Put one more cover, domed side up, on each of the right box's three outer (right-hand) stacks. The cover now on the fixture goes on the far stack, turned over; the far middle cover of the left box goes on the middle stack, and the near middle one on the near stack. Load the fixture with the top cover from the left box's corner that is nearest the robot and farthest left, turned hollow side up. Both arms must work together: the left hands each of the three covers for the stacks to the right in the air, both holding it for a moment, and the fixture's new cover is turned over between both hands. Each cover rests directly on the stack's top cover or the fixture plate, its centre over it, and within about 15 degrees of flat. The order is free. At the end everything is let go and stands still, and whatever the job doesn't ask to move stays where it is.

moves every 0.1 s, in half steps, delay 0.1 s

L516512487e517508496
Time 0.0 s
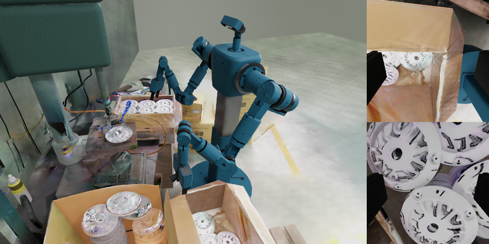C534 R440702627473596492536518592073e493694618 L496715428497600503465496594073e552690439

L566548450503500497500e560530482
L620576409504500495500e611546467
L661584381500500494500e643548460
L675570376494500493500e653538464
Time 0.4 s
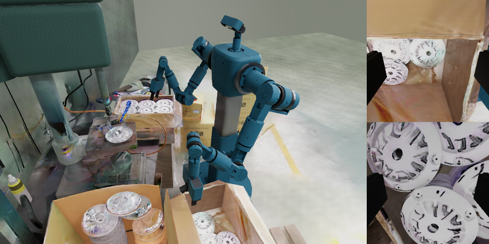C534 R439702627473596491535518592073e493694618 L512725415497600505467494594073e566696435

L660546394491500495500e635524472
L609524432493500495500e590510483
L549510472e539504493
L515504493
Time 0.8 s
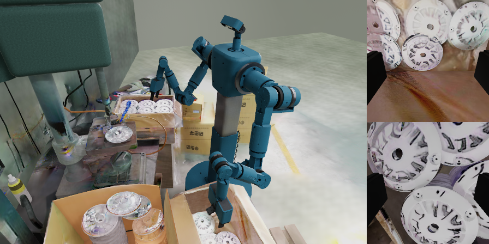C534 R439702627473596491535518592073e493694618 L538733397499600500468499595073e589701429

L507504498
L507504498
L507504498
L506504500
L504502500
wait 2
L502512501e507504505
L506546500e526512516
L516590502502500501500e549520529
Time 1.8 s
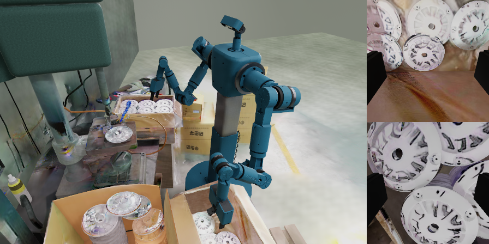C534 R439702627473596491535518592073e493694618 L538735396499600500468500595073e592701430

L533622504e568524541
L553640507e578524547
L569644511e582518548
L575630511e577514546
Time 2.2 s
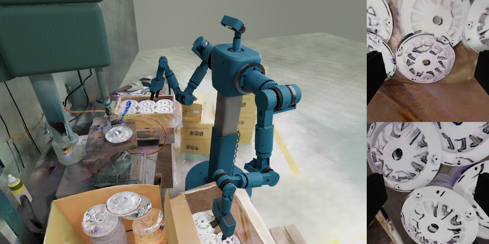C534 R439702627473596491535518592073e493694618 L545761396498600500468499595073e604706437

L569602511e561508538
L548562510499500497500e538504523
L522524504e517502511
L506504502
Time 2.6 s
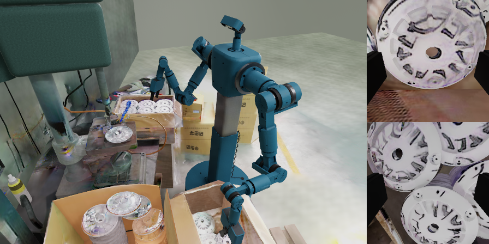C534 R439702627473596491535518592073e493694618 L556779397499600500468500595073e615707444

hold
hold
hold
L500514500500500500486
L501524503500500500486
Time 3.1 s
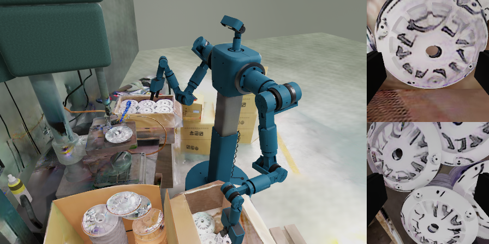C534 R439702627473596491535518592073e493694618 L556779398499600500468500595069e616707445

L503528503501500498493
L501528503
L501528503
L501528503
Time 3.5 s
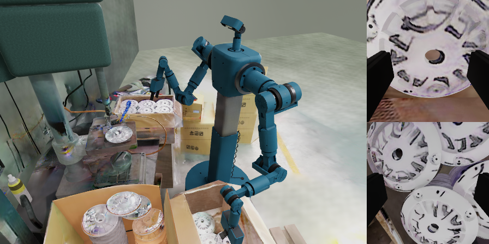C534 R439702627473596491535518592073e493694618 L557785398500600500468500595060e616708445

L501528503
L501520503
L502512501
L502510501
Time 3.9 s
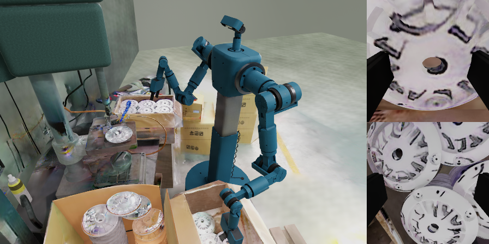C534 R439702627473596491535518592073e493694618 L557790398500600500468500595060e615708446

L500506500498500499460
L500502500500500500460
L499500502500500500460
L500500500500500500462
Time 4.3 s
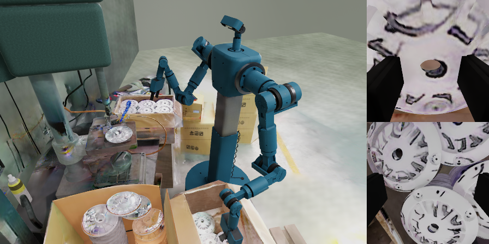C534 R439702627473596491535518592073e493694618 L557791399500600500468500595040e615708446

L501500498500500500462
L500500500500500500462
L497476501
L494454500
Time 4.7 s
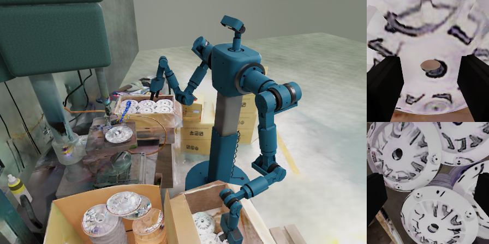C534 R439702627473596491535518592073e493694618 L557790399500600500468500595040e615708446

L480428501503500503490
L469410503507500503490
L461400502509500504490
L458396503511500506490
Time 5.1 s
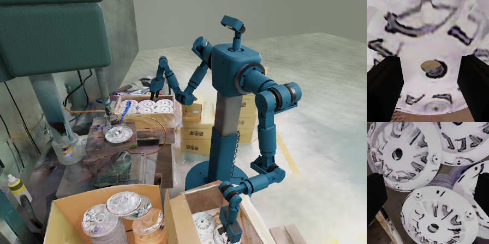C534 R439702627473596491535518592073e493694618 L553775401500600505468496595040e612707443

L458394503511500506490
L459396502509500505490
L459396502509500505490
L460396504511500506490
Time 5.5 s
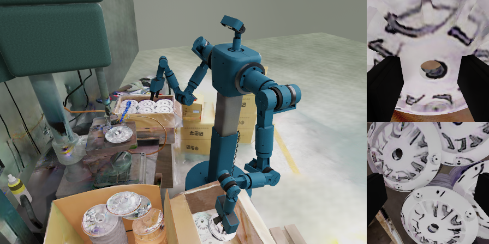C534 R439702627473596491535518592073e493694618 L547756402497599512469488594040e604705437

L458394503511500506490e418480473
L458394503511500506490e411474475
L471438502505500504490
L488482498
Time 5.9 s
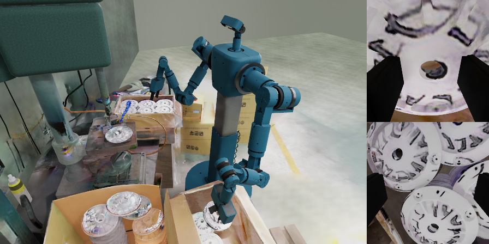C534 R439702627473596491535518592073e493694618 L538732403494598520469479593040e588701430

hold
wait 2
L473498515502502505490e485500505
L403484559509506516490e447498521
L318456619515514529490e397490540
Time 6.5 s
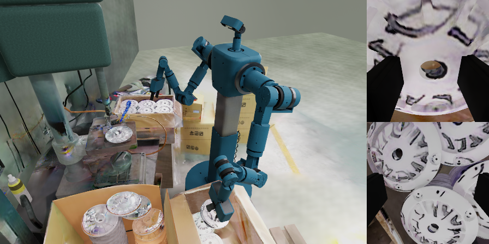C534 R439702627473596491535518592073e493694618 L533731406491597521470477593040e583700431

L255412677521524540490e356474559
L347434617513516526490e404478539
L344400640513518528490e397464546
L293332723521528540490e355436571
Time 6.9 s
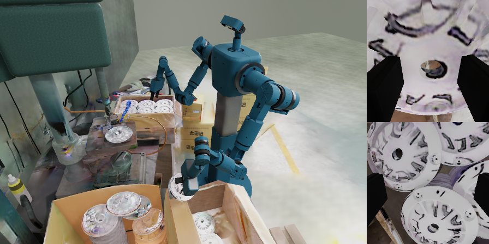C534 R439702627473596491535518592073e493694618 L494716434473590535489461592040e561695441

L363374658515524529490e400452550
L400368657512522526490e413444550
L393322710514528531490e395424569
L419316709511530532490e403418570
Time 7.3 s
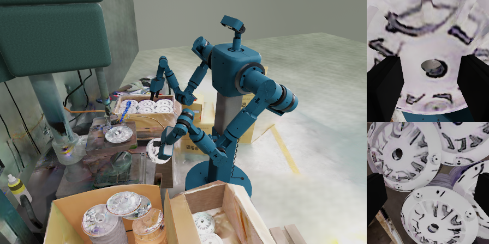C534 R439702627473596491535518592073e493694618 L464686473462577550514451586040e540685452

L463386625506518519490e445448543
L489456547502508507490e479478516
L499492508
hold
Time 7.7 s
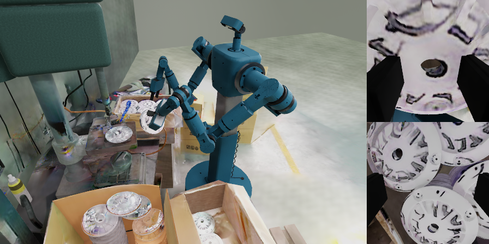C534 R439702627473596491535518592073e493694618 L457666496459570558530450581040e528674461

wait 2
R495498496499498502500e498500499
R480488484498494506500e493496502
R463476469498490512500e484492503
R447464454496486516500e478488502
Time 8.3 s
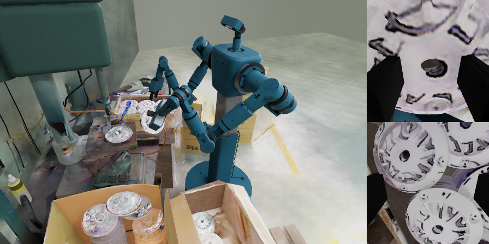C534 R437701624470595489532520593073e492694618 L457666496459570558530450581040e528674461

R437454435495480519500e471484502
R431442418493476523500e467480502
R432432402491472524500e462476505
R440426387486468525500e459472506
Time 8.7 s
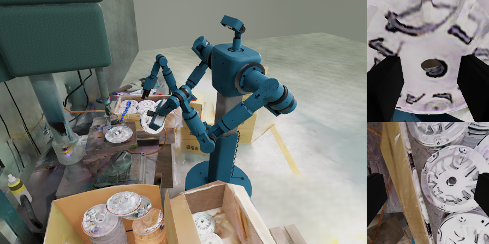C534 R423690608458588479513529595073e486690618 L457666496459570558530450581040e528674461

R452422373485466522500e457470505
R468420364486464520500e455466506
R485422358485464516500e455462506
R505428357483464511500e455460506
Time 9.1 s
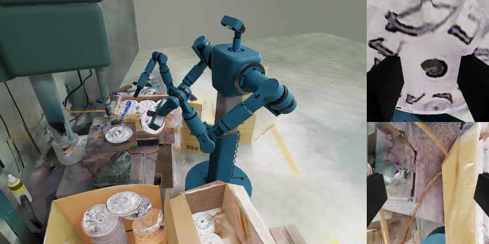C534 R415673580453578457483539590073e477683620 L457666496459570558530450581040e528674461

R523434361485464507500e456460509
R539444369485464501500e456458509
R552454381487466495500e460458509
R561464395488470491500e463458507
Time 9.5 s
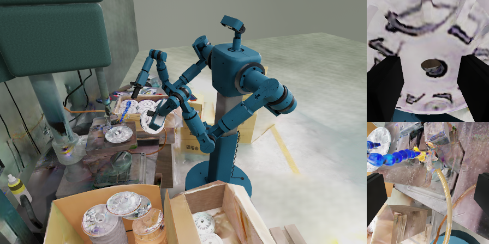C534 R421660550466570437459550577073e468675621 L457666496459570558530450581040e528674461

R565472407490472488500e467460509
R566478422493476485500e469460508
R562482438496480483500e472462506
R557486451496484483500e476466506
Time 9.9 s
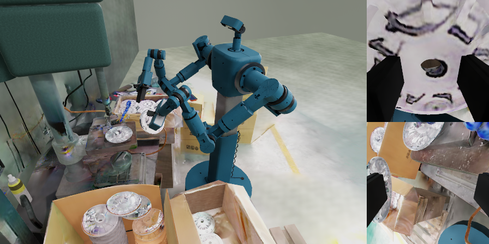C534 R436654530487567427451560564073e461667623 L457666496459570558530450581040e528674461

R549490461497488486500e481472506
R538494472499490487500e485478505
R527496480500494489500e490482503
R514498490500496496500e495490502
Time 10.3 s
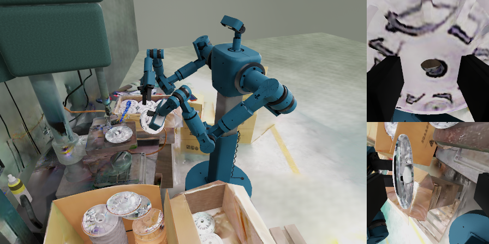C534 R446652523501566425453566558073e457661624 L457666496459570558530450581040e528674461

R505500498e497498501
hold
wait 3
R516512468e512504479
R549536410e535514443
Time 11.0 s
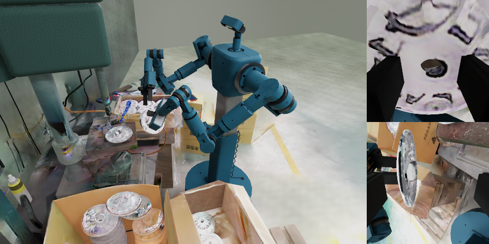C534 R447652521503566425453567557073e457661623 L457666496459570558530450581040e528674461

R564540400e541516436
R538522450e524510466
R508504490
hold
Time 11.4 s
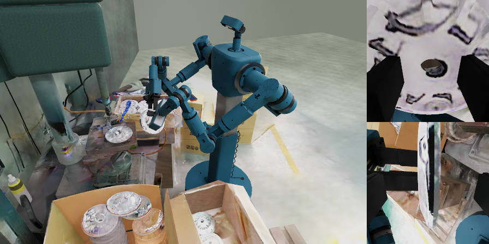C534 R456658507503566425452567557073e462662614 L457666496459570558530450581040e528674461

hold
hold
R500500500500500500460
R500500500500500500460
R500500500500500500460
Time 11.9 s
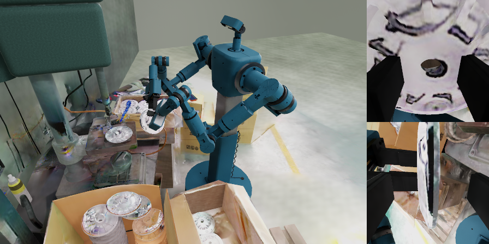C534 R456658507503566425452567557053e462662614 L457666496459570558530450581040e528674461

R500500500500500500460
R500500500500500500470
R500500500500500500485
R500498500500500500495
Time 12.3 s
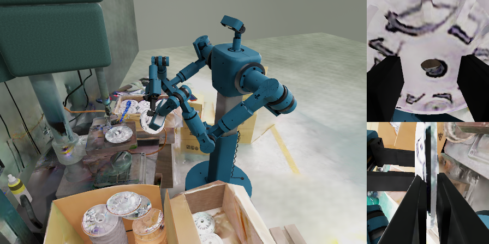C534 R456658507503566425452567557006e462662614 L457666496459570558530450581040e528674461

R500500500500500500495
R500500500500500500495
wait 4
L500500500502500501516
L500500500500500500516
L500500500500500500513
hold
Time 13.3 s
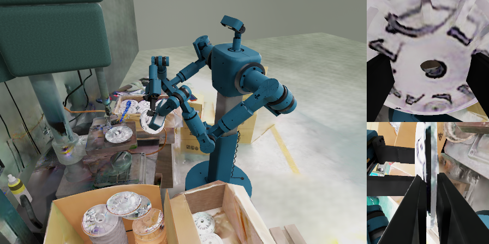C534 R456658507503566425453567557006e462662614 L457665496459570559530450581055e528674461

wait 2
L506486489500500500506
L514474480500500500506
L521458467e497478441
L528450459e496472426
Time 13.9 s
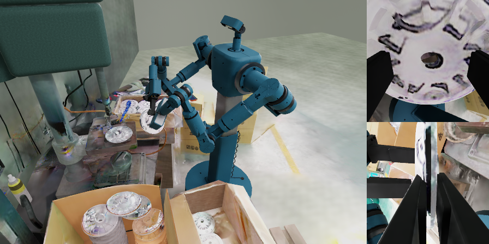C534 R456658507503566425453567557006e462662614 L458663495460570559530450581061e527673460

L516470468
L501490492
L500500500
hold
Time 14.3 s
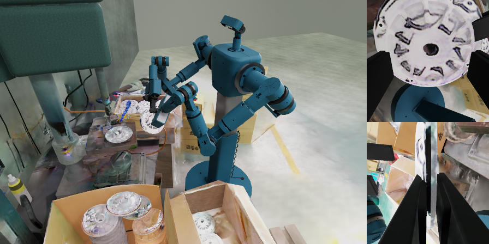C534 R456658507503566425453567557006e463663615 L461656489459570558530450581061e526669450

R497504507e500506506
R486516531499502491495e502522524
R470530561498504482495e504542546
R458544593497506475495e508558569
R453556623496508471495e515572589
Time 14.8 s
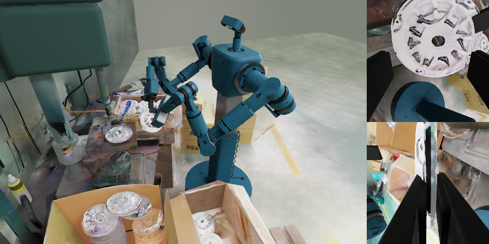C534 R452662516507565424460571557006e463669622 L461656489459570558530450581061e526669450

R449566652495512468495e527580609
R454572677492514469495e541582624
R463574700492514471495e555580638
R475570717492516476495e567570645
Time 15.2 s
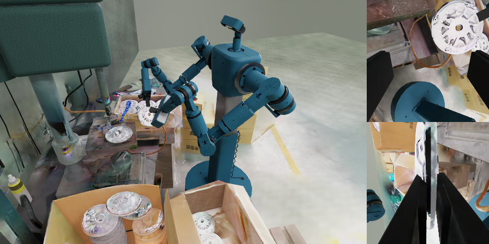C534 R442675550515559420481581556006e470684645 L461656489459570558530450581061e526669450

R491562727494518481495e578560649
R506552731495518485495e587544648
R521542728499518491495e592528646
R536526717501516498495e593512638
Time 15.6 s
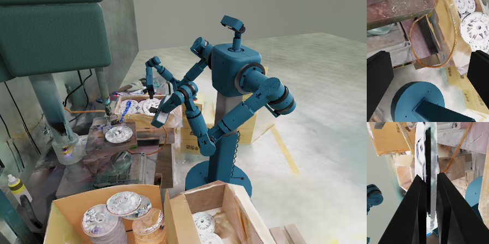C534 R442687597513553416497585553006e486695675 L461656489459570558530450581061e526669450

R545510699503514503495e589498626
R547500674507512505495e580488610
R548492644509508505495e568480592
R542488614508506507495e556478573
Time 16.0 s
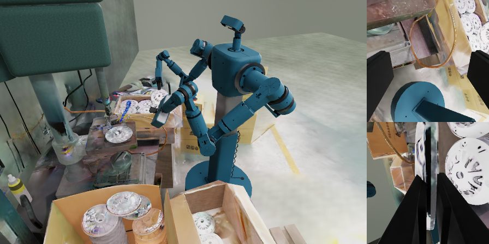C534 R451689637505556417500583556006e503696699 L461656489459570558530450581061e526669450

R533488583506504507495e540482552
R521492546e523488530
R507496515e508494512
hold
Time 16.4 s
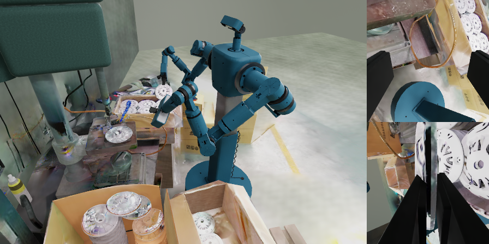C534 R457687651501558419499581558006e511693709 L461656489459570558530450581061e526669450

hold
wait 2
R499530502e516512491
R501590503e547532473
R510606502e557536468
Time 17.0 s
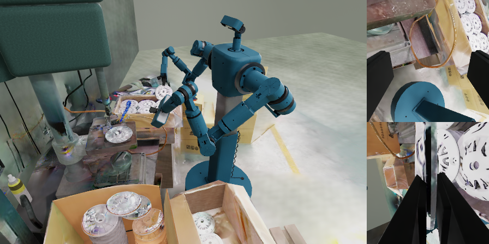C534 R457692652500559419497581559006e513694708 L461656489459570558530450581061e526669450

R511556500e532518482
R504512500
hold
hold
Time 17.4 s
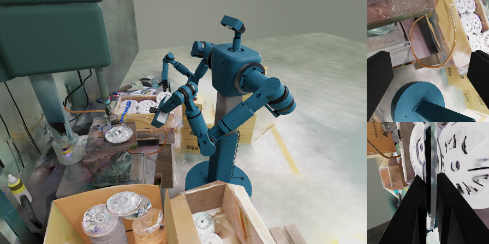C534 R458703652501559419499581559006e520698705 L461656489459570558530450581061e526669450

hold
R497502501500500500540
R497504501500500500540
R499504502500500500540
R499504502500500500540
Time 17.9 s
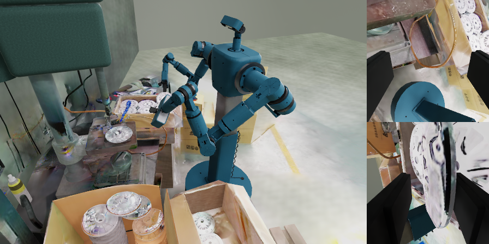C534 R458703652501558419498581558039e520698705 L461656489459570558530450581061e526669450

R499506502500500500526
R501508503500500500510
R501508503
R499508502
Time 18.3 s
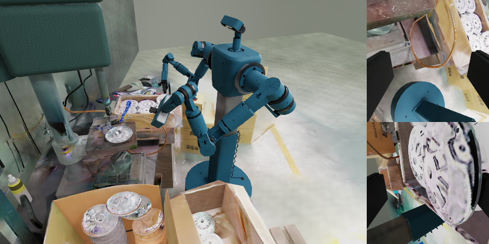C534 R458704653501559419498581559072e520698705 L461656489459570558530450581061e526669450

R499508502
R499508502e499508487
R500500511e494504493
R500488517
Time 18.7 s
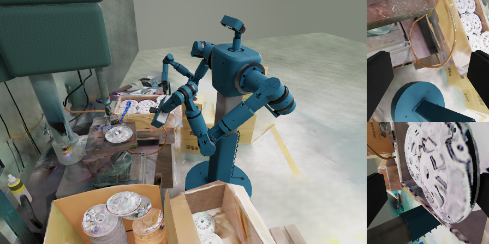C534 R458706654501559419499581559072e520698704 L461656489459570558530450581061e526669450

R498480527
R498476533
R499440532500500500479
R498406527500500500479
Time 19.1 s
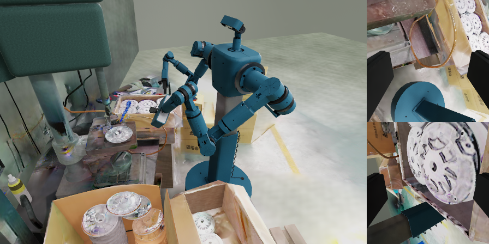C534 R458700659501558419499581558067e518696707 L461656489459570558530450581061e526669450

R498440516501500503488
R498484506
hold
hold
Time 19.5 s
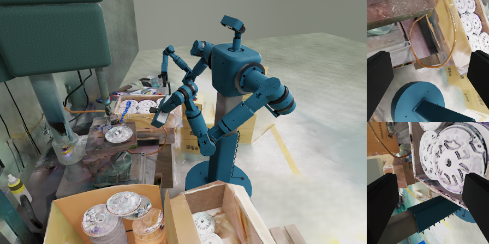C534 R457690662500558419498581558052e514691712 L461656489459570558530450581061e526669450

hold
L500522477499496497500e511512493
L511584414493484491500e541544477
L538662337484470479500e584582459
L589722277474460467500e625604447
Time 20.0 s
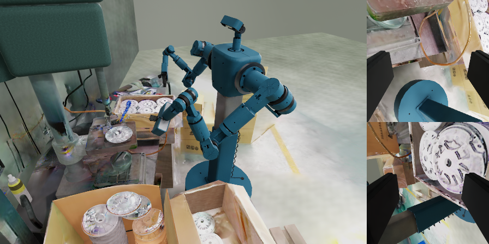C534 R457690662500558419498581558052e514691712 L463668476458574552521452585061e533675447

L570642360483474477500e583564467
L612648350480476473500e603562466
L698698278467468458500e657578453
L648634353478478468500e611550467
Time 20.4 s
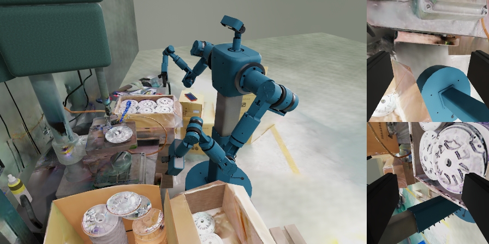C534 R457690662500558419498581558052e514691712 L479699444463587533497464593061e551690440

L661600373478482468500e606534474
L725606339469480456500e637534466
L730584356472480455500e634524469
L643540417483490472500e582510482
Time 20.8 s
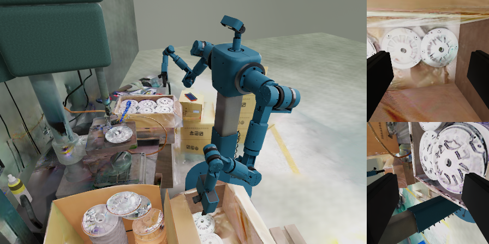C534 R457690662500558419498581558052e514691712 L526730405491599506471492595061e580700432

L556514470493496489500e533502493
L511502493
hold
hold
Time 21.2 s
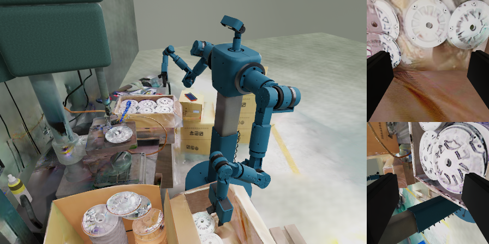C534 R457690662500558419498581558052e514691712 L538733398499600501468499595061e589701430

hold
L498508499e503502503
L492526499499500502500e512506509
L485552499500500506500e521512519
L483576500500500506500e529516526
L485594501500500506500e531518531
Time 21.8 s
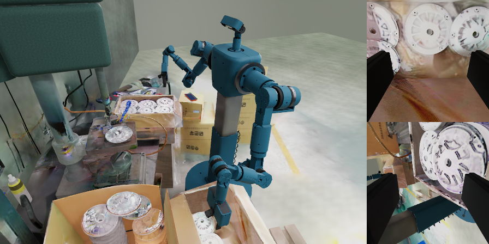C534 R457690662500558419498581558052e514691712 L536738397496600500468499595061e591702431

L491606501499500508500e536518535
L497612501499498508500e540518536
L507612505498500506500e538514536
L513602505497500503500e537512533
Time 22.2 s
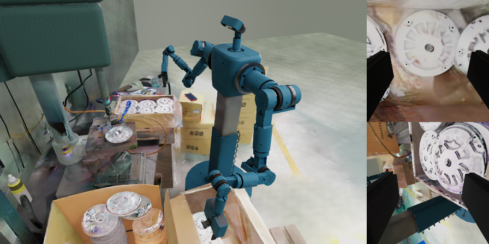C534 R457690662500558419498581558052e514691712 L532762396489599498468498595061e600706439

L517586506497500503500e532510529
L517566506497502503500e526508523
L512542507e516504515
L505516504e507502505
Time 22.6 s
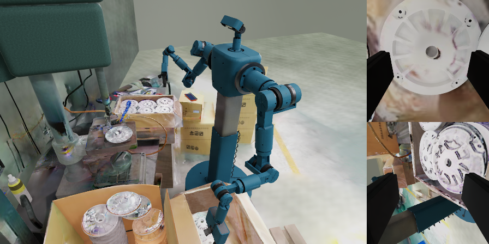C534 R457690662500558419498581558052e514691712 L534778396486599495468500595061e606708444

hold
hold
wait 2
L500512500
L498524499
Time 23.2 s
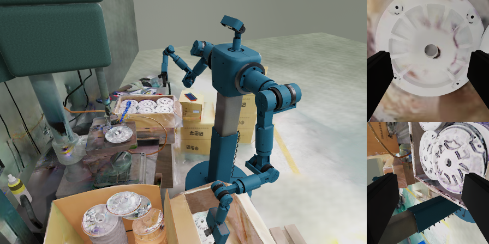C534 R457690662500558419498581558052e514691712 L535780397486599495468500595061e606708445

L498528499
L497528501
L497528501
L497528501
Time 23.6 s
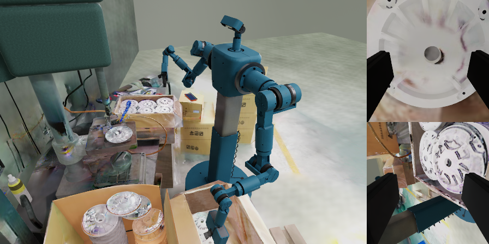C534 R457690662500558419498581558052e514691712 L535786397486599495468500595061e606708445

L496528500
L497518501
L498510499
L498508499
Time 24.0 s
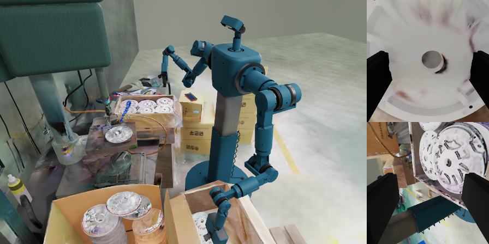C534 R457690662500558419498581558052e514691712 L535791397487599496468500595061e605708445

L498504499500500500460
L500500500500500500460
L499500502500500500460
L500500500500500500461
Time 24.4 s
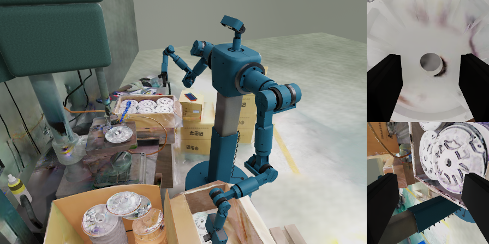C534 R457690662500558419498581558052e514691712 L534792397487599495468500595041e605708445

L500500500500500500461
L500500500500500500461
L502478501
L504456500
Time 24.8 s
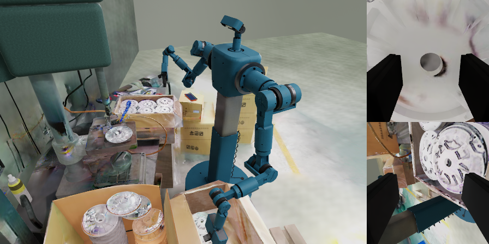C534 R457690662500558419498581558052e514691712 L534791397487599495468500595041e605708445

L506428502504500500490
L506410507509500499490
L502398505511500498490
L502396507511500498490
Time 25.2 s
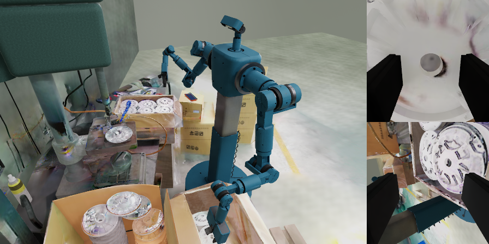C534 R457690662500558419498581558052e514691712 L536776400488599501469495595041e605708443

L500392504511500498490
L502394507511502498490
L500392506511502500490
L502394507513500499490
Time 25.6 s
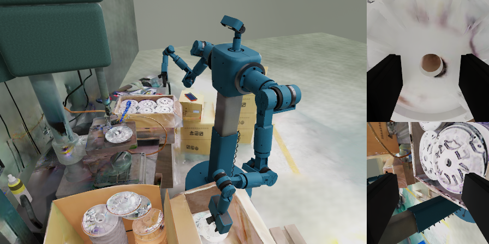C534 R457690662500558419498581558052e514691712 L537753402491599511469487594041e599705436

L500394504513500499490
L500392504511500498490
L497436501e456486487
L494482498e480498503
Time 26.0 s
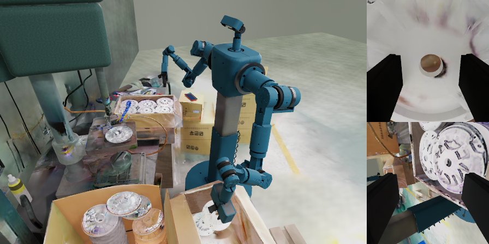C534 R457690662500558419498581558052e514691712 L539734404494598520469479593041e591701429

hold
hold
hold
L478498513503504503490e486498503
L416488552510516512490e448496512
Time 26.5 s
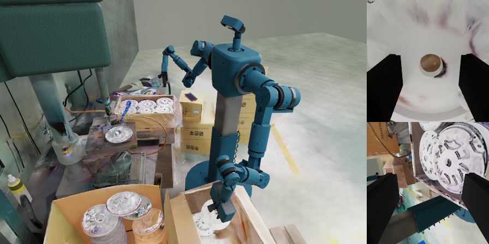C534 R457690662500558419498581558052e514691712 L537731403492598520469479593041e586700429

L342466607517530523490e399488528
L285430660522544532490e356470542
L257384707524556537490e325446556
L354418631512534524490e392460536
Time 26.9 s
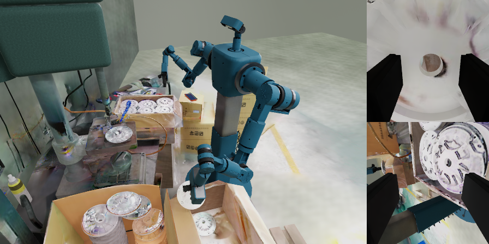C534 R457690662500558419498581558052e514691712 L502721430483592536499463593041e566696436

L366392650510538525490e390444542
L334328730511560534490e347404566
L390370660505542526490e394428550
L426370656502538522490e410420551
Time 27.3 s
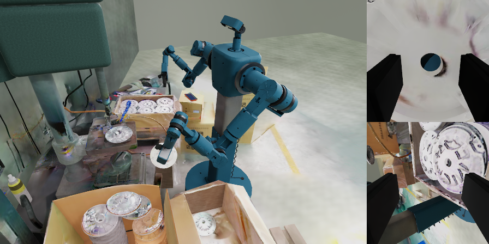C534 R457690662500558419498581558052e514691712 L471694467479584550537460584041e538681447

L428330712500552528490e391386572
L450316723494556532490e395370580
L484364667491542524490e429396563
L498420600492524514490e461434541
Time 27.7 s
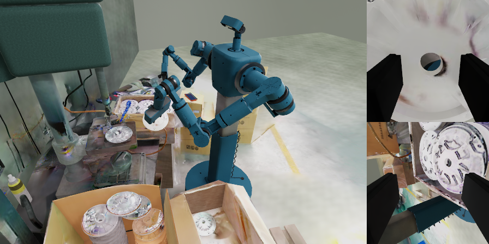C534 R457690662500558419498581558052e514691712 L460663506482581555570471566041e520662459

L501470537498508506490e485474516
L500494506
hold
hold
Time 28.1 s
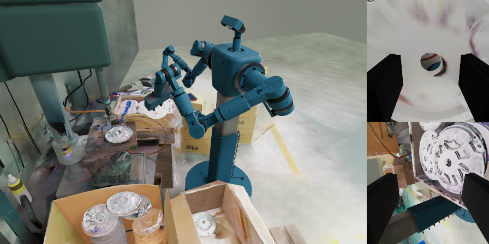C534 R457690662500558419498581558052e513692711 L460656515483582555575475561041e515654464

hold
R492502486497500497500e493504491
R474502445489498494500e470516465
R453500388482494491500e440528428
R435490334477490487500e410530393
R427470286476484484500e387520363
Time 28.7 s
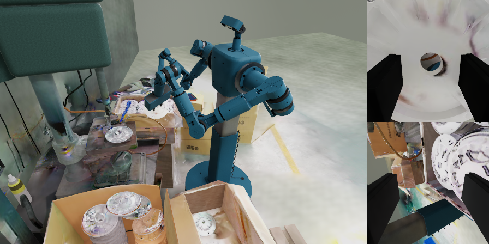C534 R450690645506551414502586551052e505694701 L460656515483582555575475561041e515654464

R432446252478478485500e370500340
R448420230485474490500e367474326
R473398227491472495500e373446321
R499386239498472499500e386422326
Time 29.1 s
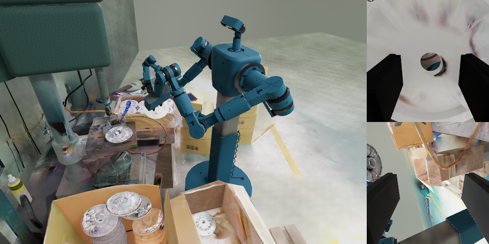C534 R438678593524538411505592540052e480692669 L460656515483582555575475561041e515654464

R522388267505474504500e408408341
R536402308508478507500e431408367
R536424360507484509500e457422400
R524456419506492507500e477452442
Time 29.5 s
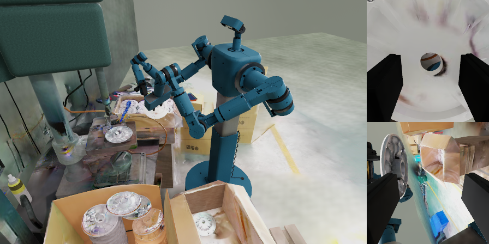C534 R442657548538541417496590543052e462676639 L460656515483582555575475561041e515654464

R509482469e491480477
R502496494
hold
hold
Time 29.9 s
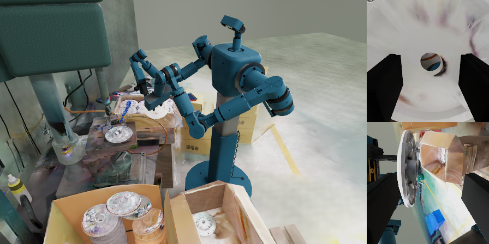C534 R444653541539543419493589544052e461672632 L460656515483582555575475561041e515654464

hold
R527504463e517512479
R584506397495502496500e549532437
R603502387492502493500e559538428
R560500444e533520463
R515500489
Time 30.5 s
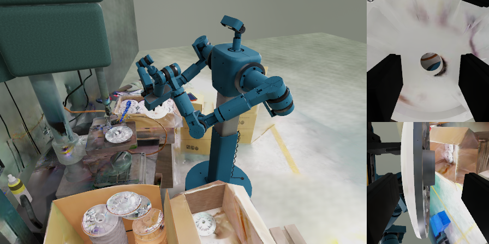C534 R458654524539540417496591542052e468676623 L460656515483582555575475561041e515654464

hold
hold
hold
R500500500500500500460
R500500500500500500460
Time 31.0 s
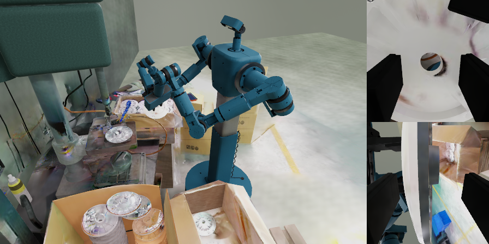C534 R459654524539540417497591542046e468676622 L460656515483582555575475561041e515654464

R500500500500500500461
R500500500500500500477
R499500502500500500492
R498500499500500500495
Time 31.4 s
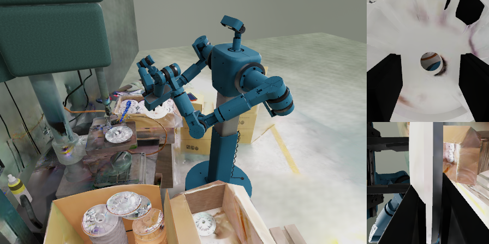C534 R459654524539540417496591542006e468676622 L460656515483582555575475561041e515654464

R500500500500500500495
R500498500500500500495
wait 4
L500500500500500500515
L500500500500500500515
L500500500500500500512
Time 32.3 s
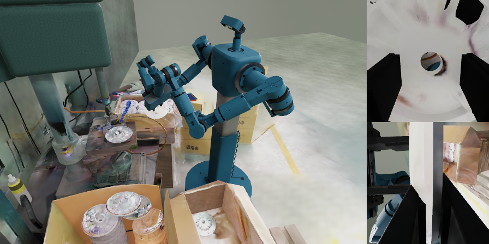C534 R459654524539540417497591542006e468676622 L460656515483582555575475561049e515654464

hold
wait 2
L504484491
L507470481
L508452469500500500490e492458443
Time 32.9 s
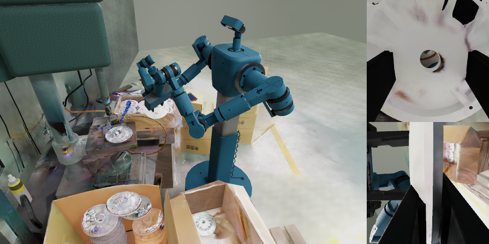C534 R459654524539540417497591542006e468676622 L461654514483582555575475561055e515653462

L510442461500500500490e491446428
L506466468497500501495
L499490491
hold
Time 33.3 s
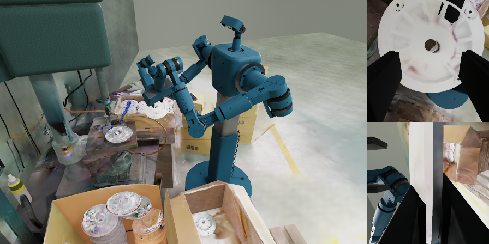C534 R459654524539540417496591542006e468677623 L462645508482582555575476561047e514646453

hold
R485510516e498504512
R448536559502508501495e496518544
R401570621504516501495e498534585
R374596681506520502495e503542623
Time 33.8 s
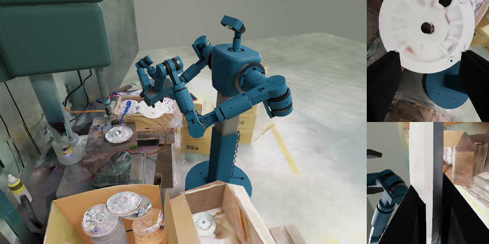C534 R451659533536541416497591542006e468679630 L462645508482582555575475561047e514646453

R369610733509524504495e511544652
R384612773511526506495e525538672
R411600798512526509495e539528679
R444580802515526512495e549514675
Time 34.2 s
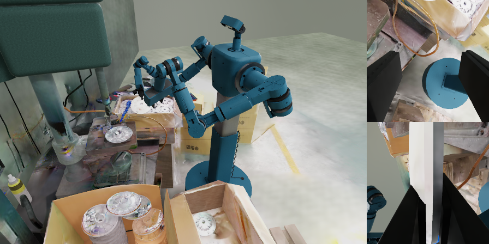C534 R426681583520547414500588548006e471687660 L462645508482582555575475561047e514646453

R474556783515522512495e553500659
R496534742515516512495e550490634
R508514683511512511495e541486601
R508504608506508507495e527490559
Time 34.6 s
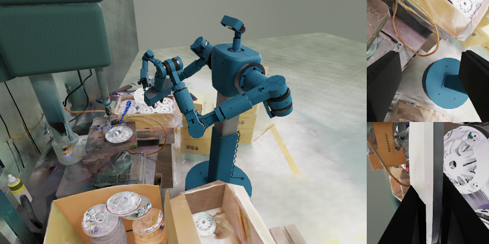C534 R421691638503557418499582557006e481687690 L462645508482582555575475561047e514646453

R503502542e510496523
R501500509
hold
hold
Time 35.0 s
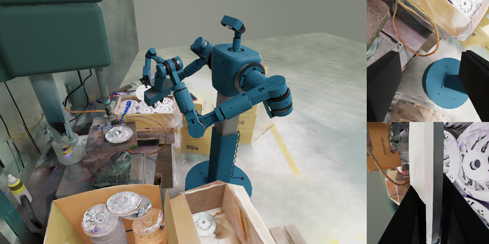C534 R422692648500559419499581559006e485687697 L462645508482582555575475561047e514646453

hold
R500526500e510508497
R502576501e530524494
R508586501e536528495
R508546501e520514497
R502510501
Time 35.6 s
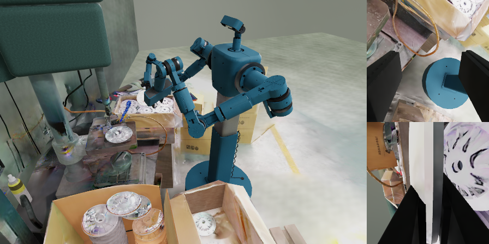C534 R423704648501559419498581559006e489690696 L462645508482582555575475561047e514646453

hold
hold
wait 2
R500502500500500500540
R502504501500500500540
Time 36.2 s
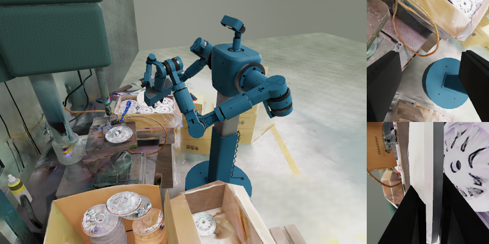C534 R423705648501558419499581558011e489690696 L462645508482582555575475561047e514646453

R502506501500500500540
R499506502500500500540
R499506502500500500526
R501508503500500500510
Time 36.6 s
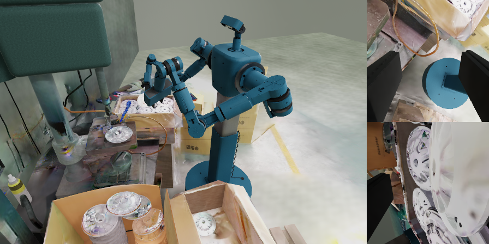C534 R423705648500558419498581558067e489690696 L462645508482582555575475561047e514646453

R501510503
R499510502
R499508502
R501508503
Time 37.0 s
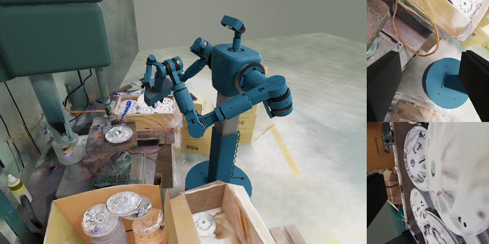C534 R423707648500558419498581558072e490691696 L462645508482582555575475561047e514646453

R500500511
R499490519
R500480528
R499476536e495478530
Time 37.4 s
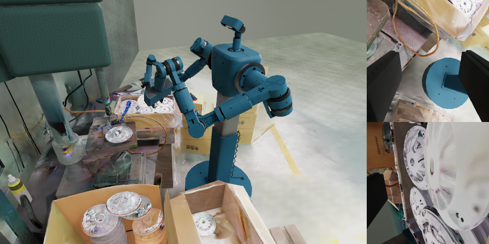C534 R423706651501558418498582558072e489690697 L462645508482582555575475561047e514646453

R498440533501500498489e484470532
R498406527501500498489
R497438514501500503494
R498484506
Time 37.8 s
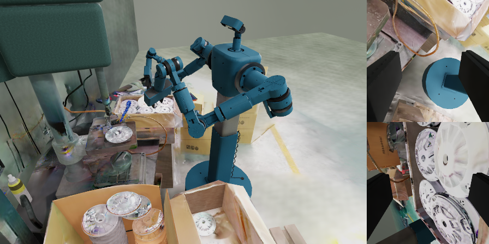C534 R423693657501558419499581558063e486684702 L462645508482582555575475561047e514646453

hold
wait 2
R497530469e507518481
R495584412e521548446
R500594397e526554437
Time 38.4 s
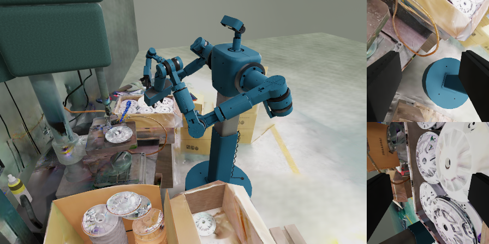C534 R421697652500559419498581559062e486685701 L462645508482582555575475561047e514646453

R506548445e515528467
R504510489
hold
hold
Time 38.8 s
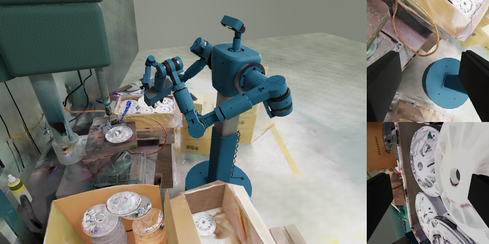C534 R422706642501558419499581558062e489691694 L462645508482582555575475561047e514646453

hold
R500504489e502504494
R502508471e504510484
R503508469e505512482
R502506484e502506490
R500502496
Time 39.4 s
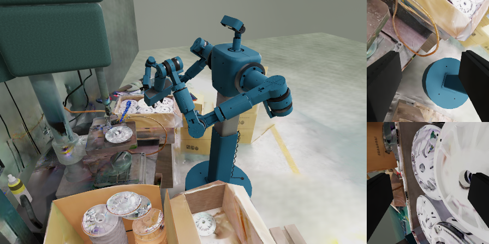C534 R422707638501559419498581559062e490693692 L462645508482582555575475561047e514646453

hold
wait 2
R500472522
R500446540
R496426556
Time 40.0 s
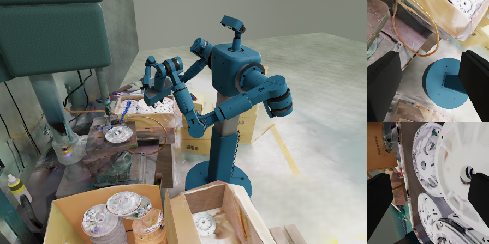C534 R423705640502559419499581559062e489691693 L462645508482582555575475561047e514646453

R498418561
R497450537
R496486511
hold
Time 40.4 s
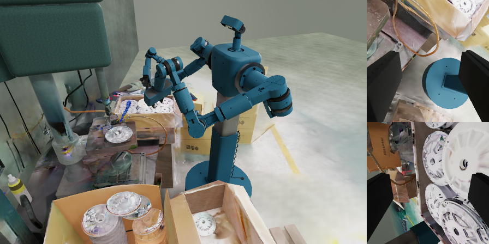C534 R422692650500559419498581559062e485685699 L462645508482582555575475561047e514646453

hold
L496502499506496496500e503506497
L483508494521486489500e512524490
L468518484541476481500e524546481
L451526466557464473500e535566475
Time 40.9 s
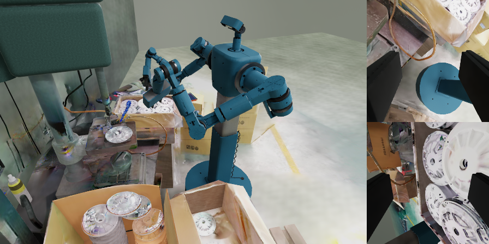C534 R422692650500559419499581559062e485685699 L459646508483576563570465562047e515649452

L436532444568454466500e547578473
L427540415576446463500e557584473
L424550384579440461500e566588474
L429560360575438464500e569582477
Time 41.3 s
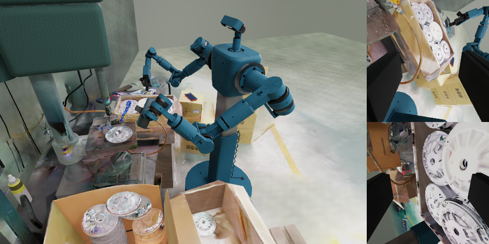C534 R422692650500559419499581559062e485685699 L445652494470541586534420549047e525665447

L442568348570442469500e567572482
L460570350559448473500e559558486
L477562376544460480500e547544490
L490540424526476488500e527524495
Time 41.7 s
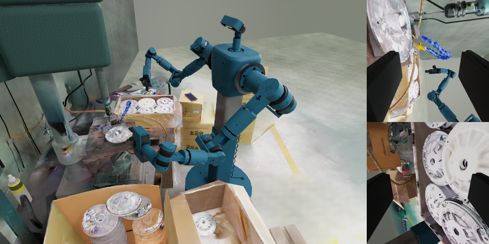C534 R422692650500559419499581559062e485685699 L433665463441508580502401512047e537678443

L498518471510490495500e511510498
L500504496
hold
hold
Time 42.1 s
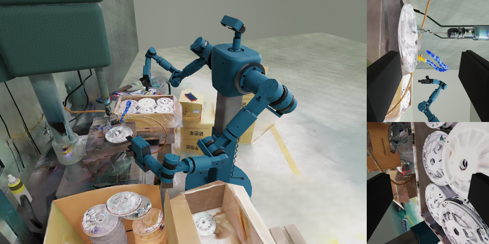C534 R422692650500559419499581559062e485685699 L432669457435504576497400503047e540681444

hold
L472520534e487496518
L422558605e467490560
L418566632e462488571
L465532576e481494538
L494504517
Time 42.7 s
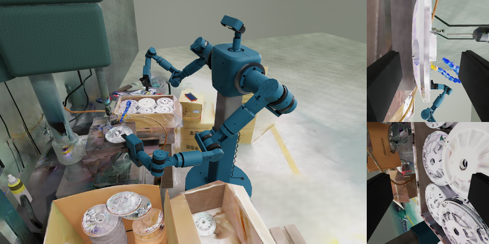C534 R422692650500559419499581559062e485685699 L420679475435504576497400503047e536680452

hold
hold
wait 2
L500500500500500500460
L500500500500500500460
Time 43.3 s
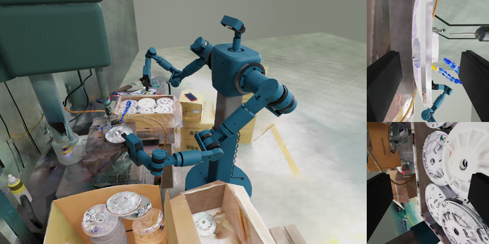C534 R422692650500559419499581559062e485685699 L420679476435504576497400503040e536680453

L500500500500500500467
L500500500498500499482
L500500500500500500495
L500500500500500500495
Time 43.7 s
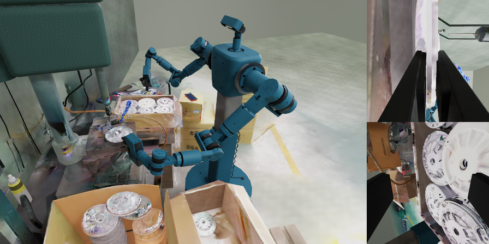C534 R422692650500559419499581559062e485685699 L420679475435505576497400503007e535680453

L500500500500500500495
L512488492
L522476483
L546458468
L568444455
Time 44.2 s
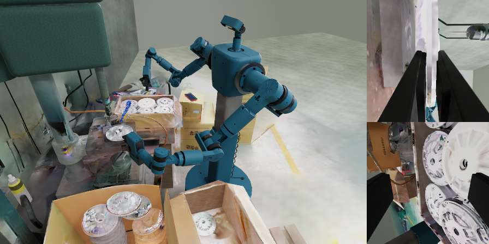C534 R422692650500559419499581559062e485685699 L423674473435504576497400504007e537681452

L576438452e542528462
L577436454e542522458
L546468475
L511492493
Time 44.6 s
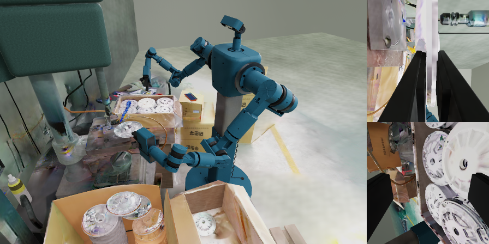C534 R422692650500559419499581559062e485685699 L438662464435505576497400504007e544686446

hold
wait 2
L500498504497502501495e498498499
L504494519491506507495e494496500
L506486534482510514495e489492500
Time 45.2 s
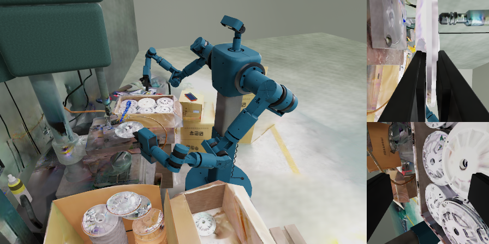C534 R422692650500559419499581559062e485685699 L439662464435505576498400506007e545686446

L511480551473516520495e484488503
L514474565467522526495e478482502
L518470575462526533495e475480503
L526470585457530539495e472478506
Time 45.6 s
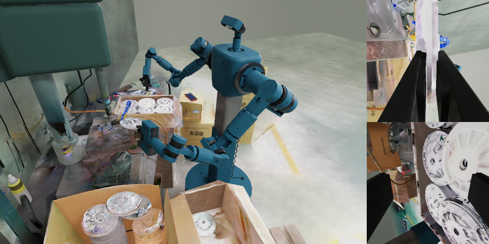C534 R422692650500559419499581559062e485685699 L442659475445513582517405526007e541684446

L532470589453534544495e471476508
L538470591449536549495e467472509
L545474590448540553495e467470509
L548478587446544557495e464466510
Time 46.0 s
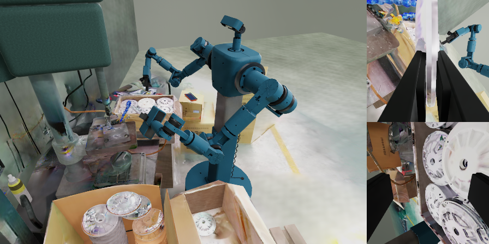C534 R422692650500559419499581559062e485685699 L450653494461528588556432547007e535678448

L551480581446546559495e464462510
L555482576448550559495e463460512
L555488568450552558495e465460513
L555492559453552557495e466462515
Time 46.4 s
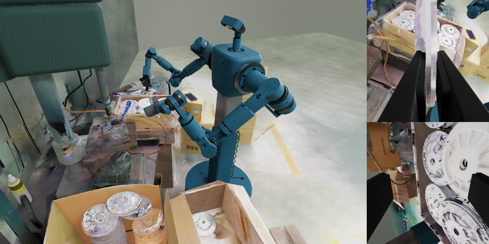C534 R422692650500559419499581559062e485685699 L462650511475549584592484536007e527671450

L552494550453552557495e468462516
L549496540456550554495e471460515
L546496532458550548495e474462513
L541498526461548545495e475464514
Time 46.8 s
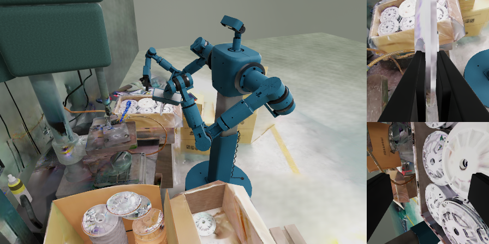C534 R422692650500559419499581559062e485685699 L473649521482567572595530496007e521663453

L535498520465544540495e480468514
L531500514469538535495e482472513
L525498512473532531495e485476511
L519498507479526522495e488480510
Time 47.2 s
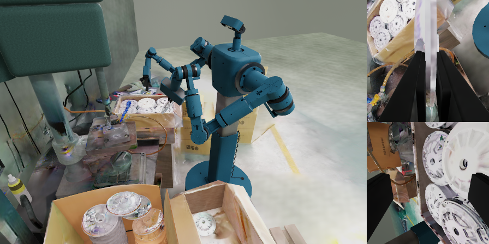C534 R422692650500559419499581559062e485685699 L480650524482579559576549458007e517657455

L513498505485520516495e491484507
L507500503492512510495e495492502
L504500501497504503495e497496501
hold
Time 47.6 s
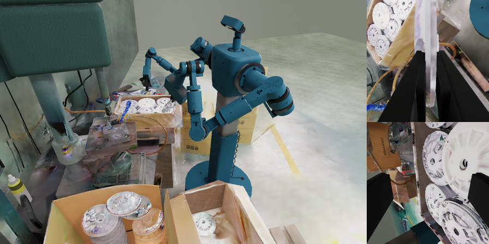C534 R422692650500559419499581559062e484685699 L482650525480582554565552444007e516654457

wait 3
R501498479498496499500e493502489
R503492420492486499500e476508457
R507478346485472501500e450510411
R522456284482456502500e432502369
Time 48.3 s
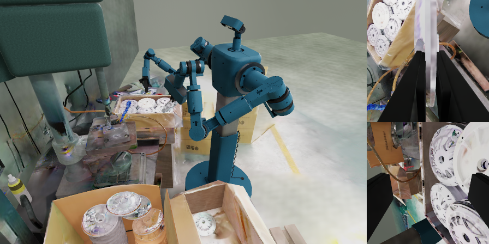C534 R423691638507556417495583555062e481686691 L482649525480582554564552444007e516654457

R546430244481446504500e422486338
R574406226482440508500e424468317
R604390231485434511500e434448306
R630382258490434515500e448430309
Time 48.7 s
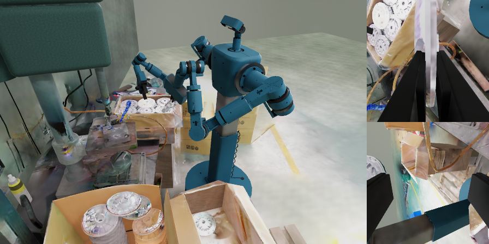C534 R432678592534547418476588540062e467684663 L482649525480582554564552444007e516654457

R641388297495440519500e468422325
R637406342499450521500e485424353
R615430389500462517500e497436390
R572460440500476511500e501460436
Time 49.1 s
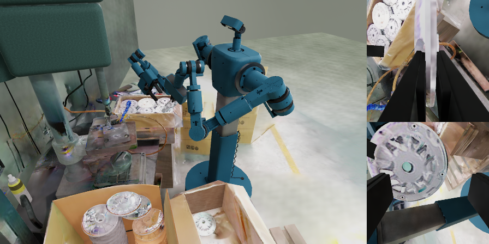C534 R460656548560549437452585521062e460668627 L482649525480582554564552444007e516654457

R527486478500492504500e501484475
R504498495
hold
hold
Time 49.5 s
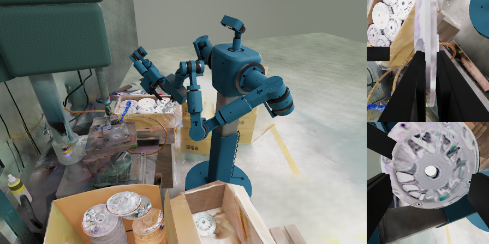C534 R469651541564553444446583516062e461664619 L482649525480582554564552444007e516654457

hold
R522518483501498498500e514514490
R561552452e542540473
R571558448501496498500e550546470
R540530474e528522483
R509506493
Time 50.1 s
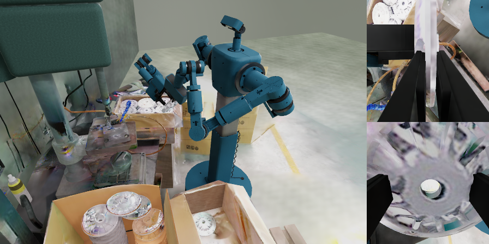C534 R479659533566552445447583515062e467670615 L482649525480582554565552444007e516654457

hold
hold
hold
R500500500500500500460
R500500500500500500460
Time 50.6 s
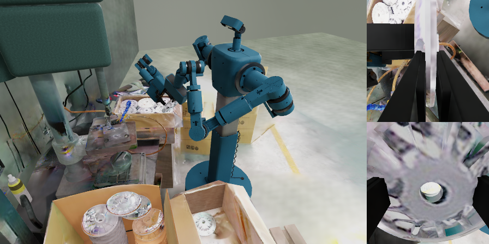C534 R480660533566552446447583515056e467670614 L483649525481582554565552444007e516654457

R500500500500500500460
R500500500500500500461
R500500500500500500461
R500500500500500500461
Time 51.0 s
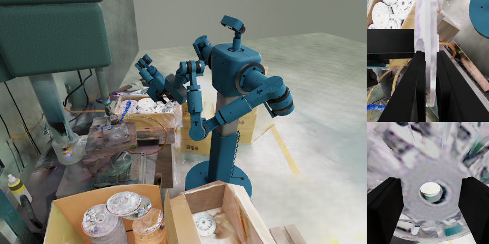C534 R480660533566552446447583515041e467670615 L483649525480582554565552444007e516654457

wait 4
L500500500500500500517
L498500499500500500517
L500500500500500500510
hold
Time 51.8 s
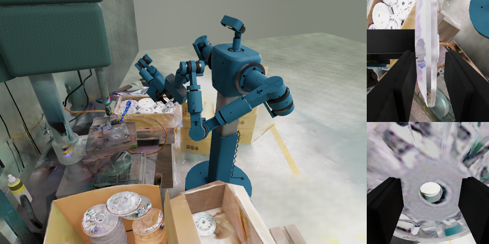C534 R480660533566552446447583515041e467670615 L482649525480582554564552444023e516654457

hold
hold
L504486491500500500536
L507470481500500500536
L509452469500500500524e492446443
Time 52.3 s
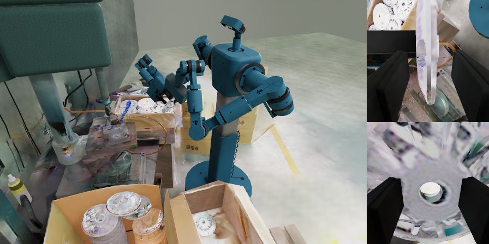C534 R480660533566552446447583515041e467670615 L483647524481582554564552444042e515652455

L512442462500500500509e492434431
L505464470
L501488492
hold
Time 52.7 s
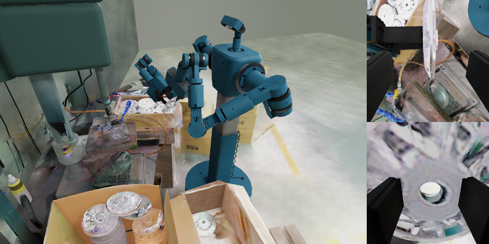C534 R480660533566552446447583515041e467670615 L485638519480582554564553444059e514642447

hold
R476518506507506503490e491498512
R414566529528524511490e472492541
R333620574553548518490e451482580
R263654639572566523490e438472613
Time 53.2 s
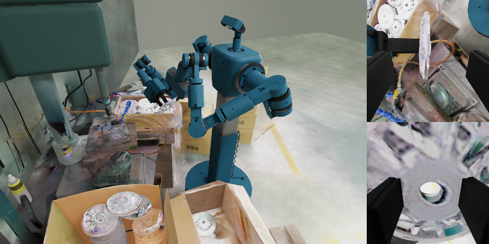C534 R467670537556563446446577534041e464669620 L485638519480582554564553444059e514642447

R348592601544542514490e462480573
R337586648549548517490e466476585
R266614756576574526490e457460625
R342566690549552517490e472472590
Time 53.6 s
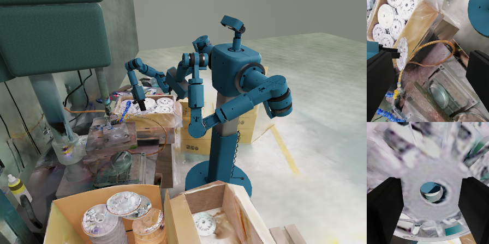C534 R425695568524590464462543582041e454663639 L485638519480582554564553444059e514642447

R373538704546548515490e481472583
R350538783562564522490e482462604
R410518693540542513490e489474573
R449500645529528509490e495480552
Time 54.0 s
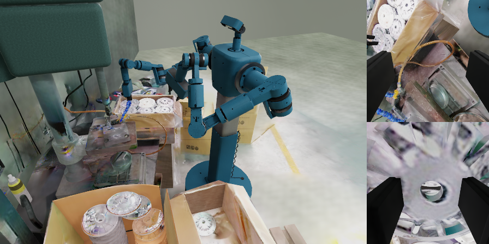C534 R395705617503600497497504600041e449656660 L485638519480582554564553444059e514642447

R456498633526526510490e498484544
R479498573513514505490e500492528
R496500511
hold
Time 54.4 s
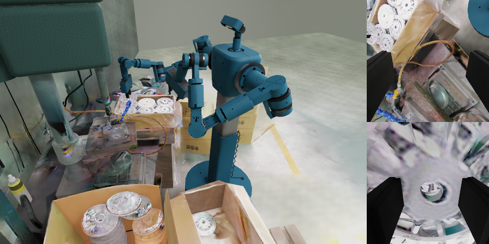C534 R388705637499600510511490599041e449654667 L485638519480582554564553444059e514642447

hold
hold
R500524500e504510500
R500570500e515530501
R504582501e517536500
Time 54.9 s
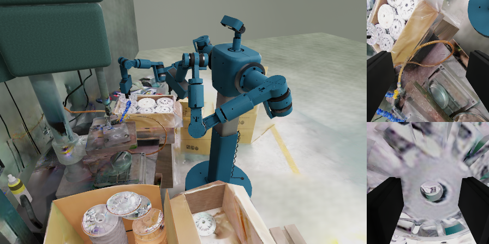C534 R388708636498600509511491599041e449655667 L485638519480582554564553444059e514642447

R504542501e509520499
R502510501
hold
hold
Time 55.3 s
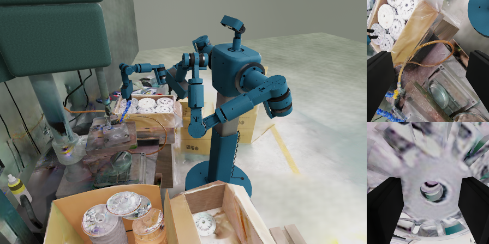C534 R388716637499600510511490599041e451659667 L485638519480582554564553444059e514642447

hold
R500500500500500500517
R500500500500500500517
R500500500500500500514
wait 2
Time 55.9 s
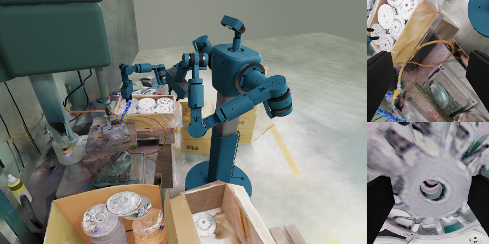C534 R388716637499600510511490599056e451658667 L485638519480582554564553444059e514642447

hold
R500482500
R500464500
R498432499500500500494
R498408499500500500494
R496440499
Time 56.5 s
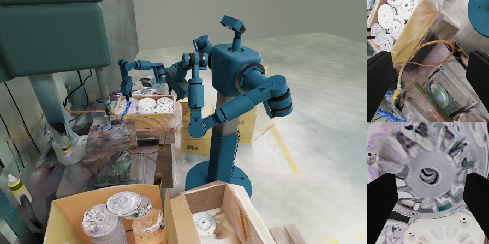C534 R389706637500599510510490599053e450655666 L485638519480582554564553444059e514642447

R496484499e498500493
Re503510493
hold
hold
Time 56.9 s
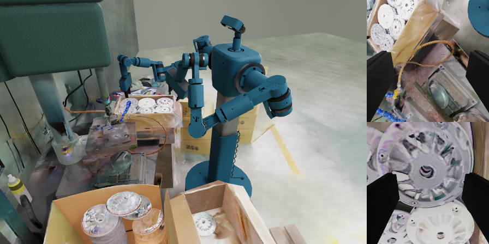C534 R388701637499600510510490599052e448653665 L485638519480582554564553444059e514643447

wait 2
L493508491503494499500e504512495
L473530458508478490500e519538479
L453564414514456480500e540572462
L445602368518434468500e565604448
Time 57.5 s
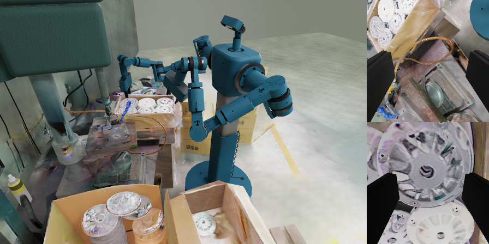C534 R388701637499600510510490599052e448653665 L481643513478581555572551454059e518649444

L455644325517418460500e591624440
L482682288516406453500e620632436
L527712258510398446500e646630436
L581728240502394443500e668616442
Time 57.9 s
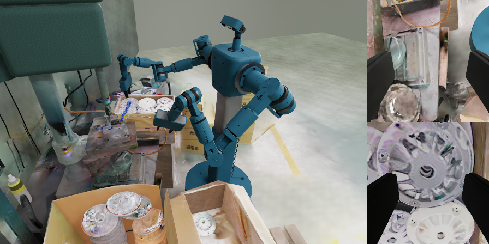C534 R388701637499600510510490599052e448653665 L474674473469583547595527516059e537672433

L564634349499440468500e602564468
L595626352495442468500e607550472
L657660288487414455500e653556464
L621608362491446467500e605536476
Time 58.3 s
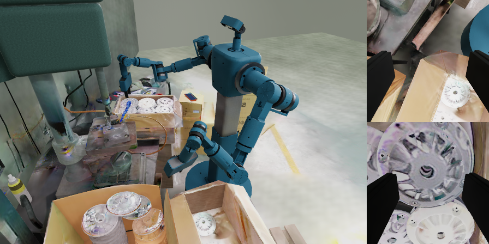C534 R388701637499600510510490599052e448653665 L492708432473592528574501567059e563689424

L630582378487452472500e598522479
L681592340480434462500e629520476
L700578345478438462500e631510477
L654544387480456473500e596502483
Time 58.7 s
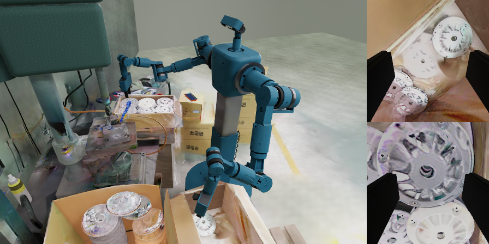C534 R388701637499600510510490599052e448653665 L525729400490599508536496593059e588695419

L592520437489474485500e557498492
L536506477496490494500e520498497
L508502497
hold
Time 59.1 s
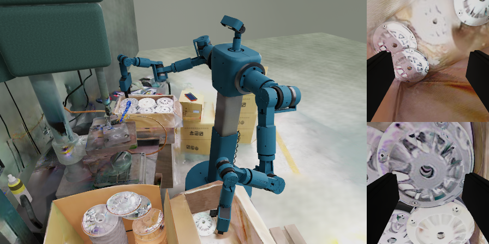C534 R388701637499600510510490599052e448653665 L541733388499600500520500598059e600695417

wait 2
L502512494501502498500e501498496
L506548479498506493500e510498495
L519592462497510486500e522498493
L543628450496516481500e531496492
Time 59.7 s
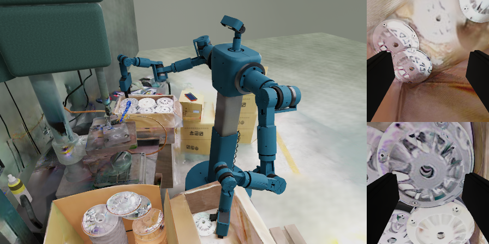C534 R388701637499600510510490599052e448653665 L541737386500600499522500598059e601695417

L568646440493520478500e537496493
L590648438490520475500e537494493
L602632440492522476500e533494491
L595600453493520478500e526494493
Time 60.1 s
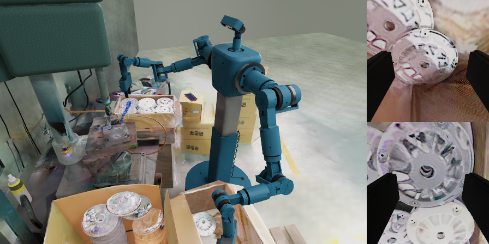C534 R388701637499600510510490599052e448653665 L555770372516598492537501593059e608694415

L564558471495512485500e514496497
L528522489500506494500e504498500
L505504498
hold
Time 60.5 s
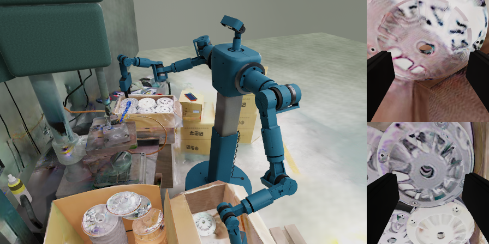C534 R388701637499600510510490599052e448653665 L566781367524596488545500589059e611693414

hold
hold
L501512496497500501500
L504524495
L504526495497500501500
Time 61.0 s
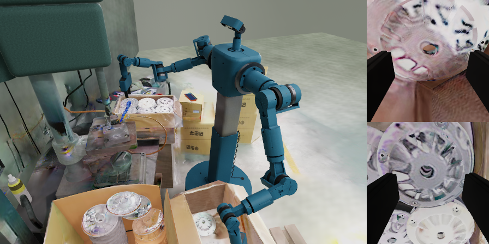C534 R388701637499600510510490599052e448653665 L566782366523596487545501590059e611693414

L504528495495502502500
L506528496
L508524497
L503516497
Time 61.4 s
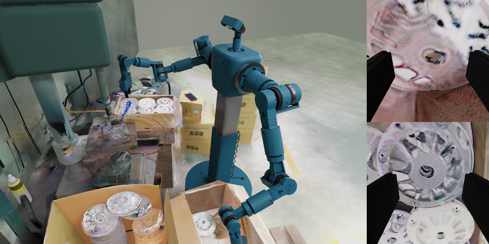C534 R388701637499600510510490599052e448653665 L567787365522596484545504589059e612694416

L501510498
L500506500497500501460
L500502500497500501460
L502500501500500500460
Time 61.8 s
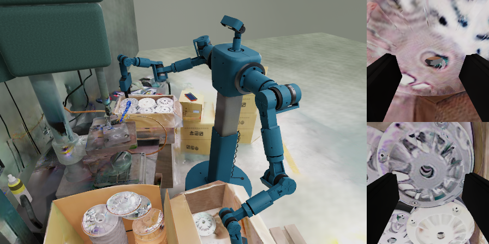C534 R388701637499600510510490599052e448653665 L568790364522596484545505589047e611695416

L500500500500500500462
L500500500500500500462
L500500500500500500462
L499478504
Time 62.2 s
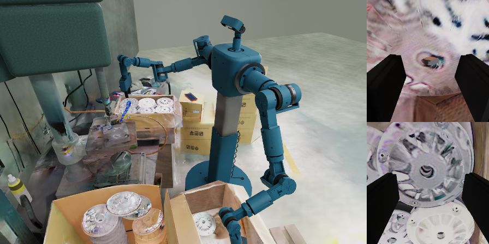C534 R388701637499600510510490599052e448653665 L568790364522596484545505589040e612695416

L495454507
L479436526508496507490
L468424544515490512490
L462420550516488515490
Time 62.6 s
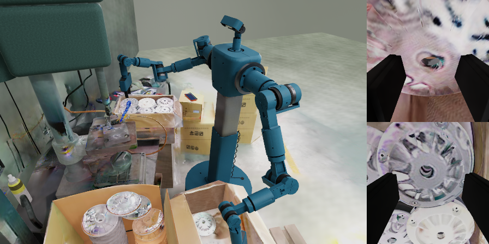C534 R388701637499600510510490599052e448653665 L565780370519597489543502590040e614694416

L459418553515486516490
L458418555517486517490
L455418556518488515490
L455418556518488515490
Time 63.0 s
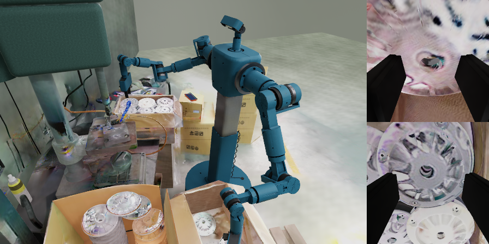C534 R388701637499600510510490599052e448653665 L558762381510599503534494594040e615694417

L455418556517486517490
L456418554517486517490
L455418556517488517490
L455418556515486516490
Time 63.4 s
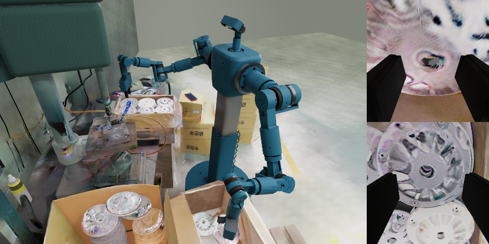C534 R388701637499600510510490599052e448653665 L549745394498599517526485595040e610696418

L455418556515486516490
L471452532509494510490
L491486507e482504508
Le491504507
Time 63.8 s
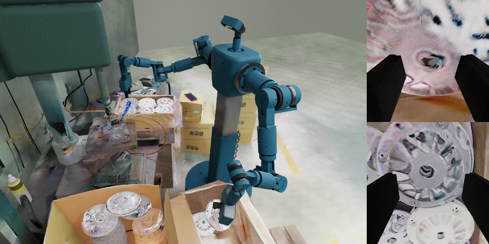C534 R388701637499600510510490599052e448653665 L542732402488596524521479595040e604697421

hold
hold
L479498511503498503490e486502503
L424486544507498509490e447508516
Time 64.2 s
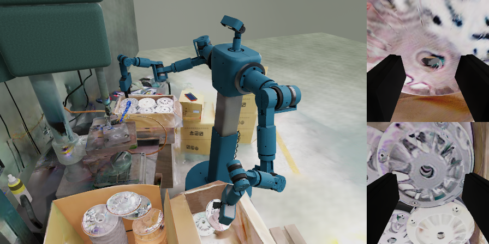C534 R388701637499600510510490599052e448653665 L542732403487596525521478595040e601698422

L351462589512500519490e396510531
L289426634517504530490e349502548
L252378674519506535490e314480562
L349412612511506521490e383482539
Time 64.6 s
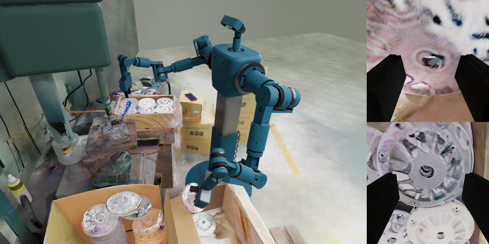C534 R388701637499600510510490599052e448653665 L508721424473590534524472593040e580698429

L353382628510510525490e376462545
L309308695513512533490e325430573
L373354638507512526490e378444550
L404344641505512526490e392432553
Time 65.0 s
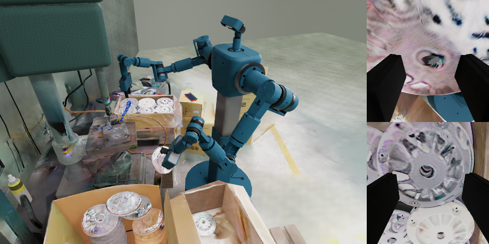C534 R388701637499600510510490599052e448653665 L473692456459580544536470588040e549688441

L398288695508516531490e367398576
L439350633504514523490e409426553
L469374610504512519490e435432548
L475362627503512520490e433422554
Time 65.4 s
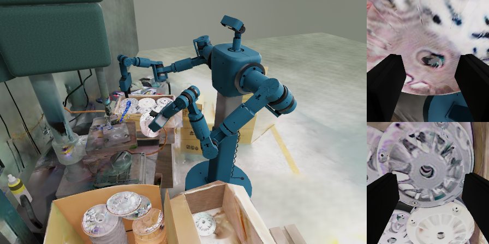C534 R388701637499600510510490599052e448653665 L458660485450570551548473584040e529673452

L485388601500510517490e448436542
L497456537500504506490e481474516
L500490506
hold
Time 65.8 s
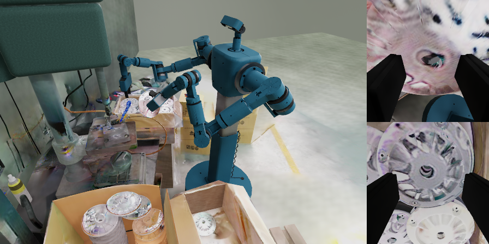C534 R388701637499600510510490599052e448653665 L456643501447566554554477581040e521663458

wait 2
R501496487499498502500e501502496
R500486449497490507500e501506481
R502472398492480516500e500510460
R510456350487472523500e503514441
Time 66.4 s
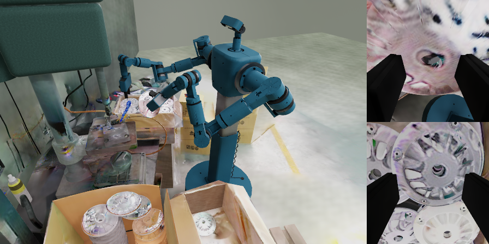C534 R388699629494600508506492600052e448653661 L456643501447566554554477581040e521663458

R525440315483466528500e505514425
R548422289477462532500e510516412
R574404276472458534500e515516403
R600386275465458536500e522516397
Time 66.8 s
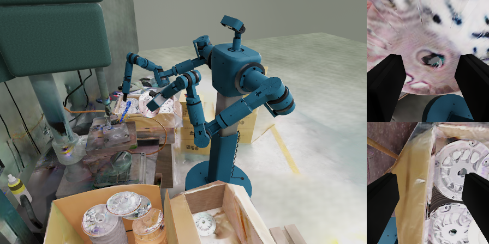C534 R395684589473596490481505598052e450657646 L456643501447566554554477581040e521663458

R626372287459458534500e528514397
R646366312456460531500e534512399
R656362343453462527500e538510405
R656366377455466523500e541508415
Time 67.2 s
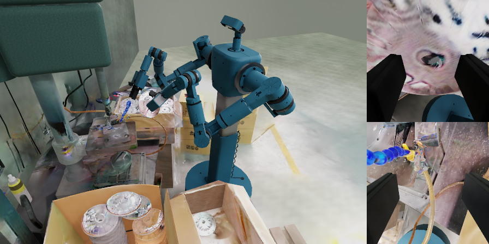C534 R422657547459578453450524583052e456659625 L456643501447566554554477581040e521663458

R645378412459472519500e539504425
R623398440463476512500e536504439
R593426463471482508500e527504457
R556456483483490504500e516502476
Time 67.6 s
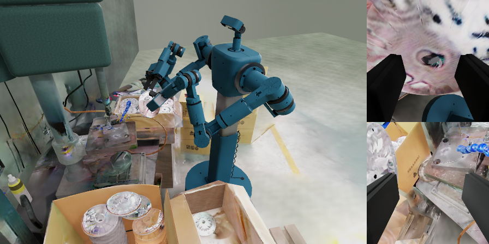C534 R450633530463555426432538562052e463660611 L456643501447566554554477581040e521663458

R521484495495496502500e506498489
R505496498
hold
hold
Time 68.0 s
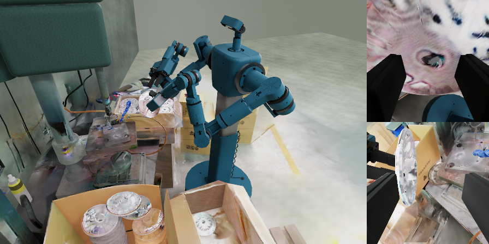C534 R455629528464551422429540558052e465661608 L456643501447566554554477581040e521663458

hold
R506516466e512508490
R520544403e536522473
R526552392e542524469
R516530446e522512483
R506506489
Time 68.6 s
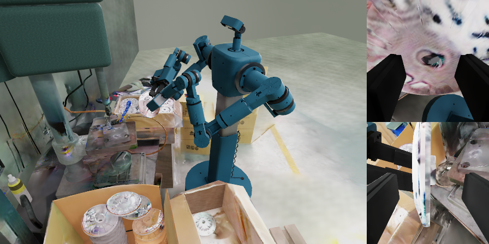C534 R458636513464551422429539558052e470664604 L456643501447566554554477581040e521663458

hold
hold
hold
R500500500500500500460
R500500500502500501460
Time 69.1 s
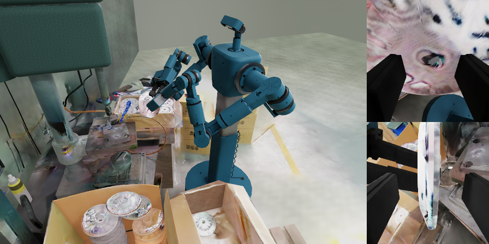C534 R459636512465551422429539558046e471664603 L456643501447566554554477581040e521663458

R500500500502500501461
R500500500500500500476
R498500499500500500492
R500500500500500500495
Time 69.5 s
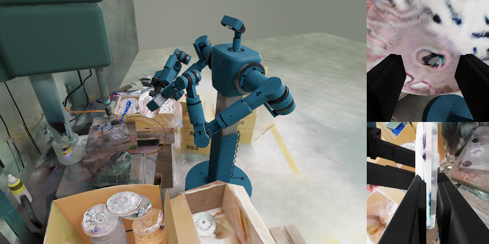C534 R459637512464551422429539558006e471664603 L456643501447566554554477581040e521663458

R500500500500500500495
R500500500500500500495
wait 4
L500500500500500500516
L500500500500500500516
L500500500500500500513
hold
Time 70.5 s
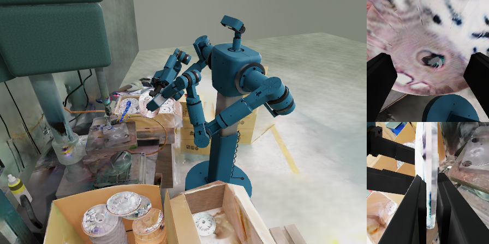C534 R459637512464552422429539558006e471664603 L456643501447566554554477581055e521663458

hold
hold
L510488491500500500512
L518476481500500500512
L528460472e497470441
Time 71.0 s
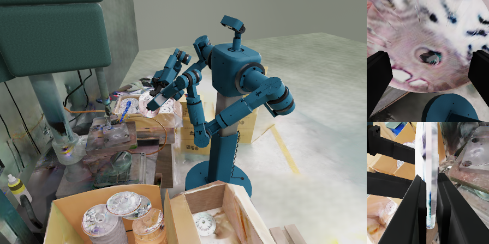C534 R459637512464552422429539558006e471664603 L457642500448566554554477581062e520663458

L535450464e496460426
L544438446
L552424441
L531452465
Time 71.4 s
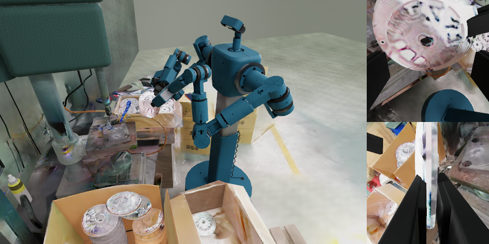C534 R459637512464552422429539558006e471664603 L466630491448566554555476580067e519654446

L506484489e501488479
Le503498486
hold
hold
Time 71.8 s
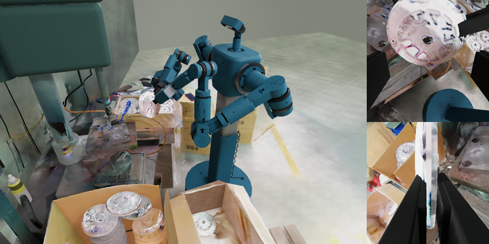C534 R459637512464552422429539558006e471664603 L468626488447565554554477581067e518649442

hold
R499504497503500503495e500500500
R497516490508500512495e501498498
R496530483517498523495e499494497
R494542476526498533495e498490495
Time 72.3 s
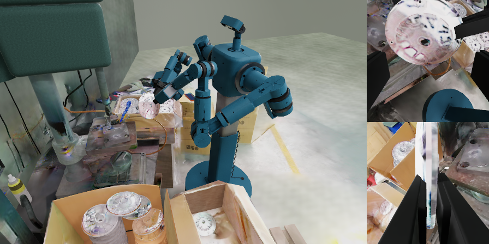C534 R458639511461553424426532560006e471663603 L468626488447565554554477581067e518649442

R490552470531498542495e500486489
R485556471536496552495e500486489
R482560474542494559495e501484487
R478560474546494565495e501482485
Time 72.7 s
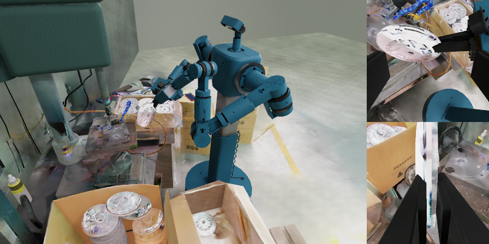C534 R456649505447554435421497561006e471661601 L468626488447565554554477581067e518649442

R477554476547494569495e505482482
R477548481548494572495e505484482
R479542483550492572495e506486483
R481534482548492572495e506490485
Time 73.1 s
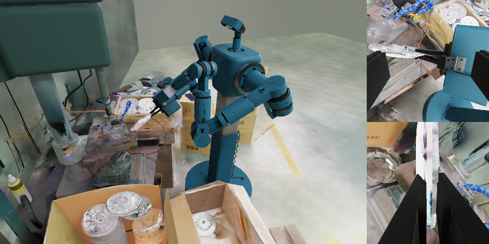C534 R451662500422539450439433542006e472657598 L468626488447565554554477581067e518649442

R487526484543492568495e508492486
R490520488541492562495e504494489
R493516489535494554495e504494491
R497512490528494545495e505496491
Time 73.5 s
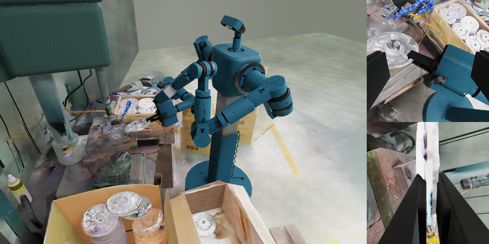C534 R448667497412513454479403513006e473656595 L468626488447565554554477581067e518649442

R501506492521494534495e502498494
R501504496512498519495e501498496
R501502498503500508495e503500497
hold
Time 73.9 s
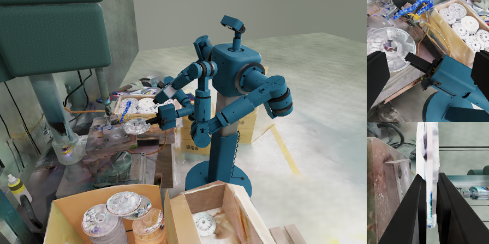C534 R448669496412501452499400499006e473655594 L468626488447565554554477581067e518649442

hold
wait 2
R472512496e493502508
R410542489e481502523
R361562494e472504534
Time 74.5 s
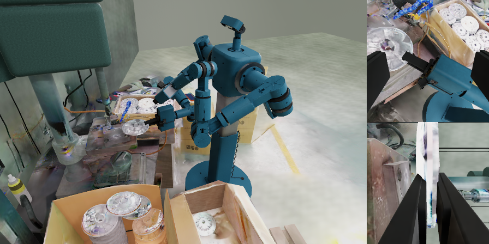C534 R443671494413501451499400500006e473655595 L468626488447565554554477581067e518649442

R378550505e476502529
R443520508e489500513
R489502502
hold
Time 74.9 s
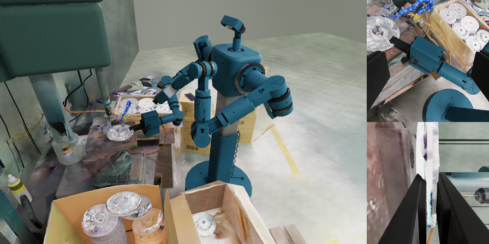C534 R424679495412501452500400499006e469656600 L468626488447565554554477581067e518649442

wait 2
R500500500500500500531
R500500500500500500531
R500500500500500500522
R500500500500500500506
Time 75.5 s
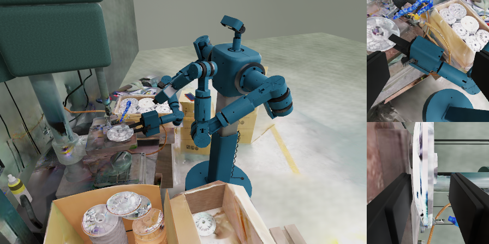C534 R424679495412501452500400499033e469656600 L468626488447565554554477581067e518649442

hold
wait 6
R525502512e500506504
R578504538e504520512
R611502557e506530517
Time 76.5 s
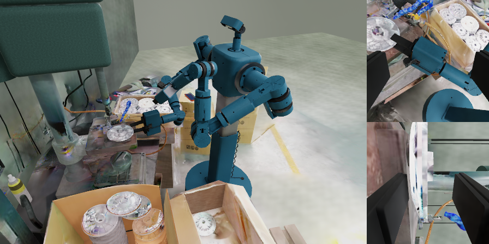C534 R429678497412500452501400500036e469657600 L468626488447565554554477581067e518649442

R590502551e505526515
R538502523e502512507
R507502505
hold
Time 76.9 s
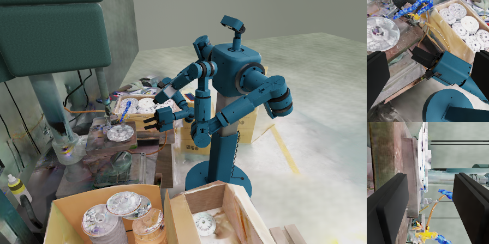C534 R443678504412500452500400500036e470661602 L468626488447565554554477581067e518649442

hold
hold
hold
hold
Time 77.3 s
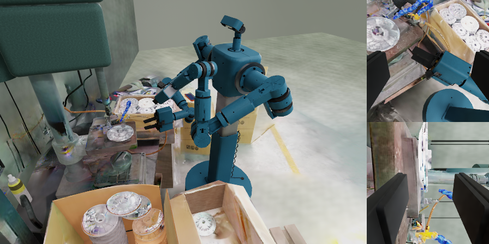C534 R443678504412500452500400500036e470661602 L468626488447565554554477581067e518649442

hold
hold
hold
hold
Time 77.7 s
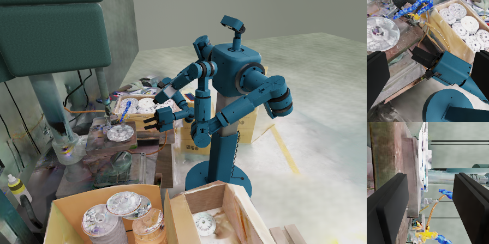C534 R443678504412500452500400500036e470661602 L468626488447565554554477581067e518649442

hold
hold
hold
hold
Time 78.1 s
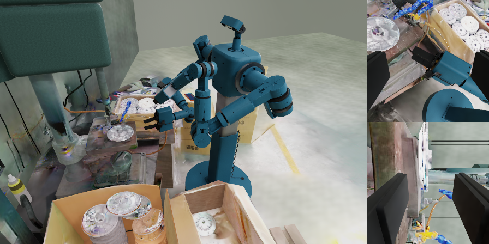C534 R443678504412500452500400500036e470661602 L468626488447565554554477581067e518649442

done
